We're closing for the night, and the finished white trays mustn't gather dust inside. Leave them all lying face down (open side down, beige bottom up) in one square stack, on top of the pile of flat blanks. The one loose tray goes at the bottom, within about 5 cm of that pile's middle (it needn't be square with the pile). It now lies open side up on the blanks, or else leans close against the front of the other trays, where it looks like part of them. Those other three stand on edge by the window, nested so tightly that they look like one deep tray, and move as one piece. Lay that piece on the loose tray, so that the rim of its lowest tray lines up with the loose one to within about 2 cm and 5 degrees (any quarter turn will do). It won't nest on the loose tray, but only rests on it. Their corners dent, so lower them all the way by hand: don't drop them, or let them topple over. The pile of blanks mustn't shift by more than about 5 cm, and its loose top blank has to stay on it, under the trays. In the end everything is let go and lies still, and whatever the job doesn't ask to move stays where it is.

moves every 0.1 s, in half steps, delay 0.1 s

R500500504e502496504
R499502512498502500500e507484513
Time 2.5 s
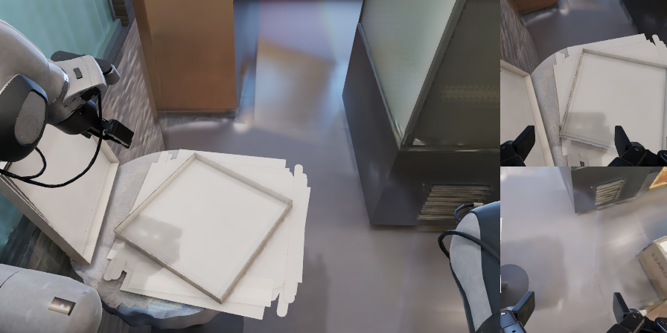C547 R603639332516589543593500465089e540586197 L430639392515589542594500466089e401587245

R495506528494506501500e515464530
R491510545490510501500e524446549
R487514561488510501500e532434566
R477522574488510499500e535432581
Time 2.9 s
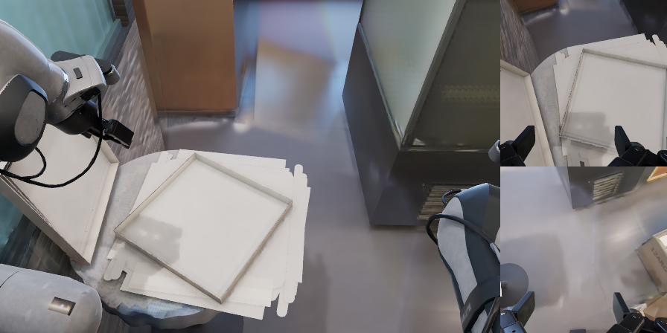C547 R601641338517591537592499460089e543579204 L430639392515589542594500466089e401587245

R466532587488510499500e537432595
R448544597488510501500e537434613
R433556605486510500500e537438627
R415570607486508502500e534450639
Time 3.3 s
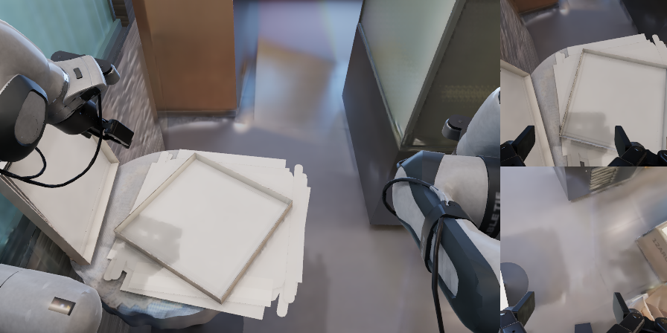C547 R592649356519594527589495455089e550566224 L430639392515589542594500466089e401587245

R393586606488506503500e529462648
R376600598489506505500e521478649
R361610584489504507500e515494649
R351616569489504509500e507508648
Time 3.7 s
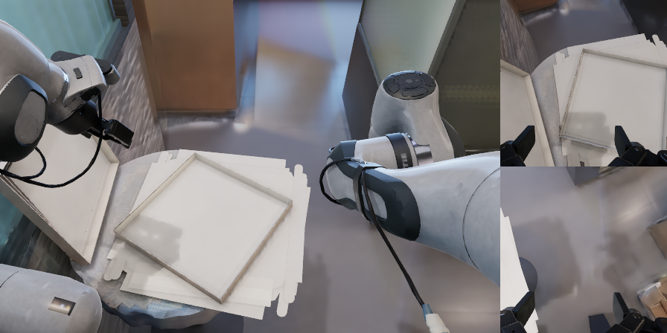C547 R568669376517597517587494452089e555560253 L430639392515589542594500466089e401587245

R345618552489504511500e501520641
R343616534488506513500e497530631
R347610516488506513500e492538616
R363598504490506513500e490540600
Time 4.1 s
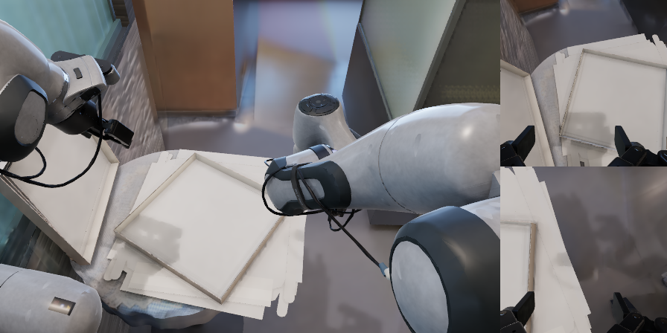C547 R535694384509599508586497450089e555564281 L430639392515589542594500466089e401587245

R380584494491506511500e488540583
R400568490491504509500e488536563
R427548491493504505500e491528545
R458526497e495516526
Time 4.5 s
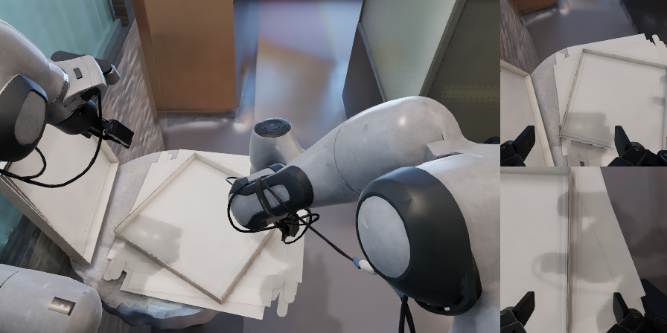C547 R511711382501600500585499447089e553571297 L430639392515589542594500466089e401587245

R488506499e499504506
hold
hold
hold
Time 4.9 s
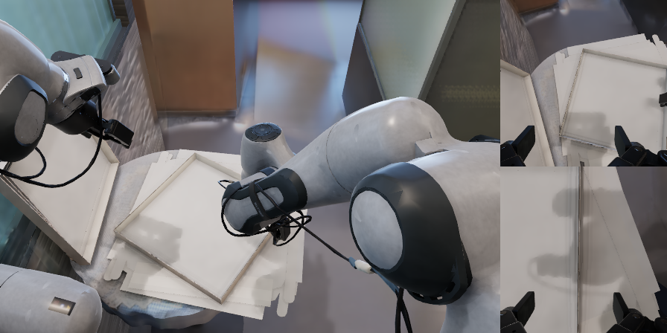C547 R508713381501600500584499446089e552573300 L430639392515589542594500466089e401587245

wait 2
R500524504500500502500
R499544506
R499544508
R501532506
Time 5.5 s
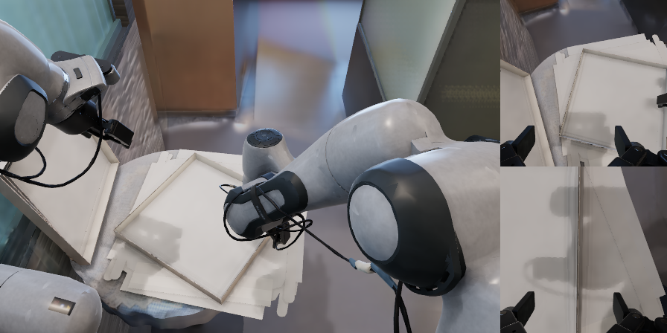C547 R508718381499600499584500446089e552575303 L430639392515589542594500466089e401587245

R498520504
R498526502
R500528504
R502518504
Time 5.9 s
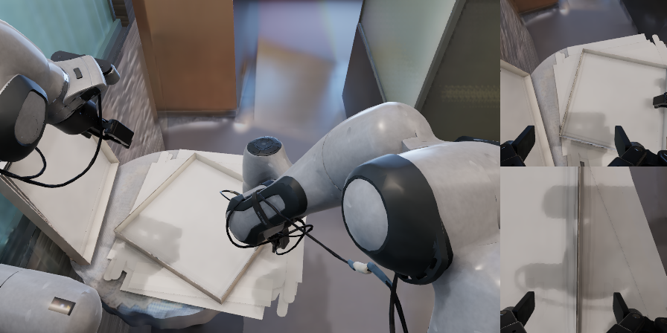C547 R508723382500600499584500446089e552578306 L430639392515589542594500466089e401587245

R500514502500500500460
R498514502500500500460
R500518504500500500460
R500516504500500500460
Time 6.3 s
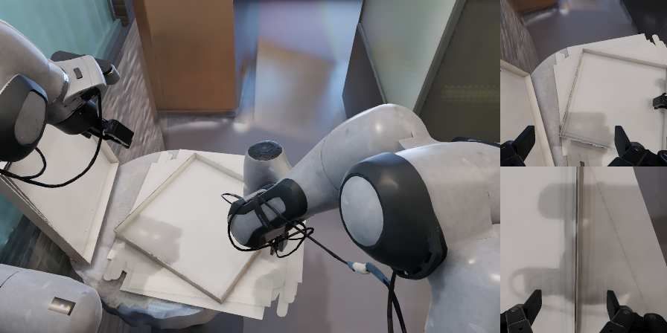C547 R508726382499600499584500446072e552579308 L430639392515589542594500466089e401587245

R500510504500500500460
R500506504502500500460
R500502504502500498460
R500504502500500498463
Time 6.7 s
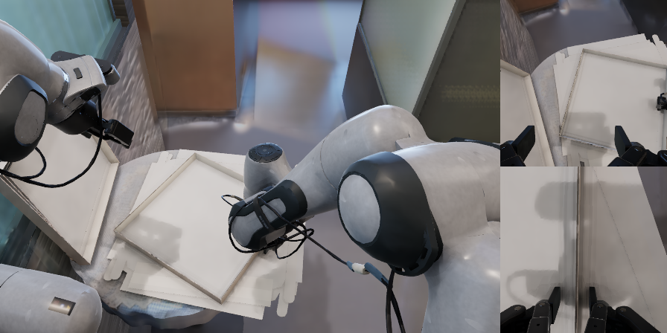C547 R508727382499600500585500447032e552580309 L430639392515589542594500466089e401587245

R500502500500500500473
R502502500500502500483
R500502502500500500493
hold
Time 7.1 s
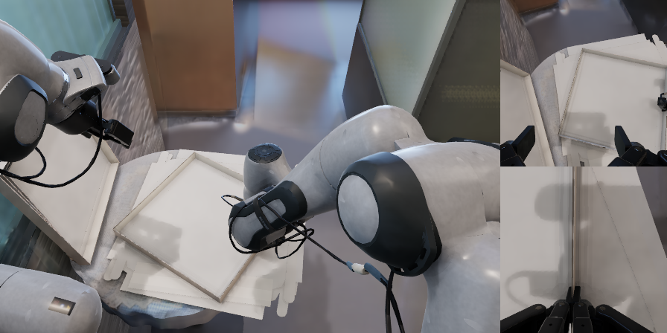C547 R508728382500600500584500446004e552580309 L430639392515589542594500466089e401587245

hold
hold
R498492500
R498482500
R498468504503500506497
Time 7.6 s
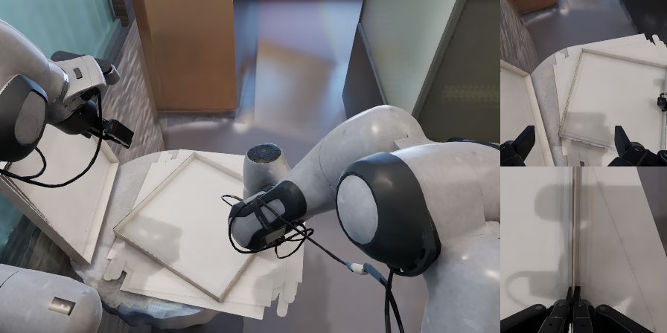C547 R508727382500600500585500447003e552580309 L430639392515589542594500466089e401587245

R497458508505498511497 L502498502
R497466512510496519497 L509496507496500496500
R494474515511494525497 L517492512495500493500
R492484517514494532497 L526490519491502489500
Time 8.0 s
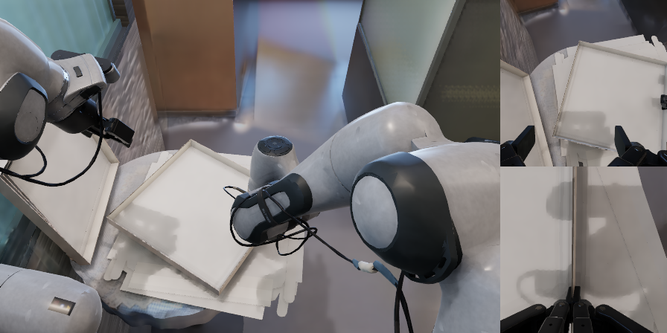C547 R507721385490599505585511448003e556577306 L431638393516589542594498467089e401586246

R492488519514494534497 L531486524492502485500
R487492521516494534497 L533484526490502483500
R485492522516492534497 L535484526490500485500
R489490523516492534497 L535484526490500485494
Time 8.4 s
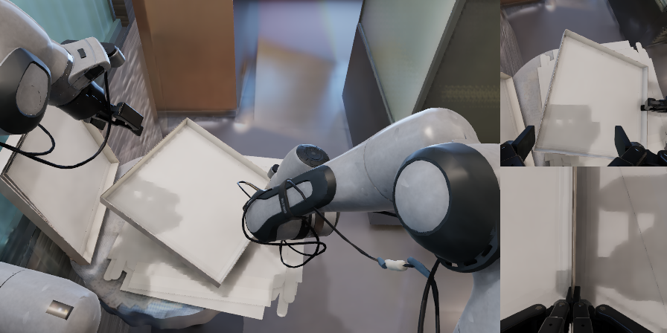C547 R505719389468594514582535455003e568580308 L437636397526590536593487466089e399578255

R487488523516492534497 L535484526490502485494
R489488523516492534497 L533482526490502485493
R487488521516492534497 L533482526490502485500
R487486523516494534497 L533482526490502485500
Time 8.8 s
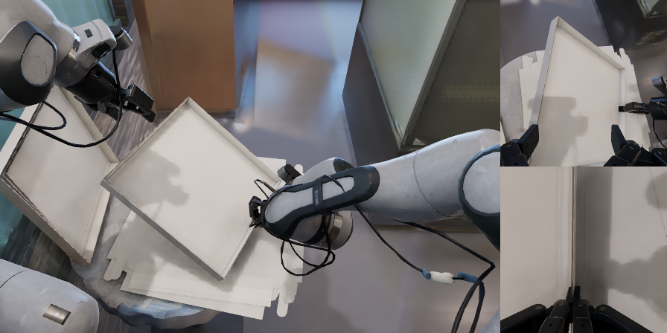C547 R502717394446581522573558464003e589592312 L444633403535589529591475467082e397572265

R489486525518494534497 L533484526488502484500
R489488523516492532497 L531486524490502485500
R492488519513494526497 L528486521491502487500
R494488517512496522497 L522490517495500489500
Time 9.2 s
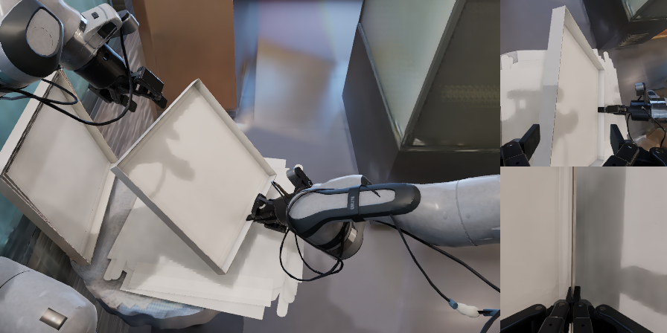C547 R500716398428564527558577474003e609612312 L451630407545586523588463469081e397567274

R495488509507496511497 L511494509497500494500
R495490507505496509497 L509496507496502496495
R501490508505498507497 L509494507496502496495
R497490510507498511497 L513492510497500494500
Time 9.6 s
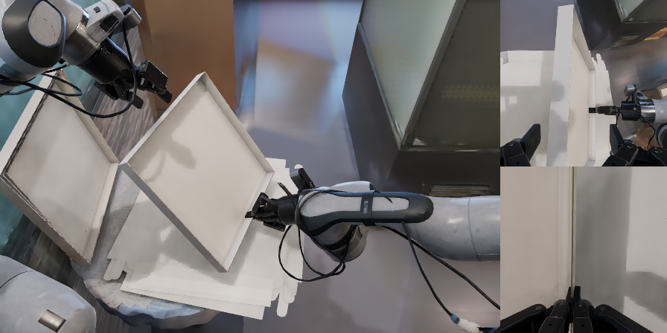C547 R499715400422556528552583479003e616623310 L453628409549585521586458470077e397566278

R499494508507498513497 L513494510497500494500
R501492508505498509497 L509498507
R501490508505498507497 L509496509496502498500
R497490506505496507497 L509496507496502496500
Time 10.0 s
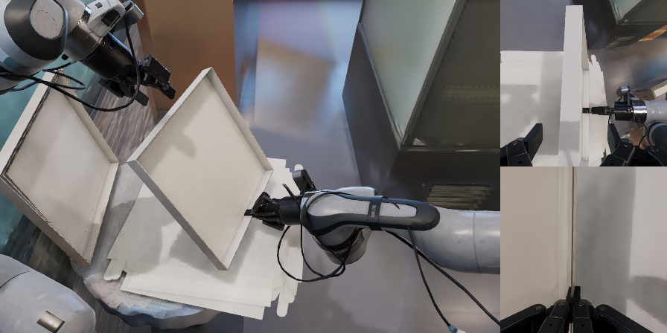C547 R499715401418550529546587482003e619631308 L455627411551584519584455471076e397565280

R497492506503498506497 L505496505
R504496502
R504492500
R502492500
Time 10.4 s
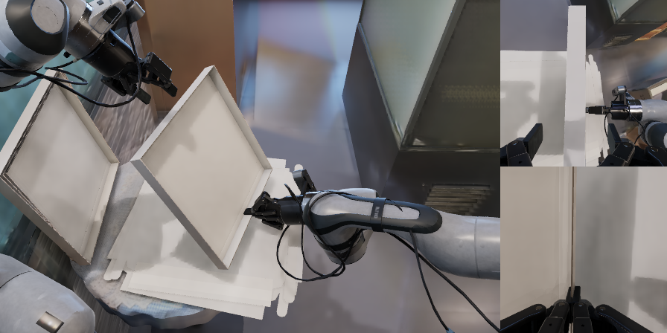C547 R498714402416547529544588484003e621635308 L456627412553583518584453471076e397564282

R502494502
R502496500
hold
hold
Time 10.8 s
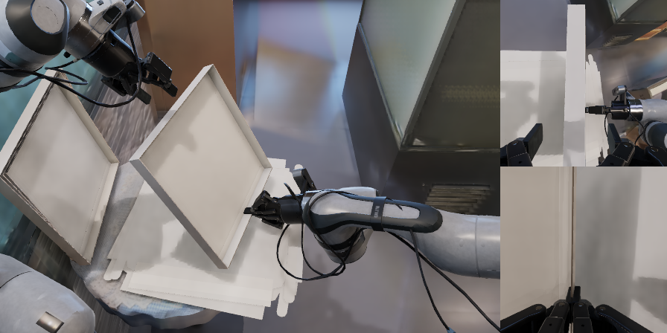C547 R499714402416547529544588484003e620634308 L456627412553583517583453471076e397564283

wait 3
L513522510
L524542517498498500500
L522540521
L518528516
L513518508
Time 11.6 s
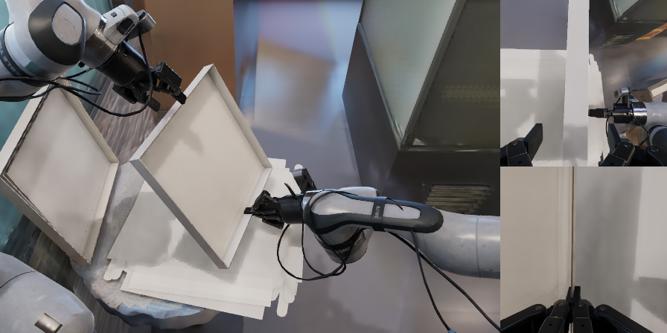C547 R499714402416547529544588484003e621634308 L460633414553583517583453472076e398563286

L517526506
L515526510
L511516507
L507510505
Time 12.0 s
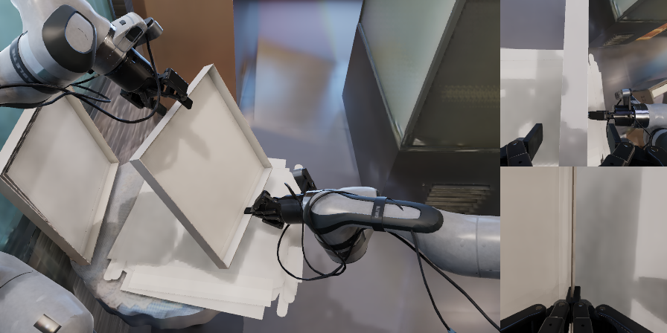C547 R499714402416547529544588484003e621634307 L463638415553583517583453472076e399562288

L507510505500500500485
L507512507500500500485
L509514507500500500488
L507512505
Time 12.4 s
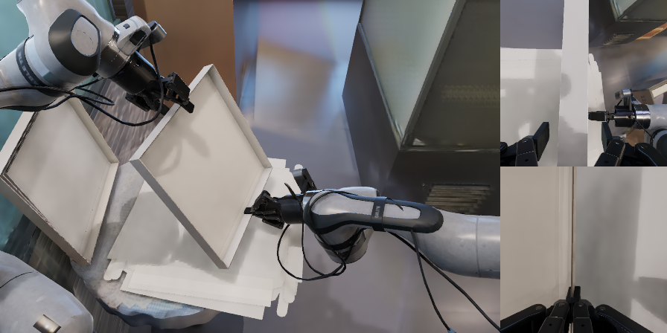C547 R499714402416547529544588484003e621634307 L464640415553583517583452472062e400562290

L505508505500500500460
L502504504500500500460
L502502504500500500460
L502502504500500500460
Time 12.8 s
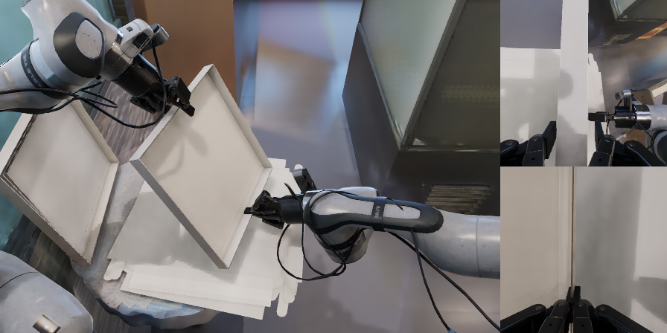C547 R499714402416547529544588484003e621634307 L465641415553583516583452472043e400562291

L502502504500500500463
L502500504500500500470
L500500502500500500470
R500500500500500500540 L500500500500500500470
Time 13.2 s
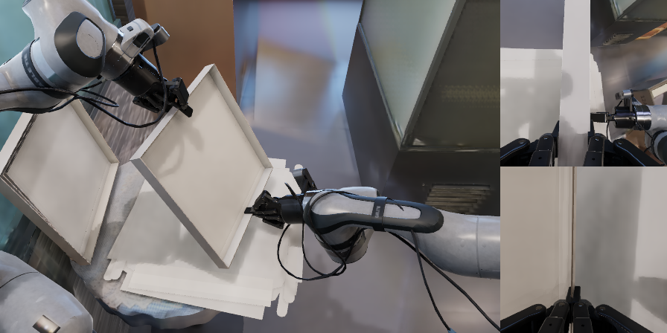C547 R499714402417547529544588484003e621634307 L465641416553583516583452472031e400561291

R500498500500500500540
R502498500500500500539
R504500500500500500530
R513496495500500500521
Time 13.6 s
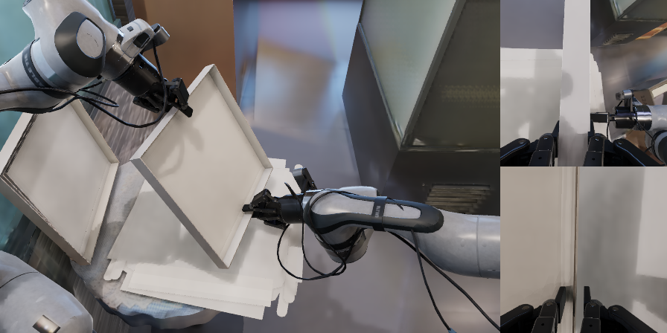C547 R499713402416547529544588484029e621634307 L465641416553583516583452472031e400561291

R519488494500500500511
R540472487 L504494500502500504490
R554460484 L506490499503500508490
R542470487 L504490498503500508490
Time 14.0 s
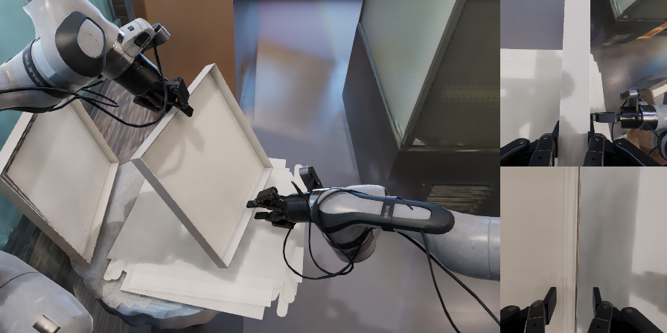C547 R504710401417547529544588484046e623631303 L466641416552584517584453471031e400561291

R539470493498500498500 L506486497505500511490
R540468501496500496500 L508482497506502515490
R554456500497500494500 L519476496508500519490
R560454501497500494508 L519478496508500521490
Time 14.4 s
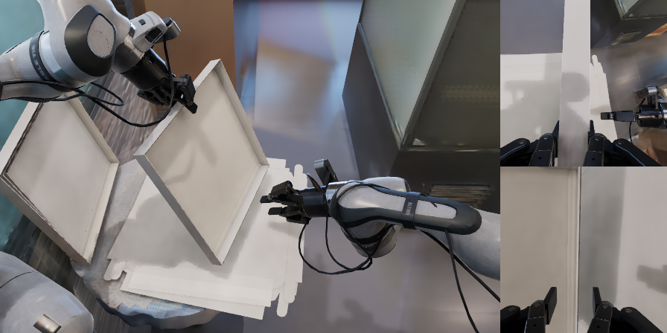C547 R513702400418549528546587483045e627624296 L468637416546587520587462468031e402561289

R554456506497500494508 L517480496509502523490
R551456514495500493507 L521478494509502525490
R552454516495500493505 L521484492507502525490
R557454515495500493505 L521490494507502525490
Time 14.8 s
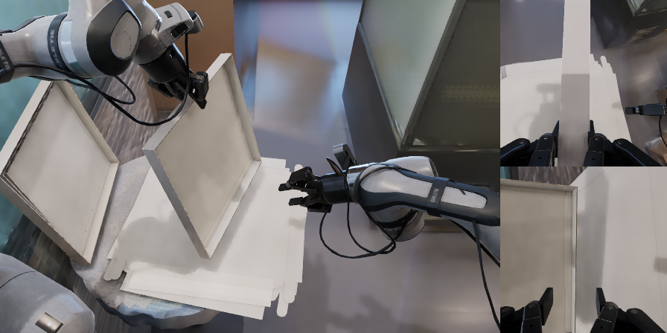C547 R525693401420554527551584481053e628614289 L473633415532591525591478464031e405561288

R555456515495498493505 L523494497509502523490
R531472510 L512496499506500515490
R531472512496500496505 L512498497506500515490
R539468513497502494505 L512502497508500521490
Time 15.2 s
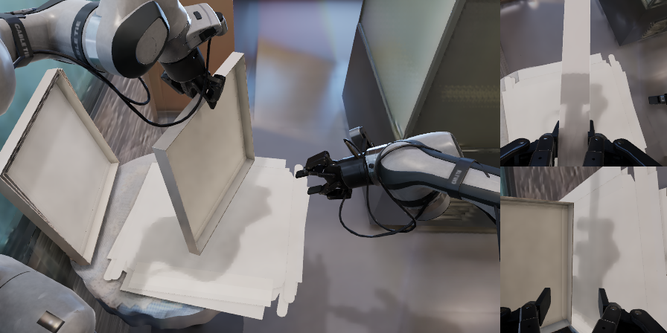C547 R534686404423558525555581479059e627607284 L478632414520593529592492461031e408561288

R560450517497500492500 L529502491509502525490
R535466508 L519502496504500515490
R531472510496500498505 L508506499506500515490
R539470513496500496505 L510510497510502521490
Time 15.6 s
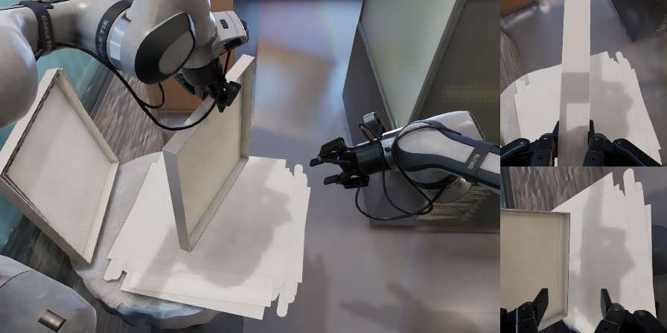C547 R543679406426563524559578478064e625602282 L482632412509594534591505460031e412561289

R558450519495500491500 L528514487511502525490
R535466508497500494500 L515508496506498515490
R529472509496500496505 L506510501506500515490
R539468513496500496505 L511516495508502519490
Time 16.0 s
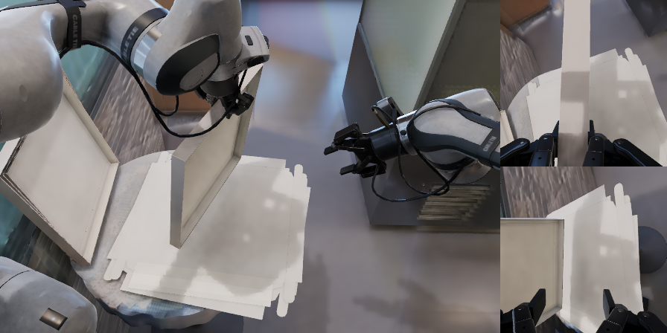C547 R551672408429567522562574476069e623598280 L486634411498592539589519459031e415560290

R562452517497500494500 L526526487511502523490
R535466508 L515514496508500515490
R527472509496500496505 L506514499508500515490
R539468515497500494505 L509522495510502519490
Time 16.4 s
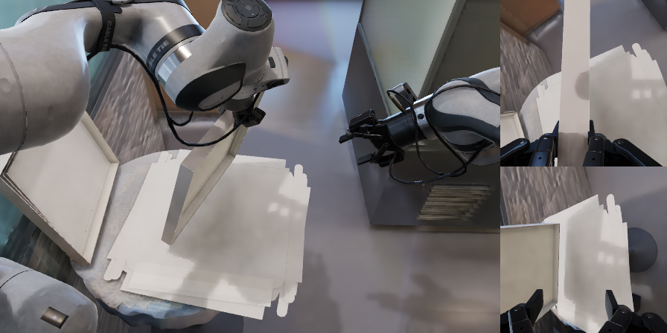C547 R560665410432570520565571474074e622595280 L490638409488589544585532458031e418560291

R560450519495498491505 L522536486511502523490
R535468510 L513522493509500513490
R529474511498500498505 L504518500508500515490
R538470517499500494505 L504526496512502520490
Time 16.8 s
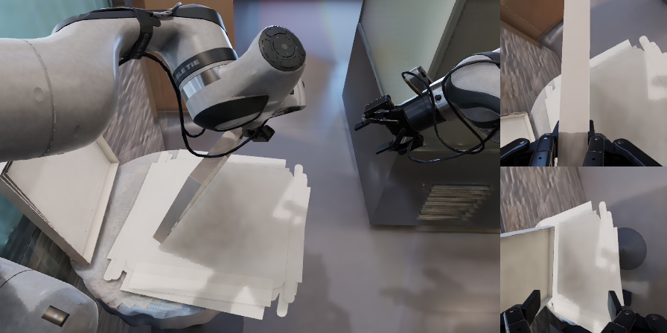C547 R568658412435574518569567473079e619593281 L493644407479584550580544459031e422560294

R560450519497500492505 L516544486513502524490
R535466510496498496500 L511528493509500513490
R529476513496500496500 L504530498510500515490
R539472515497500494500 L507546493513502524490
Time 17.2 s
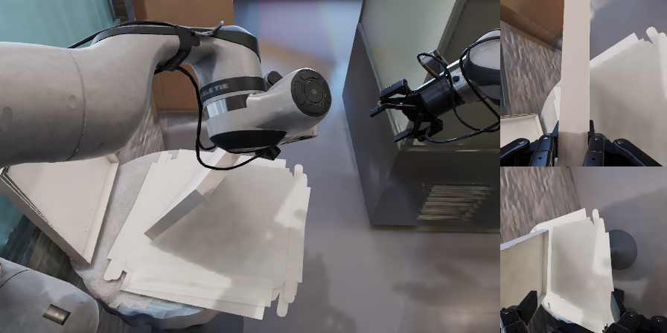C547 R577650415439577517572563472085e617591283 L495651404470578555573556461031e426560299

R543464515497500494500 L512552485514502522490
R525474509496500498505 L509550493514502520490
R511494507498500500505 L498540502514502522490
R513492508 L505554489514502522490
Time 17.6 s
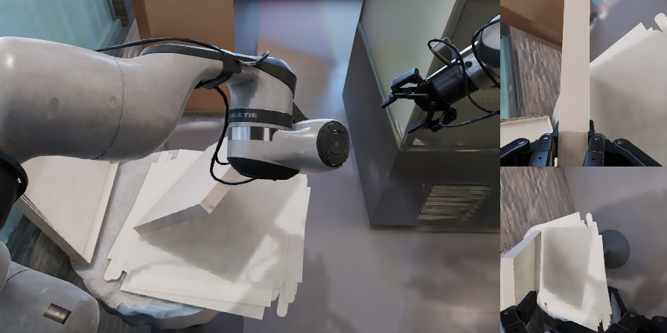C547 R583645416442580515574560470088e615591286 L497661402460567562562570464031e431561308

R509490505 L507546493512502516490
R504498504 L500526504511502513490
R500502504 L498522500509502511490
L500520498507500509490
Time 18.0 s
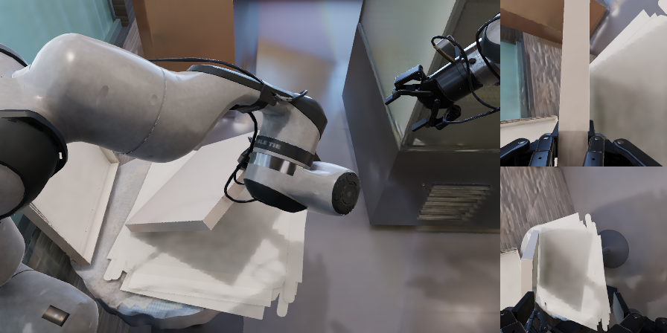C547 R584644417442580514574560470090e615591287 L497670400454558567553579468031e436563319

L500514500507500507490
L500510502505500505490
L500508500505500505490
L500508502504500504490
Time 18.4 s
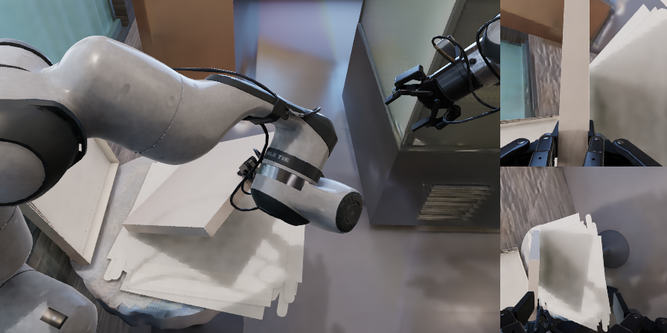C547 R584644417441580515574560470090e615591287 L497674399452554569549582470031e439565325

L500510502505500505490
L500510502505500505490
L500504502
L502498504
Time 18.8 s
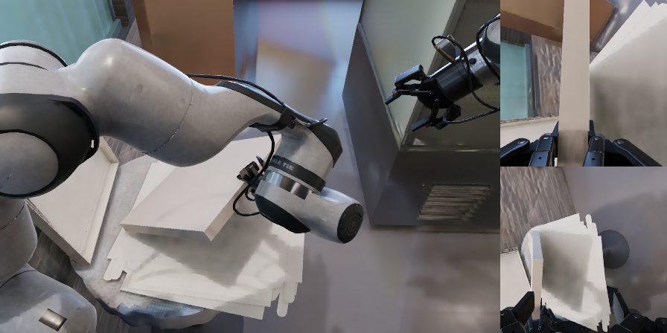C547 R585644417441580515574560470090e615591287 L497677398450551570546584472031e441567328

L499494506
L498494504
L498494504
L498496502
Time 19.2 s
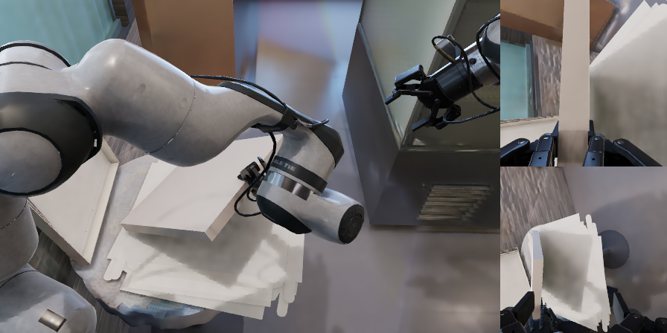C547 R585644417441580515574560470090e615591287 L497677399450551570546584472031e441567328

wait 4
L500504502
L500510502
L500522502498502498490
L500532500
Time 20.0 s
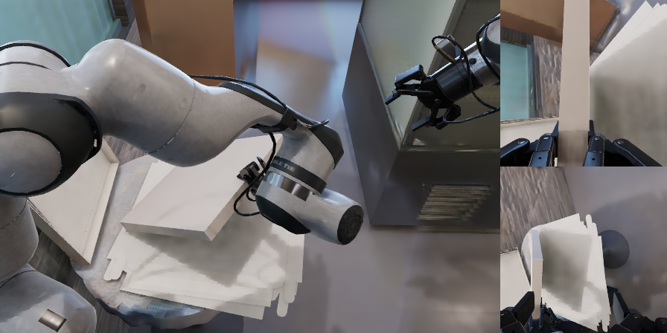C547 R584644417441580515574560470090e615591287 L497677399450550570546584472031e441567328

L500528500
L500522500
L506522499498500500531
L509528495498498498531
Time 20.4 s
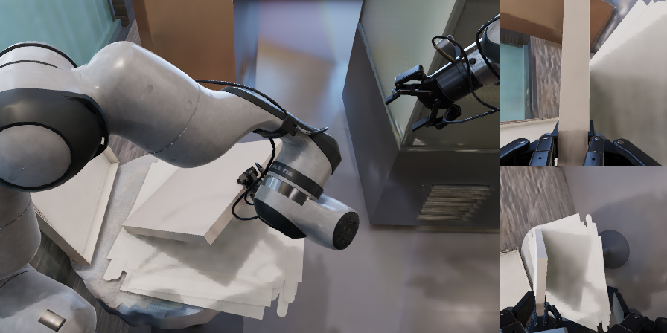C547 R584644417441580515574560470090e615591287 L497681399451551571546584472031e443569331

L517554490498498498540
L523566489500500500540
L517546490500500500535
L515542494500500500528
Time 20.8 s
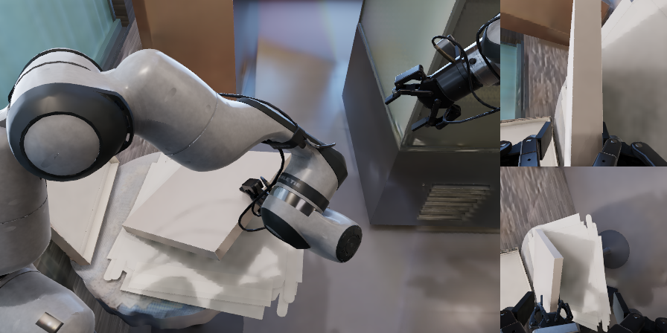C547 R584644417441580515574560470090e615591287 L500691397451552570547584471061e448573337

L517548494500500500519
L517556490500500500510
L515562492
L514552498
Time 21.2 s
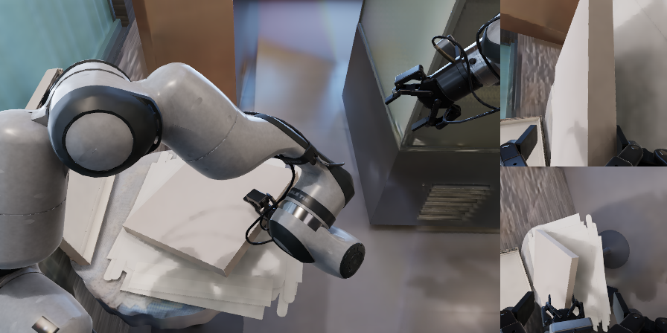C547 R584644417441580515574560470090e615591287 L503701395451551570547584471085e454580343

L513550493
L509548493
L506534499
L506532499
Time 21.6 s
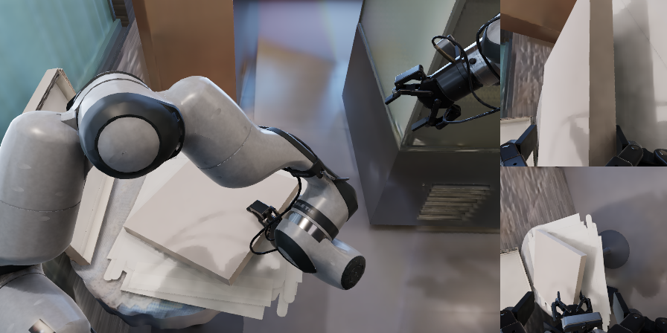C547 R584644417441580515574560470090e615591287 L505710394451551570547584471085e459586347

L504532496
L504526496
L504516498
L504514500
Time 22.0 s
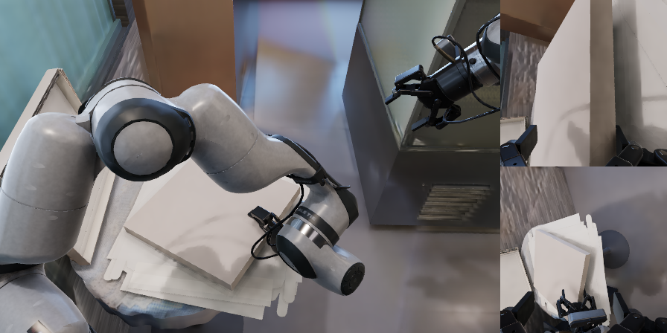C547 R584644417441580515574560470090e615591287 L505715394451551570547584471085e461589348

L502516498
L502520498
L502520498
L502512498
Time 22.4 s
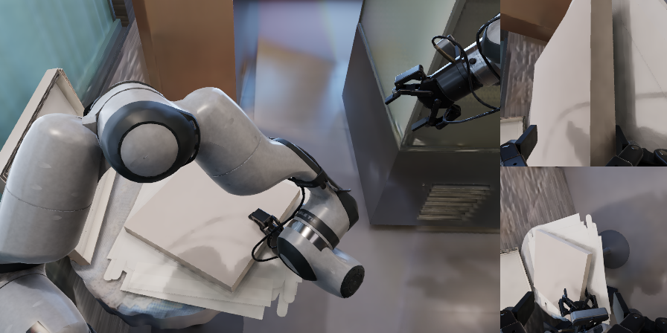C547 R584644417441580515574560470090e615591287 L506718394451551570547584472085e462591349

L502506498
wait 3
L504502496
L509502495
L518502488
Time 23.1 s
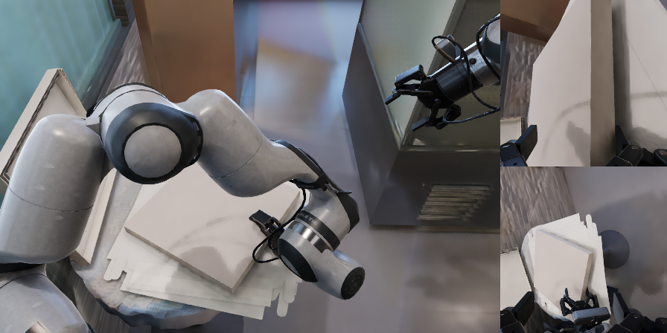C547 R584644417441580515574560470090e615591287 L506719394451551570547584471085e463592349

L522502484
L526500481
L528498481
L528480481
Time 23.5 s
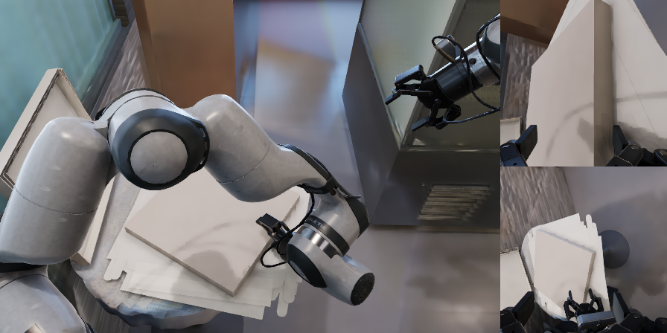C547 R584644417441580515574560470090e615591287 L511719391451551571547584472085e466593348

L528462481
L512434487
L493416493498498498500
L454422501497494492500
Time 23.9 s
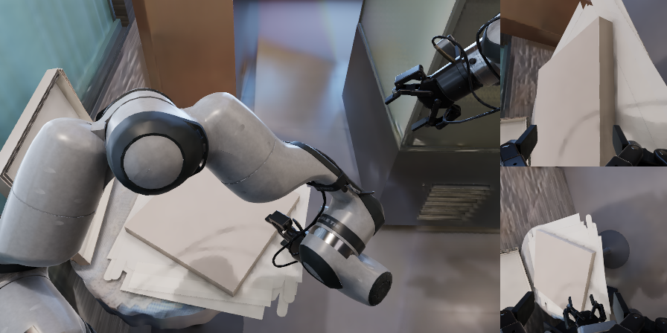C547 R584644417441580515574560470090e615591287 L516709388451551571547584472085e465589344

L427434505495492487500
L416458508495492489500
L429466506495492489500
L437470501495494489500
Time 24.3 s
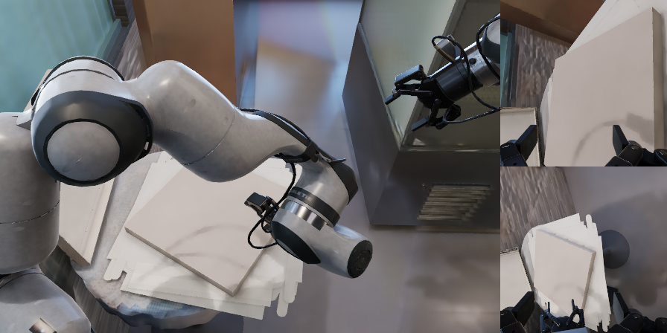C547 R584644417441580515574560470090e615591287 L503696390451556567555579474085e451575336

L460480501497496494500
L455478503497496494500
L451478502497494492500
L433468506497494490500
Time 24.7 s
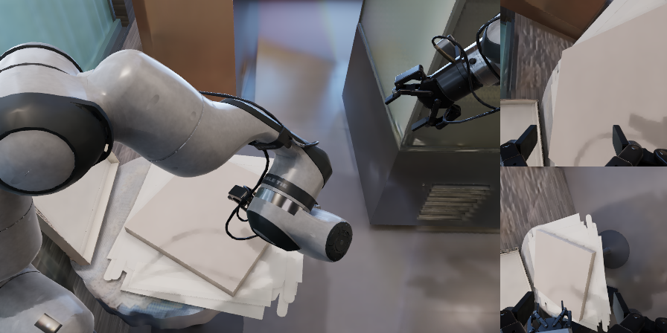C547 R584644417441580515574560470090e615591287 L493691391451560564560576475085e442567328

L453474503497496494500
L460480497497496494500
L451480502497494492500
L430466510495494489500
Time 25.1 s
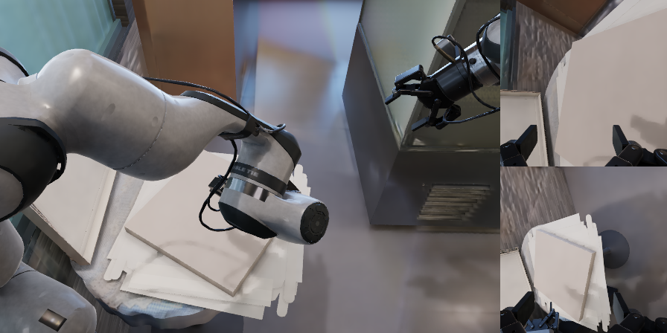C547 R584644417441580515574560470090e615591287 L483686392452563561565572477085e434562316

L455474503497496492500
L462480499497496494500
L451482502497494492500
L433468508497494490500
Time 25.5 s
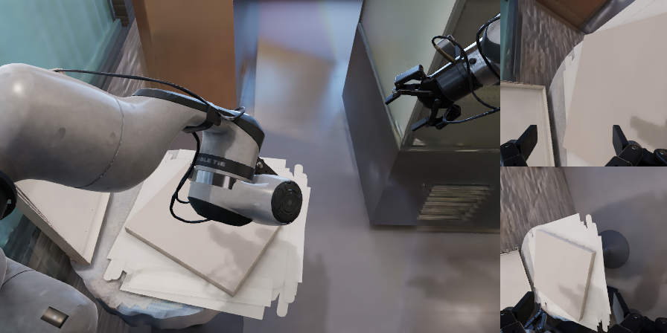C547 R584644417441580515574560470090e615591287 L473680393454566559570568479085e427560302

L455474503499498492500
L460482499497496494500
L453480505495494491500
L434466510495492489500
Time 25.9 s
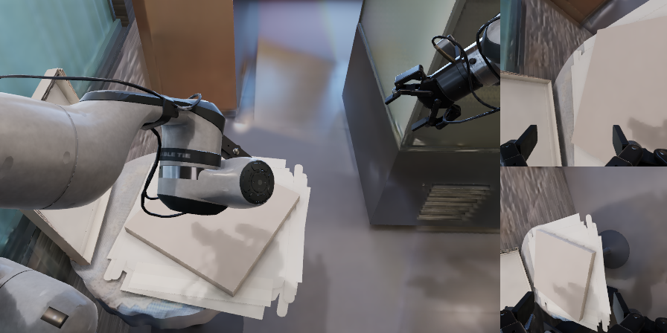C547 R584644417441580515574560470090e615591287 L462675395455570556575563481085e420561289

L458476501499498492500
L448472500497496492500
L425458507495492487500
L400436512494490483500
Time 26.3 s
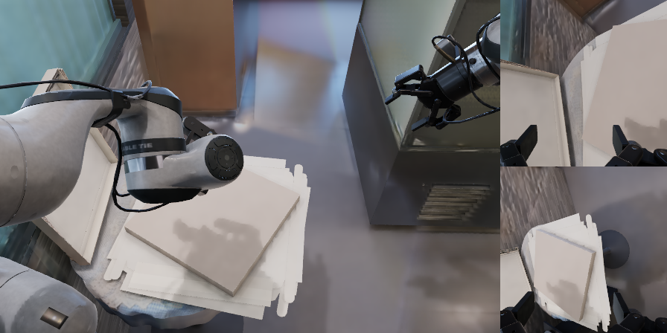C547 R584644417441580515574560470090e615591287 L451668396458573553580558484085e413564278

L406436509496492483500
L410444508496490485500
L408442511496490485500
L408438511496492485500
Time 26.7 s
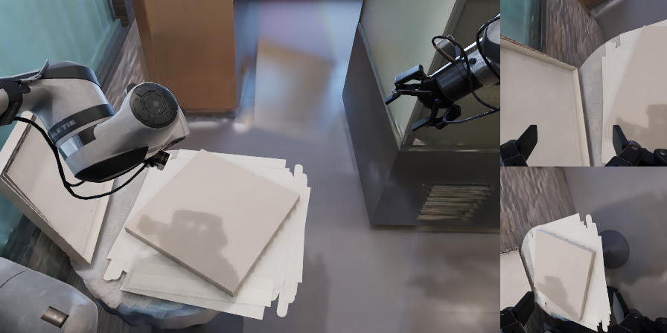C547 R584644417441580515574560470090e615591287 L431655399462579548587548489085e403571264

L408438509496492485500
L408438509496490485500
L410440511496490485500
L410438511496490485500e484506496
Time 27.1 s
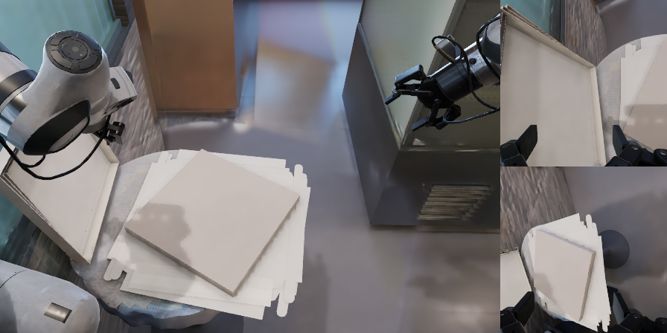C547 R584644417441580515574560470090e615591287 L411642401468584544592538495085e399576257

L410438511496490485500e485500504
L414440510496492485500
L418442510496492485500
L439458509495494489495
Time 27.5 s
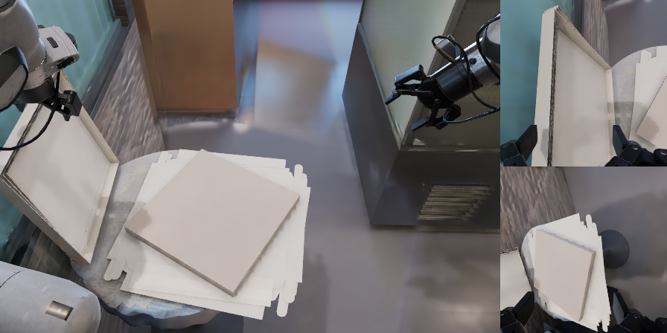C547 R584644417441580515574560470090e615591287 L393629403474588540596528501085e396577257

L459472507497496494495
L488490503
L496498502
hold
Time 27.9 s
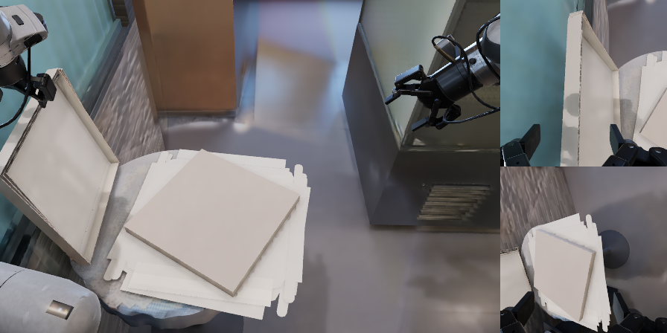C547 R584644417441580515574560470090e615591287 L385624404476589538597524503080e396576259

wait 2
L488522515496502496500
L472542531495502493500
L463552542495502491500
L479530528
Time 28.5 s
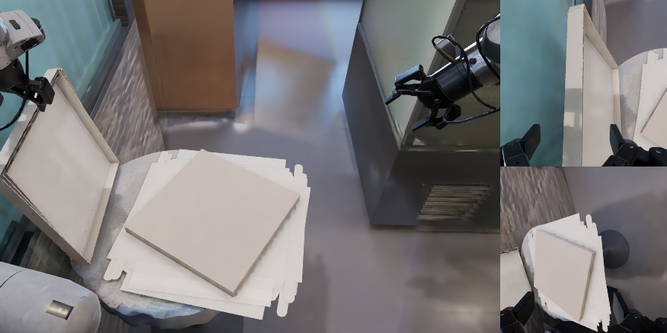C547 R584644417441580515574560470090e615591287 L381630408480591536598521502080e396574263

L492524515
L495528509
L492538515
L492530515
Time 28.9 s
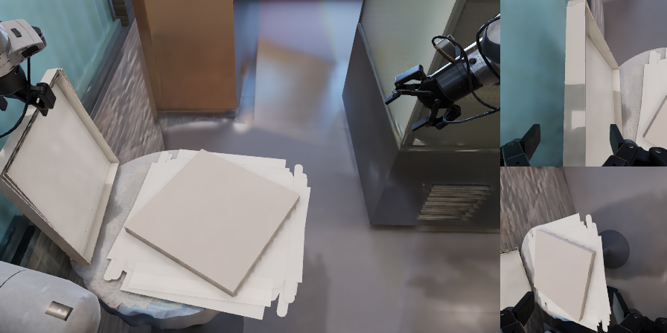C547 R584644417441580515574560470090e615591287 L379636411481592535598519501080e395571267

L493518511
L493516507
L495512505
L497510506502498500481
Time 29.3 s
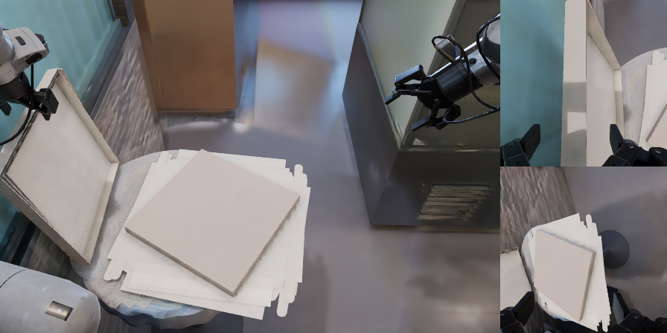C547 R584644417441580515574560470090e615591287 L378640413481592535598519501080e395569270

L497510506502498500481
L495514505500500500483
L495512505500500502494
L495506505500500502460
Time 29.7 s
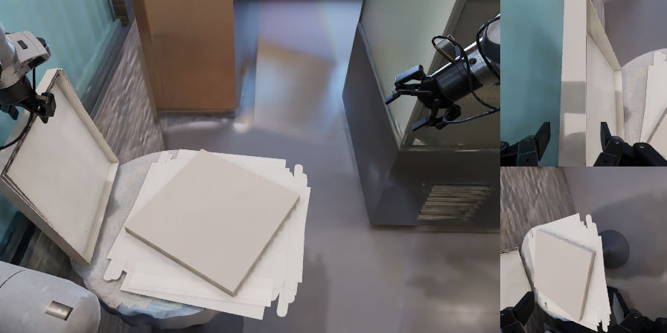C547 R584644417441580515574560470090e615591287 L378643414481592535598519502060e395569271

L498504504502500500460
L498502502502500500460
L500502500500500500460
L500500500500500500463
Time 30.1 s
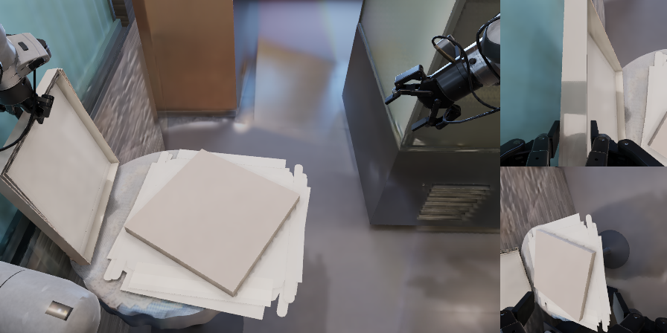C547 R584644417441580515574560470090e615591287 L377643415481591536598519502034e395569272

L500498500500500500471
L500498500500500500471
L500486500500500500471
L502476500
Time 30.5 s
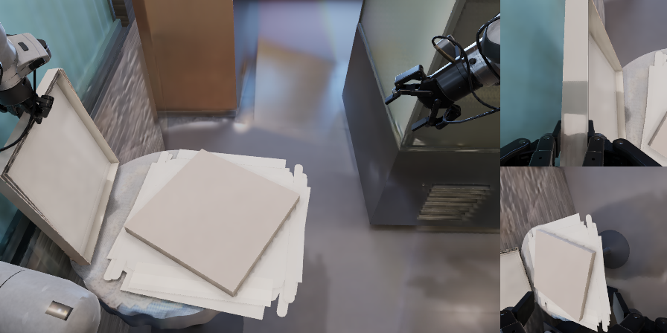C547 R584644417441580515574560470090e615591287 L377643415481591536598519502030e395569272

L516450502500502504490
L528436503
L551430508499504512490
L567434512500506516490
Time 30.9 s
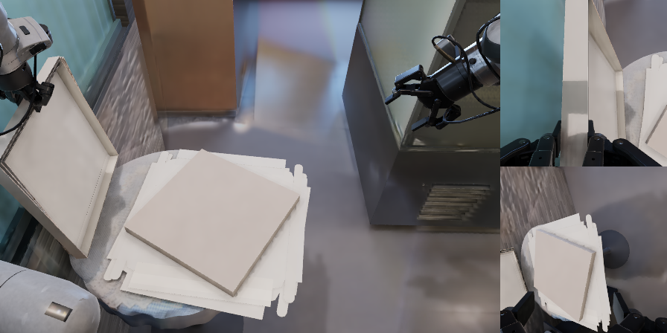C547 R584644417441580515574560470090e615591287 L381633415479591536597523500030e396569271

L575452513500506518490
L565464514500504518490
L555472513498504518490
L563474512500504518490
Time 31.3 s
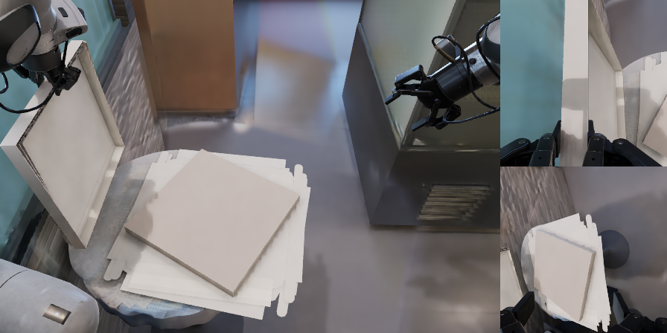C547 R584644417441580515574560470090e615591287 L396624418470588537594534495030e399567274

L567476510500504516490
L564480508502506516490
L564486506502506518490
L564490502502506518490
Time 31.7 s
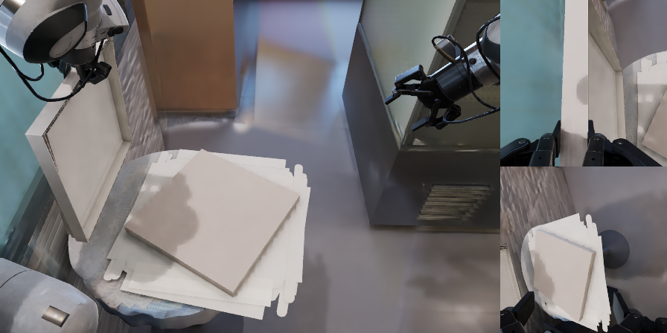C547 R584644417441580515574560470090e615591287 L410620419461584539589545491030e402565278

L568496502502504518490
L566498502504506519490
L566500500504506521490
L569502498504506519490
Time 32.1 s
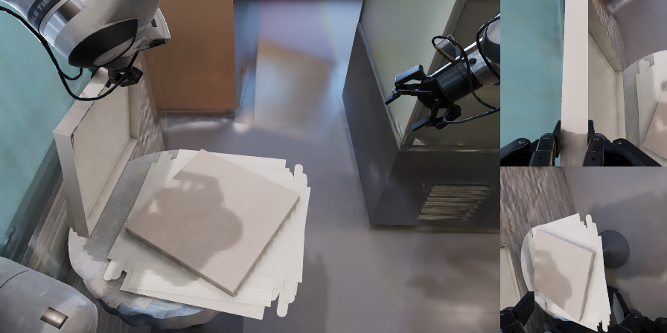C547 R584644417441580515574560470090e615591287 L424620419453577542581557487030e406563282

L567506498504504519490
L565510498506506519490
L563512495506506521490
L565514494506506519490
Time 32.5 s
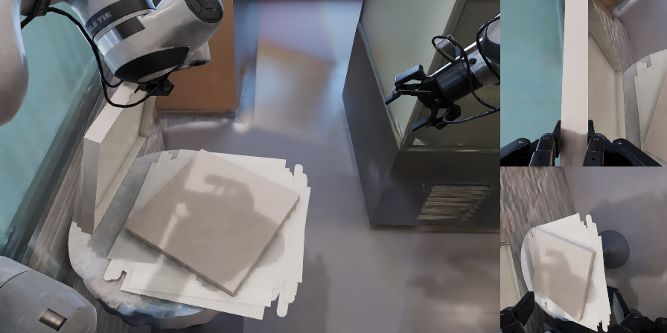C547 R584644417441580515574560470090e615591287 L438622418445570546573567485030e411561287

L563516491504506519490
L563518491504506519490
L559520491506506519490
L561522491508506519490
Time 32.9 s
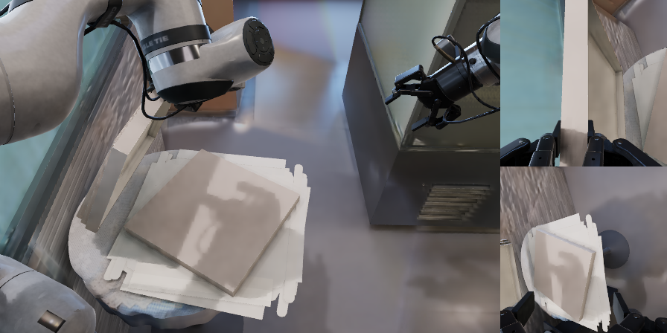C547 R584644417441580515574560470090e615591287 L452627416439561551562576483030e416560293

L560526489506506519490
L558528487506506519490
L558528489508506519490
L556530488508506519490
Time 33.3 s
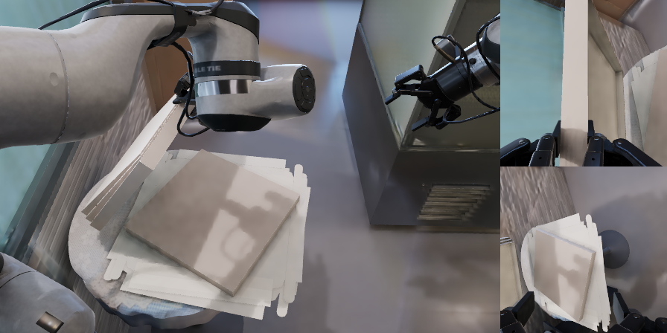C547 R584644417441580515574560470090e615591287 L465633413435551556551584484030e423560302

L554534486508506519490
L554534486508506519490
L552536484508506519490
L552538484508506517490
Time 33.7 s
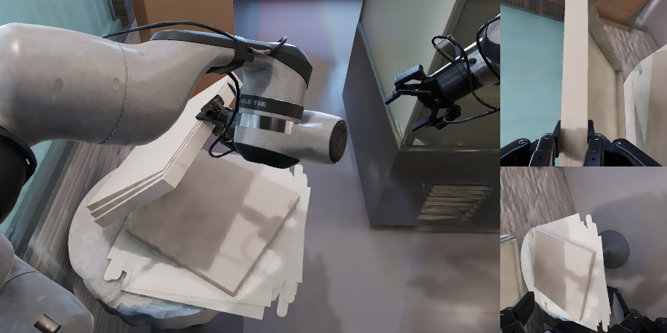C547 R584644417441580515574560470090e615591287 L476641410432539562539591485030e432561312

L550538484508506517490
L546538483510506519490
L547542481510506519490
L544546483510506517490
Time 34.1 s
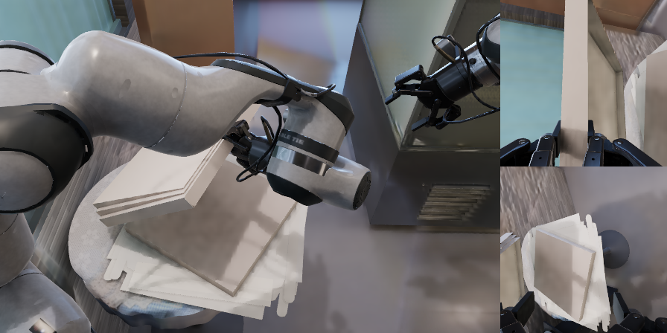C547 R584644417441580515574560470090e615591287 L486650406431527567527596488030e442566324

L542544485508506517490
L540544483510506517490
L540546483510508517490
L539550480510508519490
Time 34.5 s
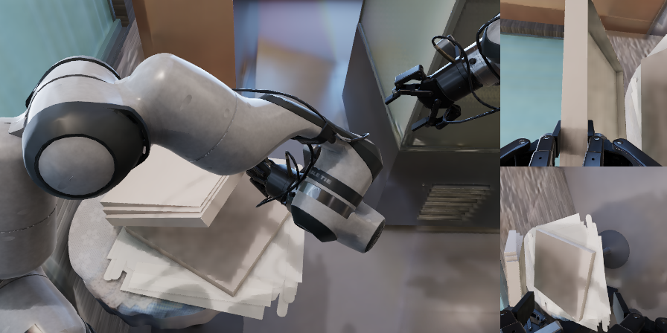C547 R584644417441580515574560470090e615591287 L495661402432515571515599493030e454575333

L536550482510506517490e563564532
L534550484512506518490e563568526
L532550486510506517490
L521528490509504511490
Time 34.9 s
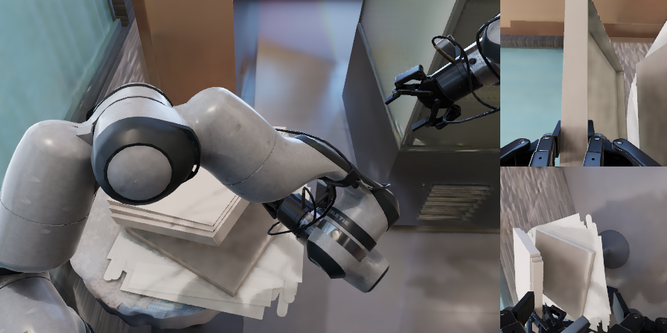C547 R584644417441580515574560470090e615591287 L502673398435503576502600498030e466587339

L517518492507502509490
L513516495505502509490
L513526493505504509490
L513524491505504509490
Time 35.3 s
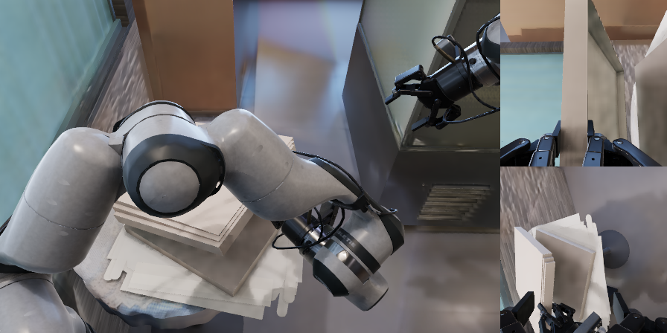C547 R584644417441580515574560470090e615591287 L505679396436496577496600502030e473595339

L511510495505502507490
L508504499504502504490
L506508497504502504490
L506508497504502504490
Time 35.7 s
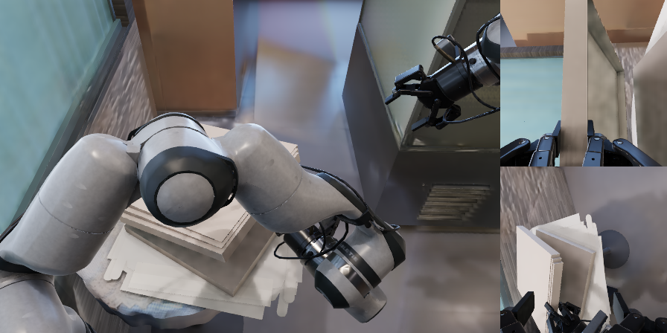C547 R584644417441580515574560470090e615591287 L507683394438492578493600504030e477600339

L506508497505500507490
L506510497504500504490
L504502498
L502496500
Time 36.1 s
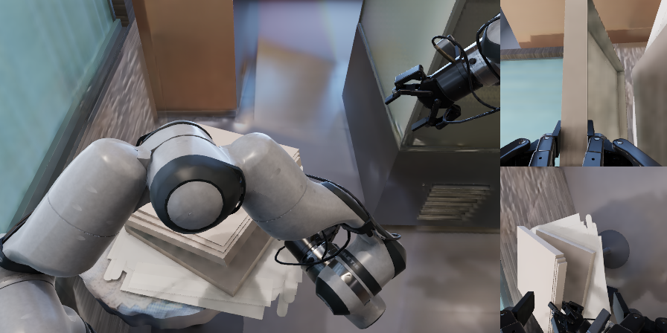C547 R584644417441580515574560470090e615591287 L508686393439490578490599506030e479603339

L500492502
L500496502
L500496502
L500496502
L500496502
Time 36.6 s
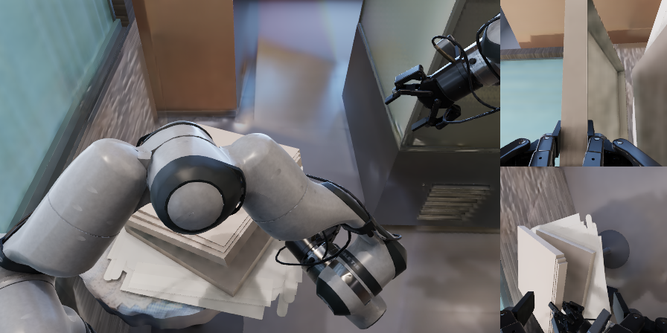C547 R584644417441580515574560470090e615591287 L508685394439489578490599506030e479603339

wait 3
L500504500
L500508500
L500522500502500502490
L502532502
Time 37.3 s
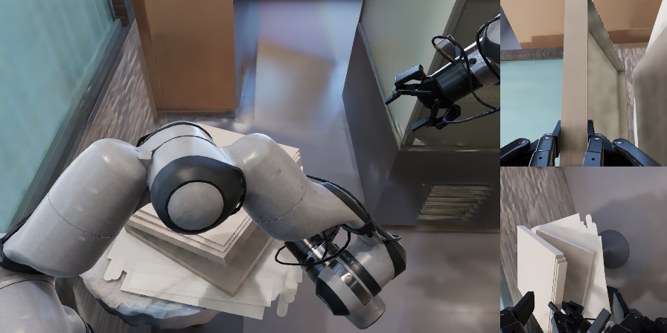C547 R584644417441580515574560470090e615591287 L508686394439489578490599506030e479604339

L502536502
L504530500
L504518498498500496490
L504516498497502494490
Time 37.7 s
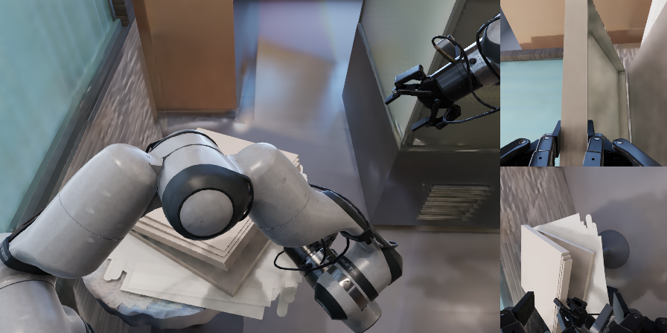C547 R584644417441580515574560470090e615591287 L508692394439488578489599507030e481608340

L502516498491502487523
L502522498486502478523
L500532500481500472537
L496534500481498470529
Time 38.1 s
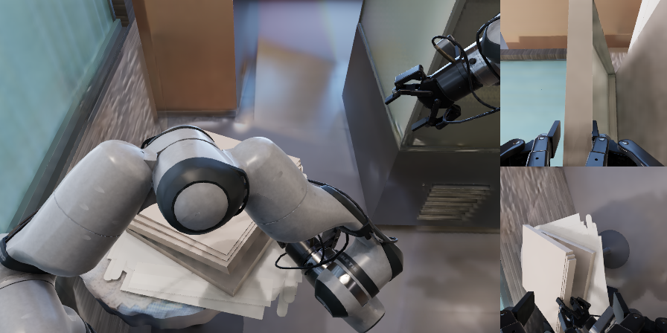C547 R584644417441580515574560470090e615591287 L509695394440499580499600501043e479605341

L494546499480498467528
L494546497479500469518
L496532498486500480509
L496526496490500485500
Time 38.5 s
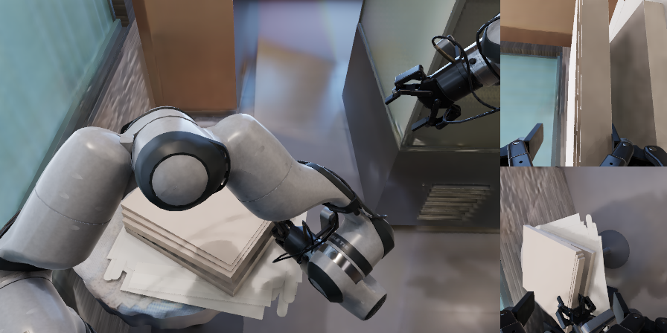C547 R584644417441580515574560470090e615591287 L509702395441521578518598488075e473599344

L499528494492498485500e490488501
L498530496490498483500e486484500
L496520500491498487500
L498520498493500489500
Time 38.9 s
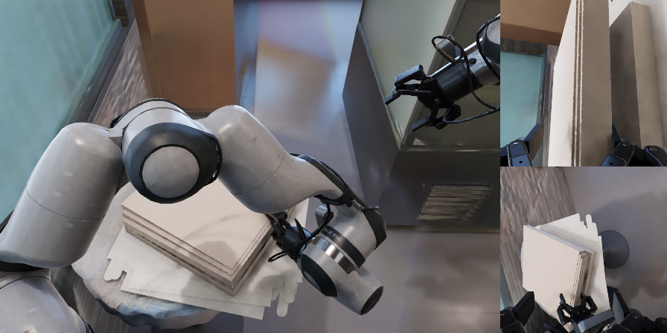C547 R584644417441580515574560470090e615591287 L509706395444530577527595483074e470596345

L498518496495500493500
L500516498495498491500
L500516498495498489500
L500518498493498489500
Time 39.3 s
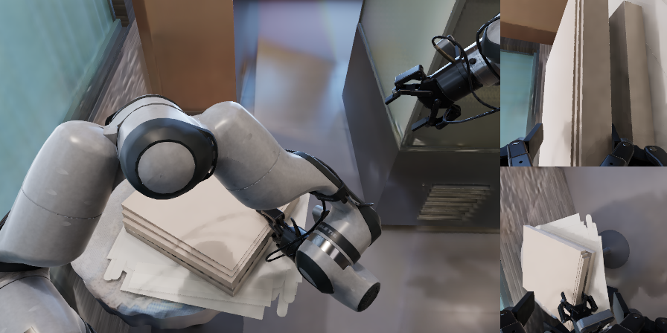C547 R584644417441580515574560470090e615591287 L508709395445535576532593480074e469595346

L498512496495500493500
L500506496
L500504496
L500506498
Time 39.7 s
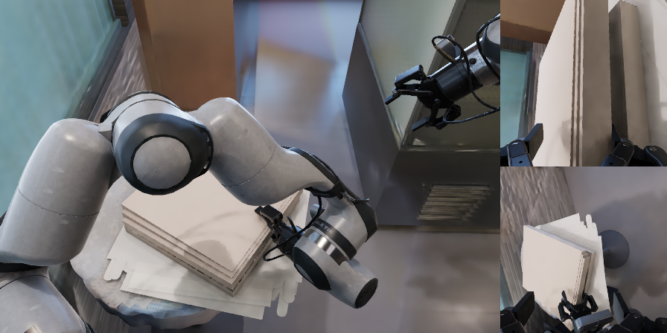C547 R584644417441580515574560470090e615591287 L508710395446538575534591478074e467594347

L502506498
L500504498
hold
L507502495
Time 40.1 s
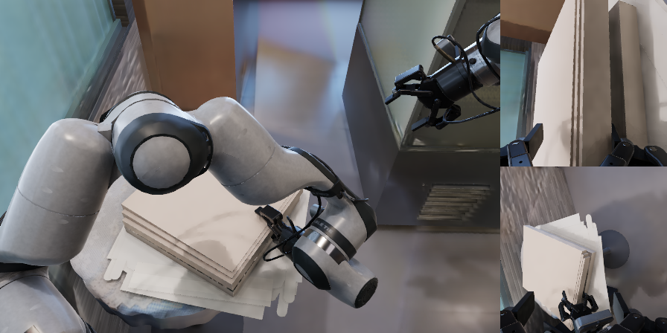C547 R584644417441580515574560470090e615591287 L508711394447539575535591478074e467594347

L511502493
L520502486
L524500483
L528500481
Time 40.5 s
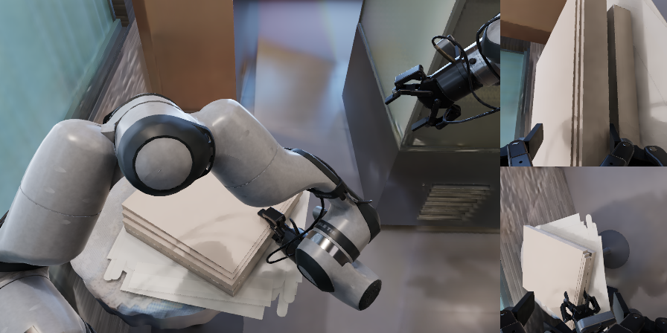C547 R584644417441580515574560470090e615591287 L511711393447540575536591477074e468595347

L526502485
L526482485
L528462483
L522426484
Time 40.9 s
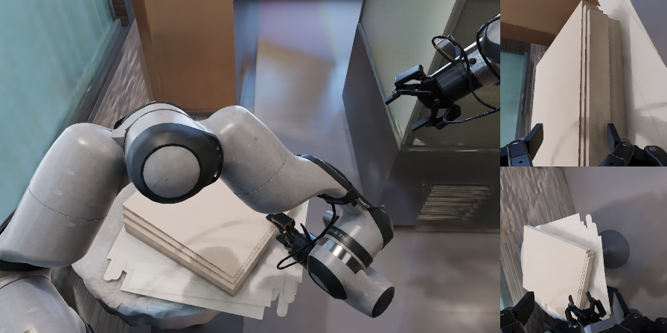C547 R584644417441580515574560470090e615591287 L516709389447539575536591478074e470596345

L513406489498500498500
L502394496491498489500
L498392500484498480500
L494392501481500474500e404398442
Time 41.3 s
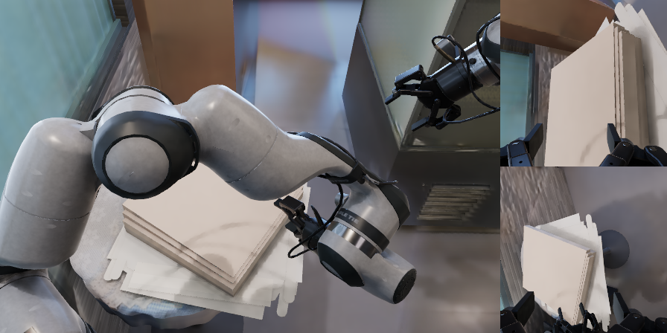C547 R584644417441580515574560470090e615591287 L520690387448545573541588475074e463585339

L494394499481500472500e402406426
L497420494484500478500
L496444498488500486500
L498486500493500493500
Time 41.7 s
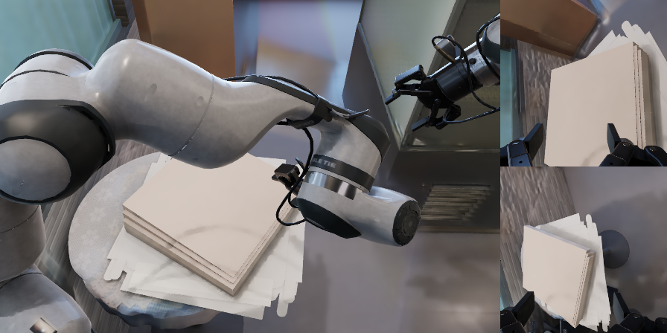C547 R584644417441580515574560470090e615591287 L519670387457561567555576466074e447569327

hold
L500502496
L502502496
hold
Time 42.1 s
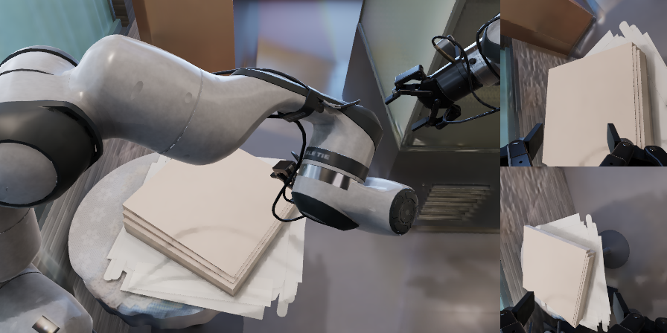C547 R584644417441580515574560470090e615591287 L519669387459563566557574465074e444567326

hold
hold
hold
hold
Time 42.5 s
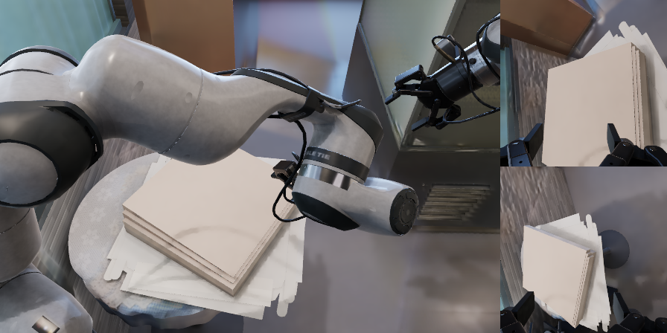C547 R584644417441580515574560470090e615591287 L519669387459563566557574465074e444567326

hold
hold
hold
hold
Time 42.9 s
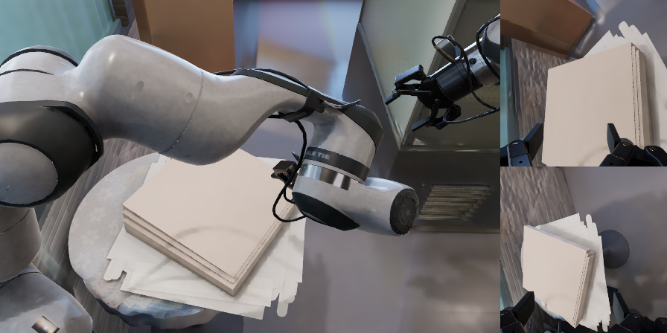C547 R584644417441580515574560470090e615591287 L519669387459563566557574465074e444567326

hold
hold
hold
hold
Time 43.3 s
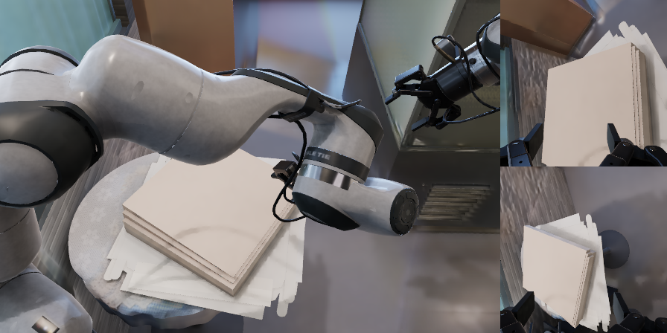C547 R584644417441580515574560470090e615591287 L519669387459563566557574465074e444567326

done
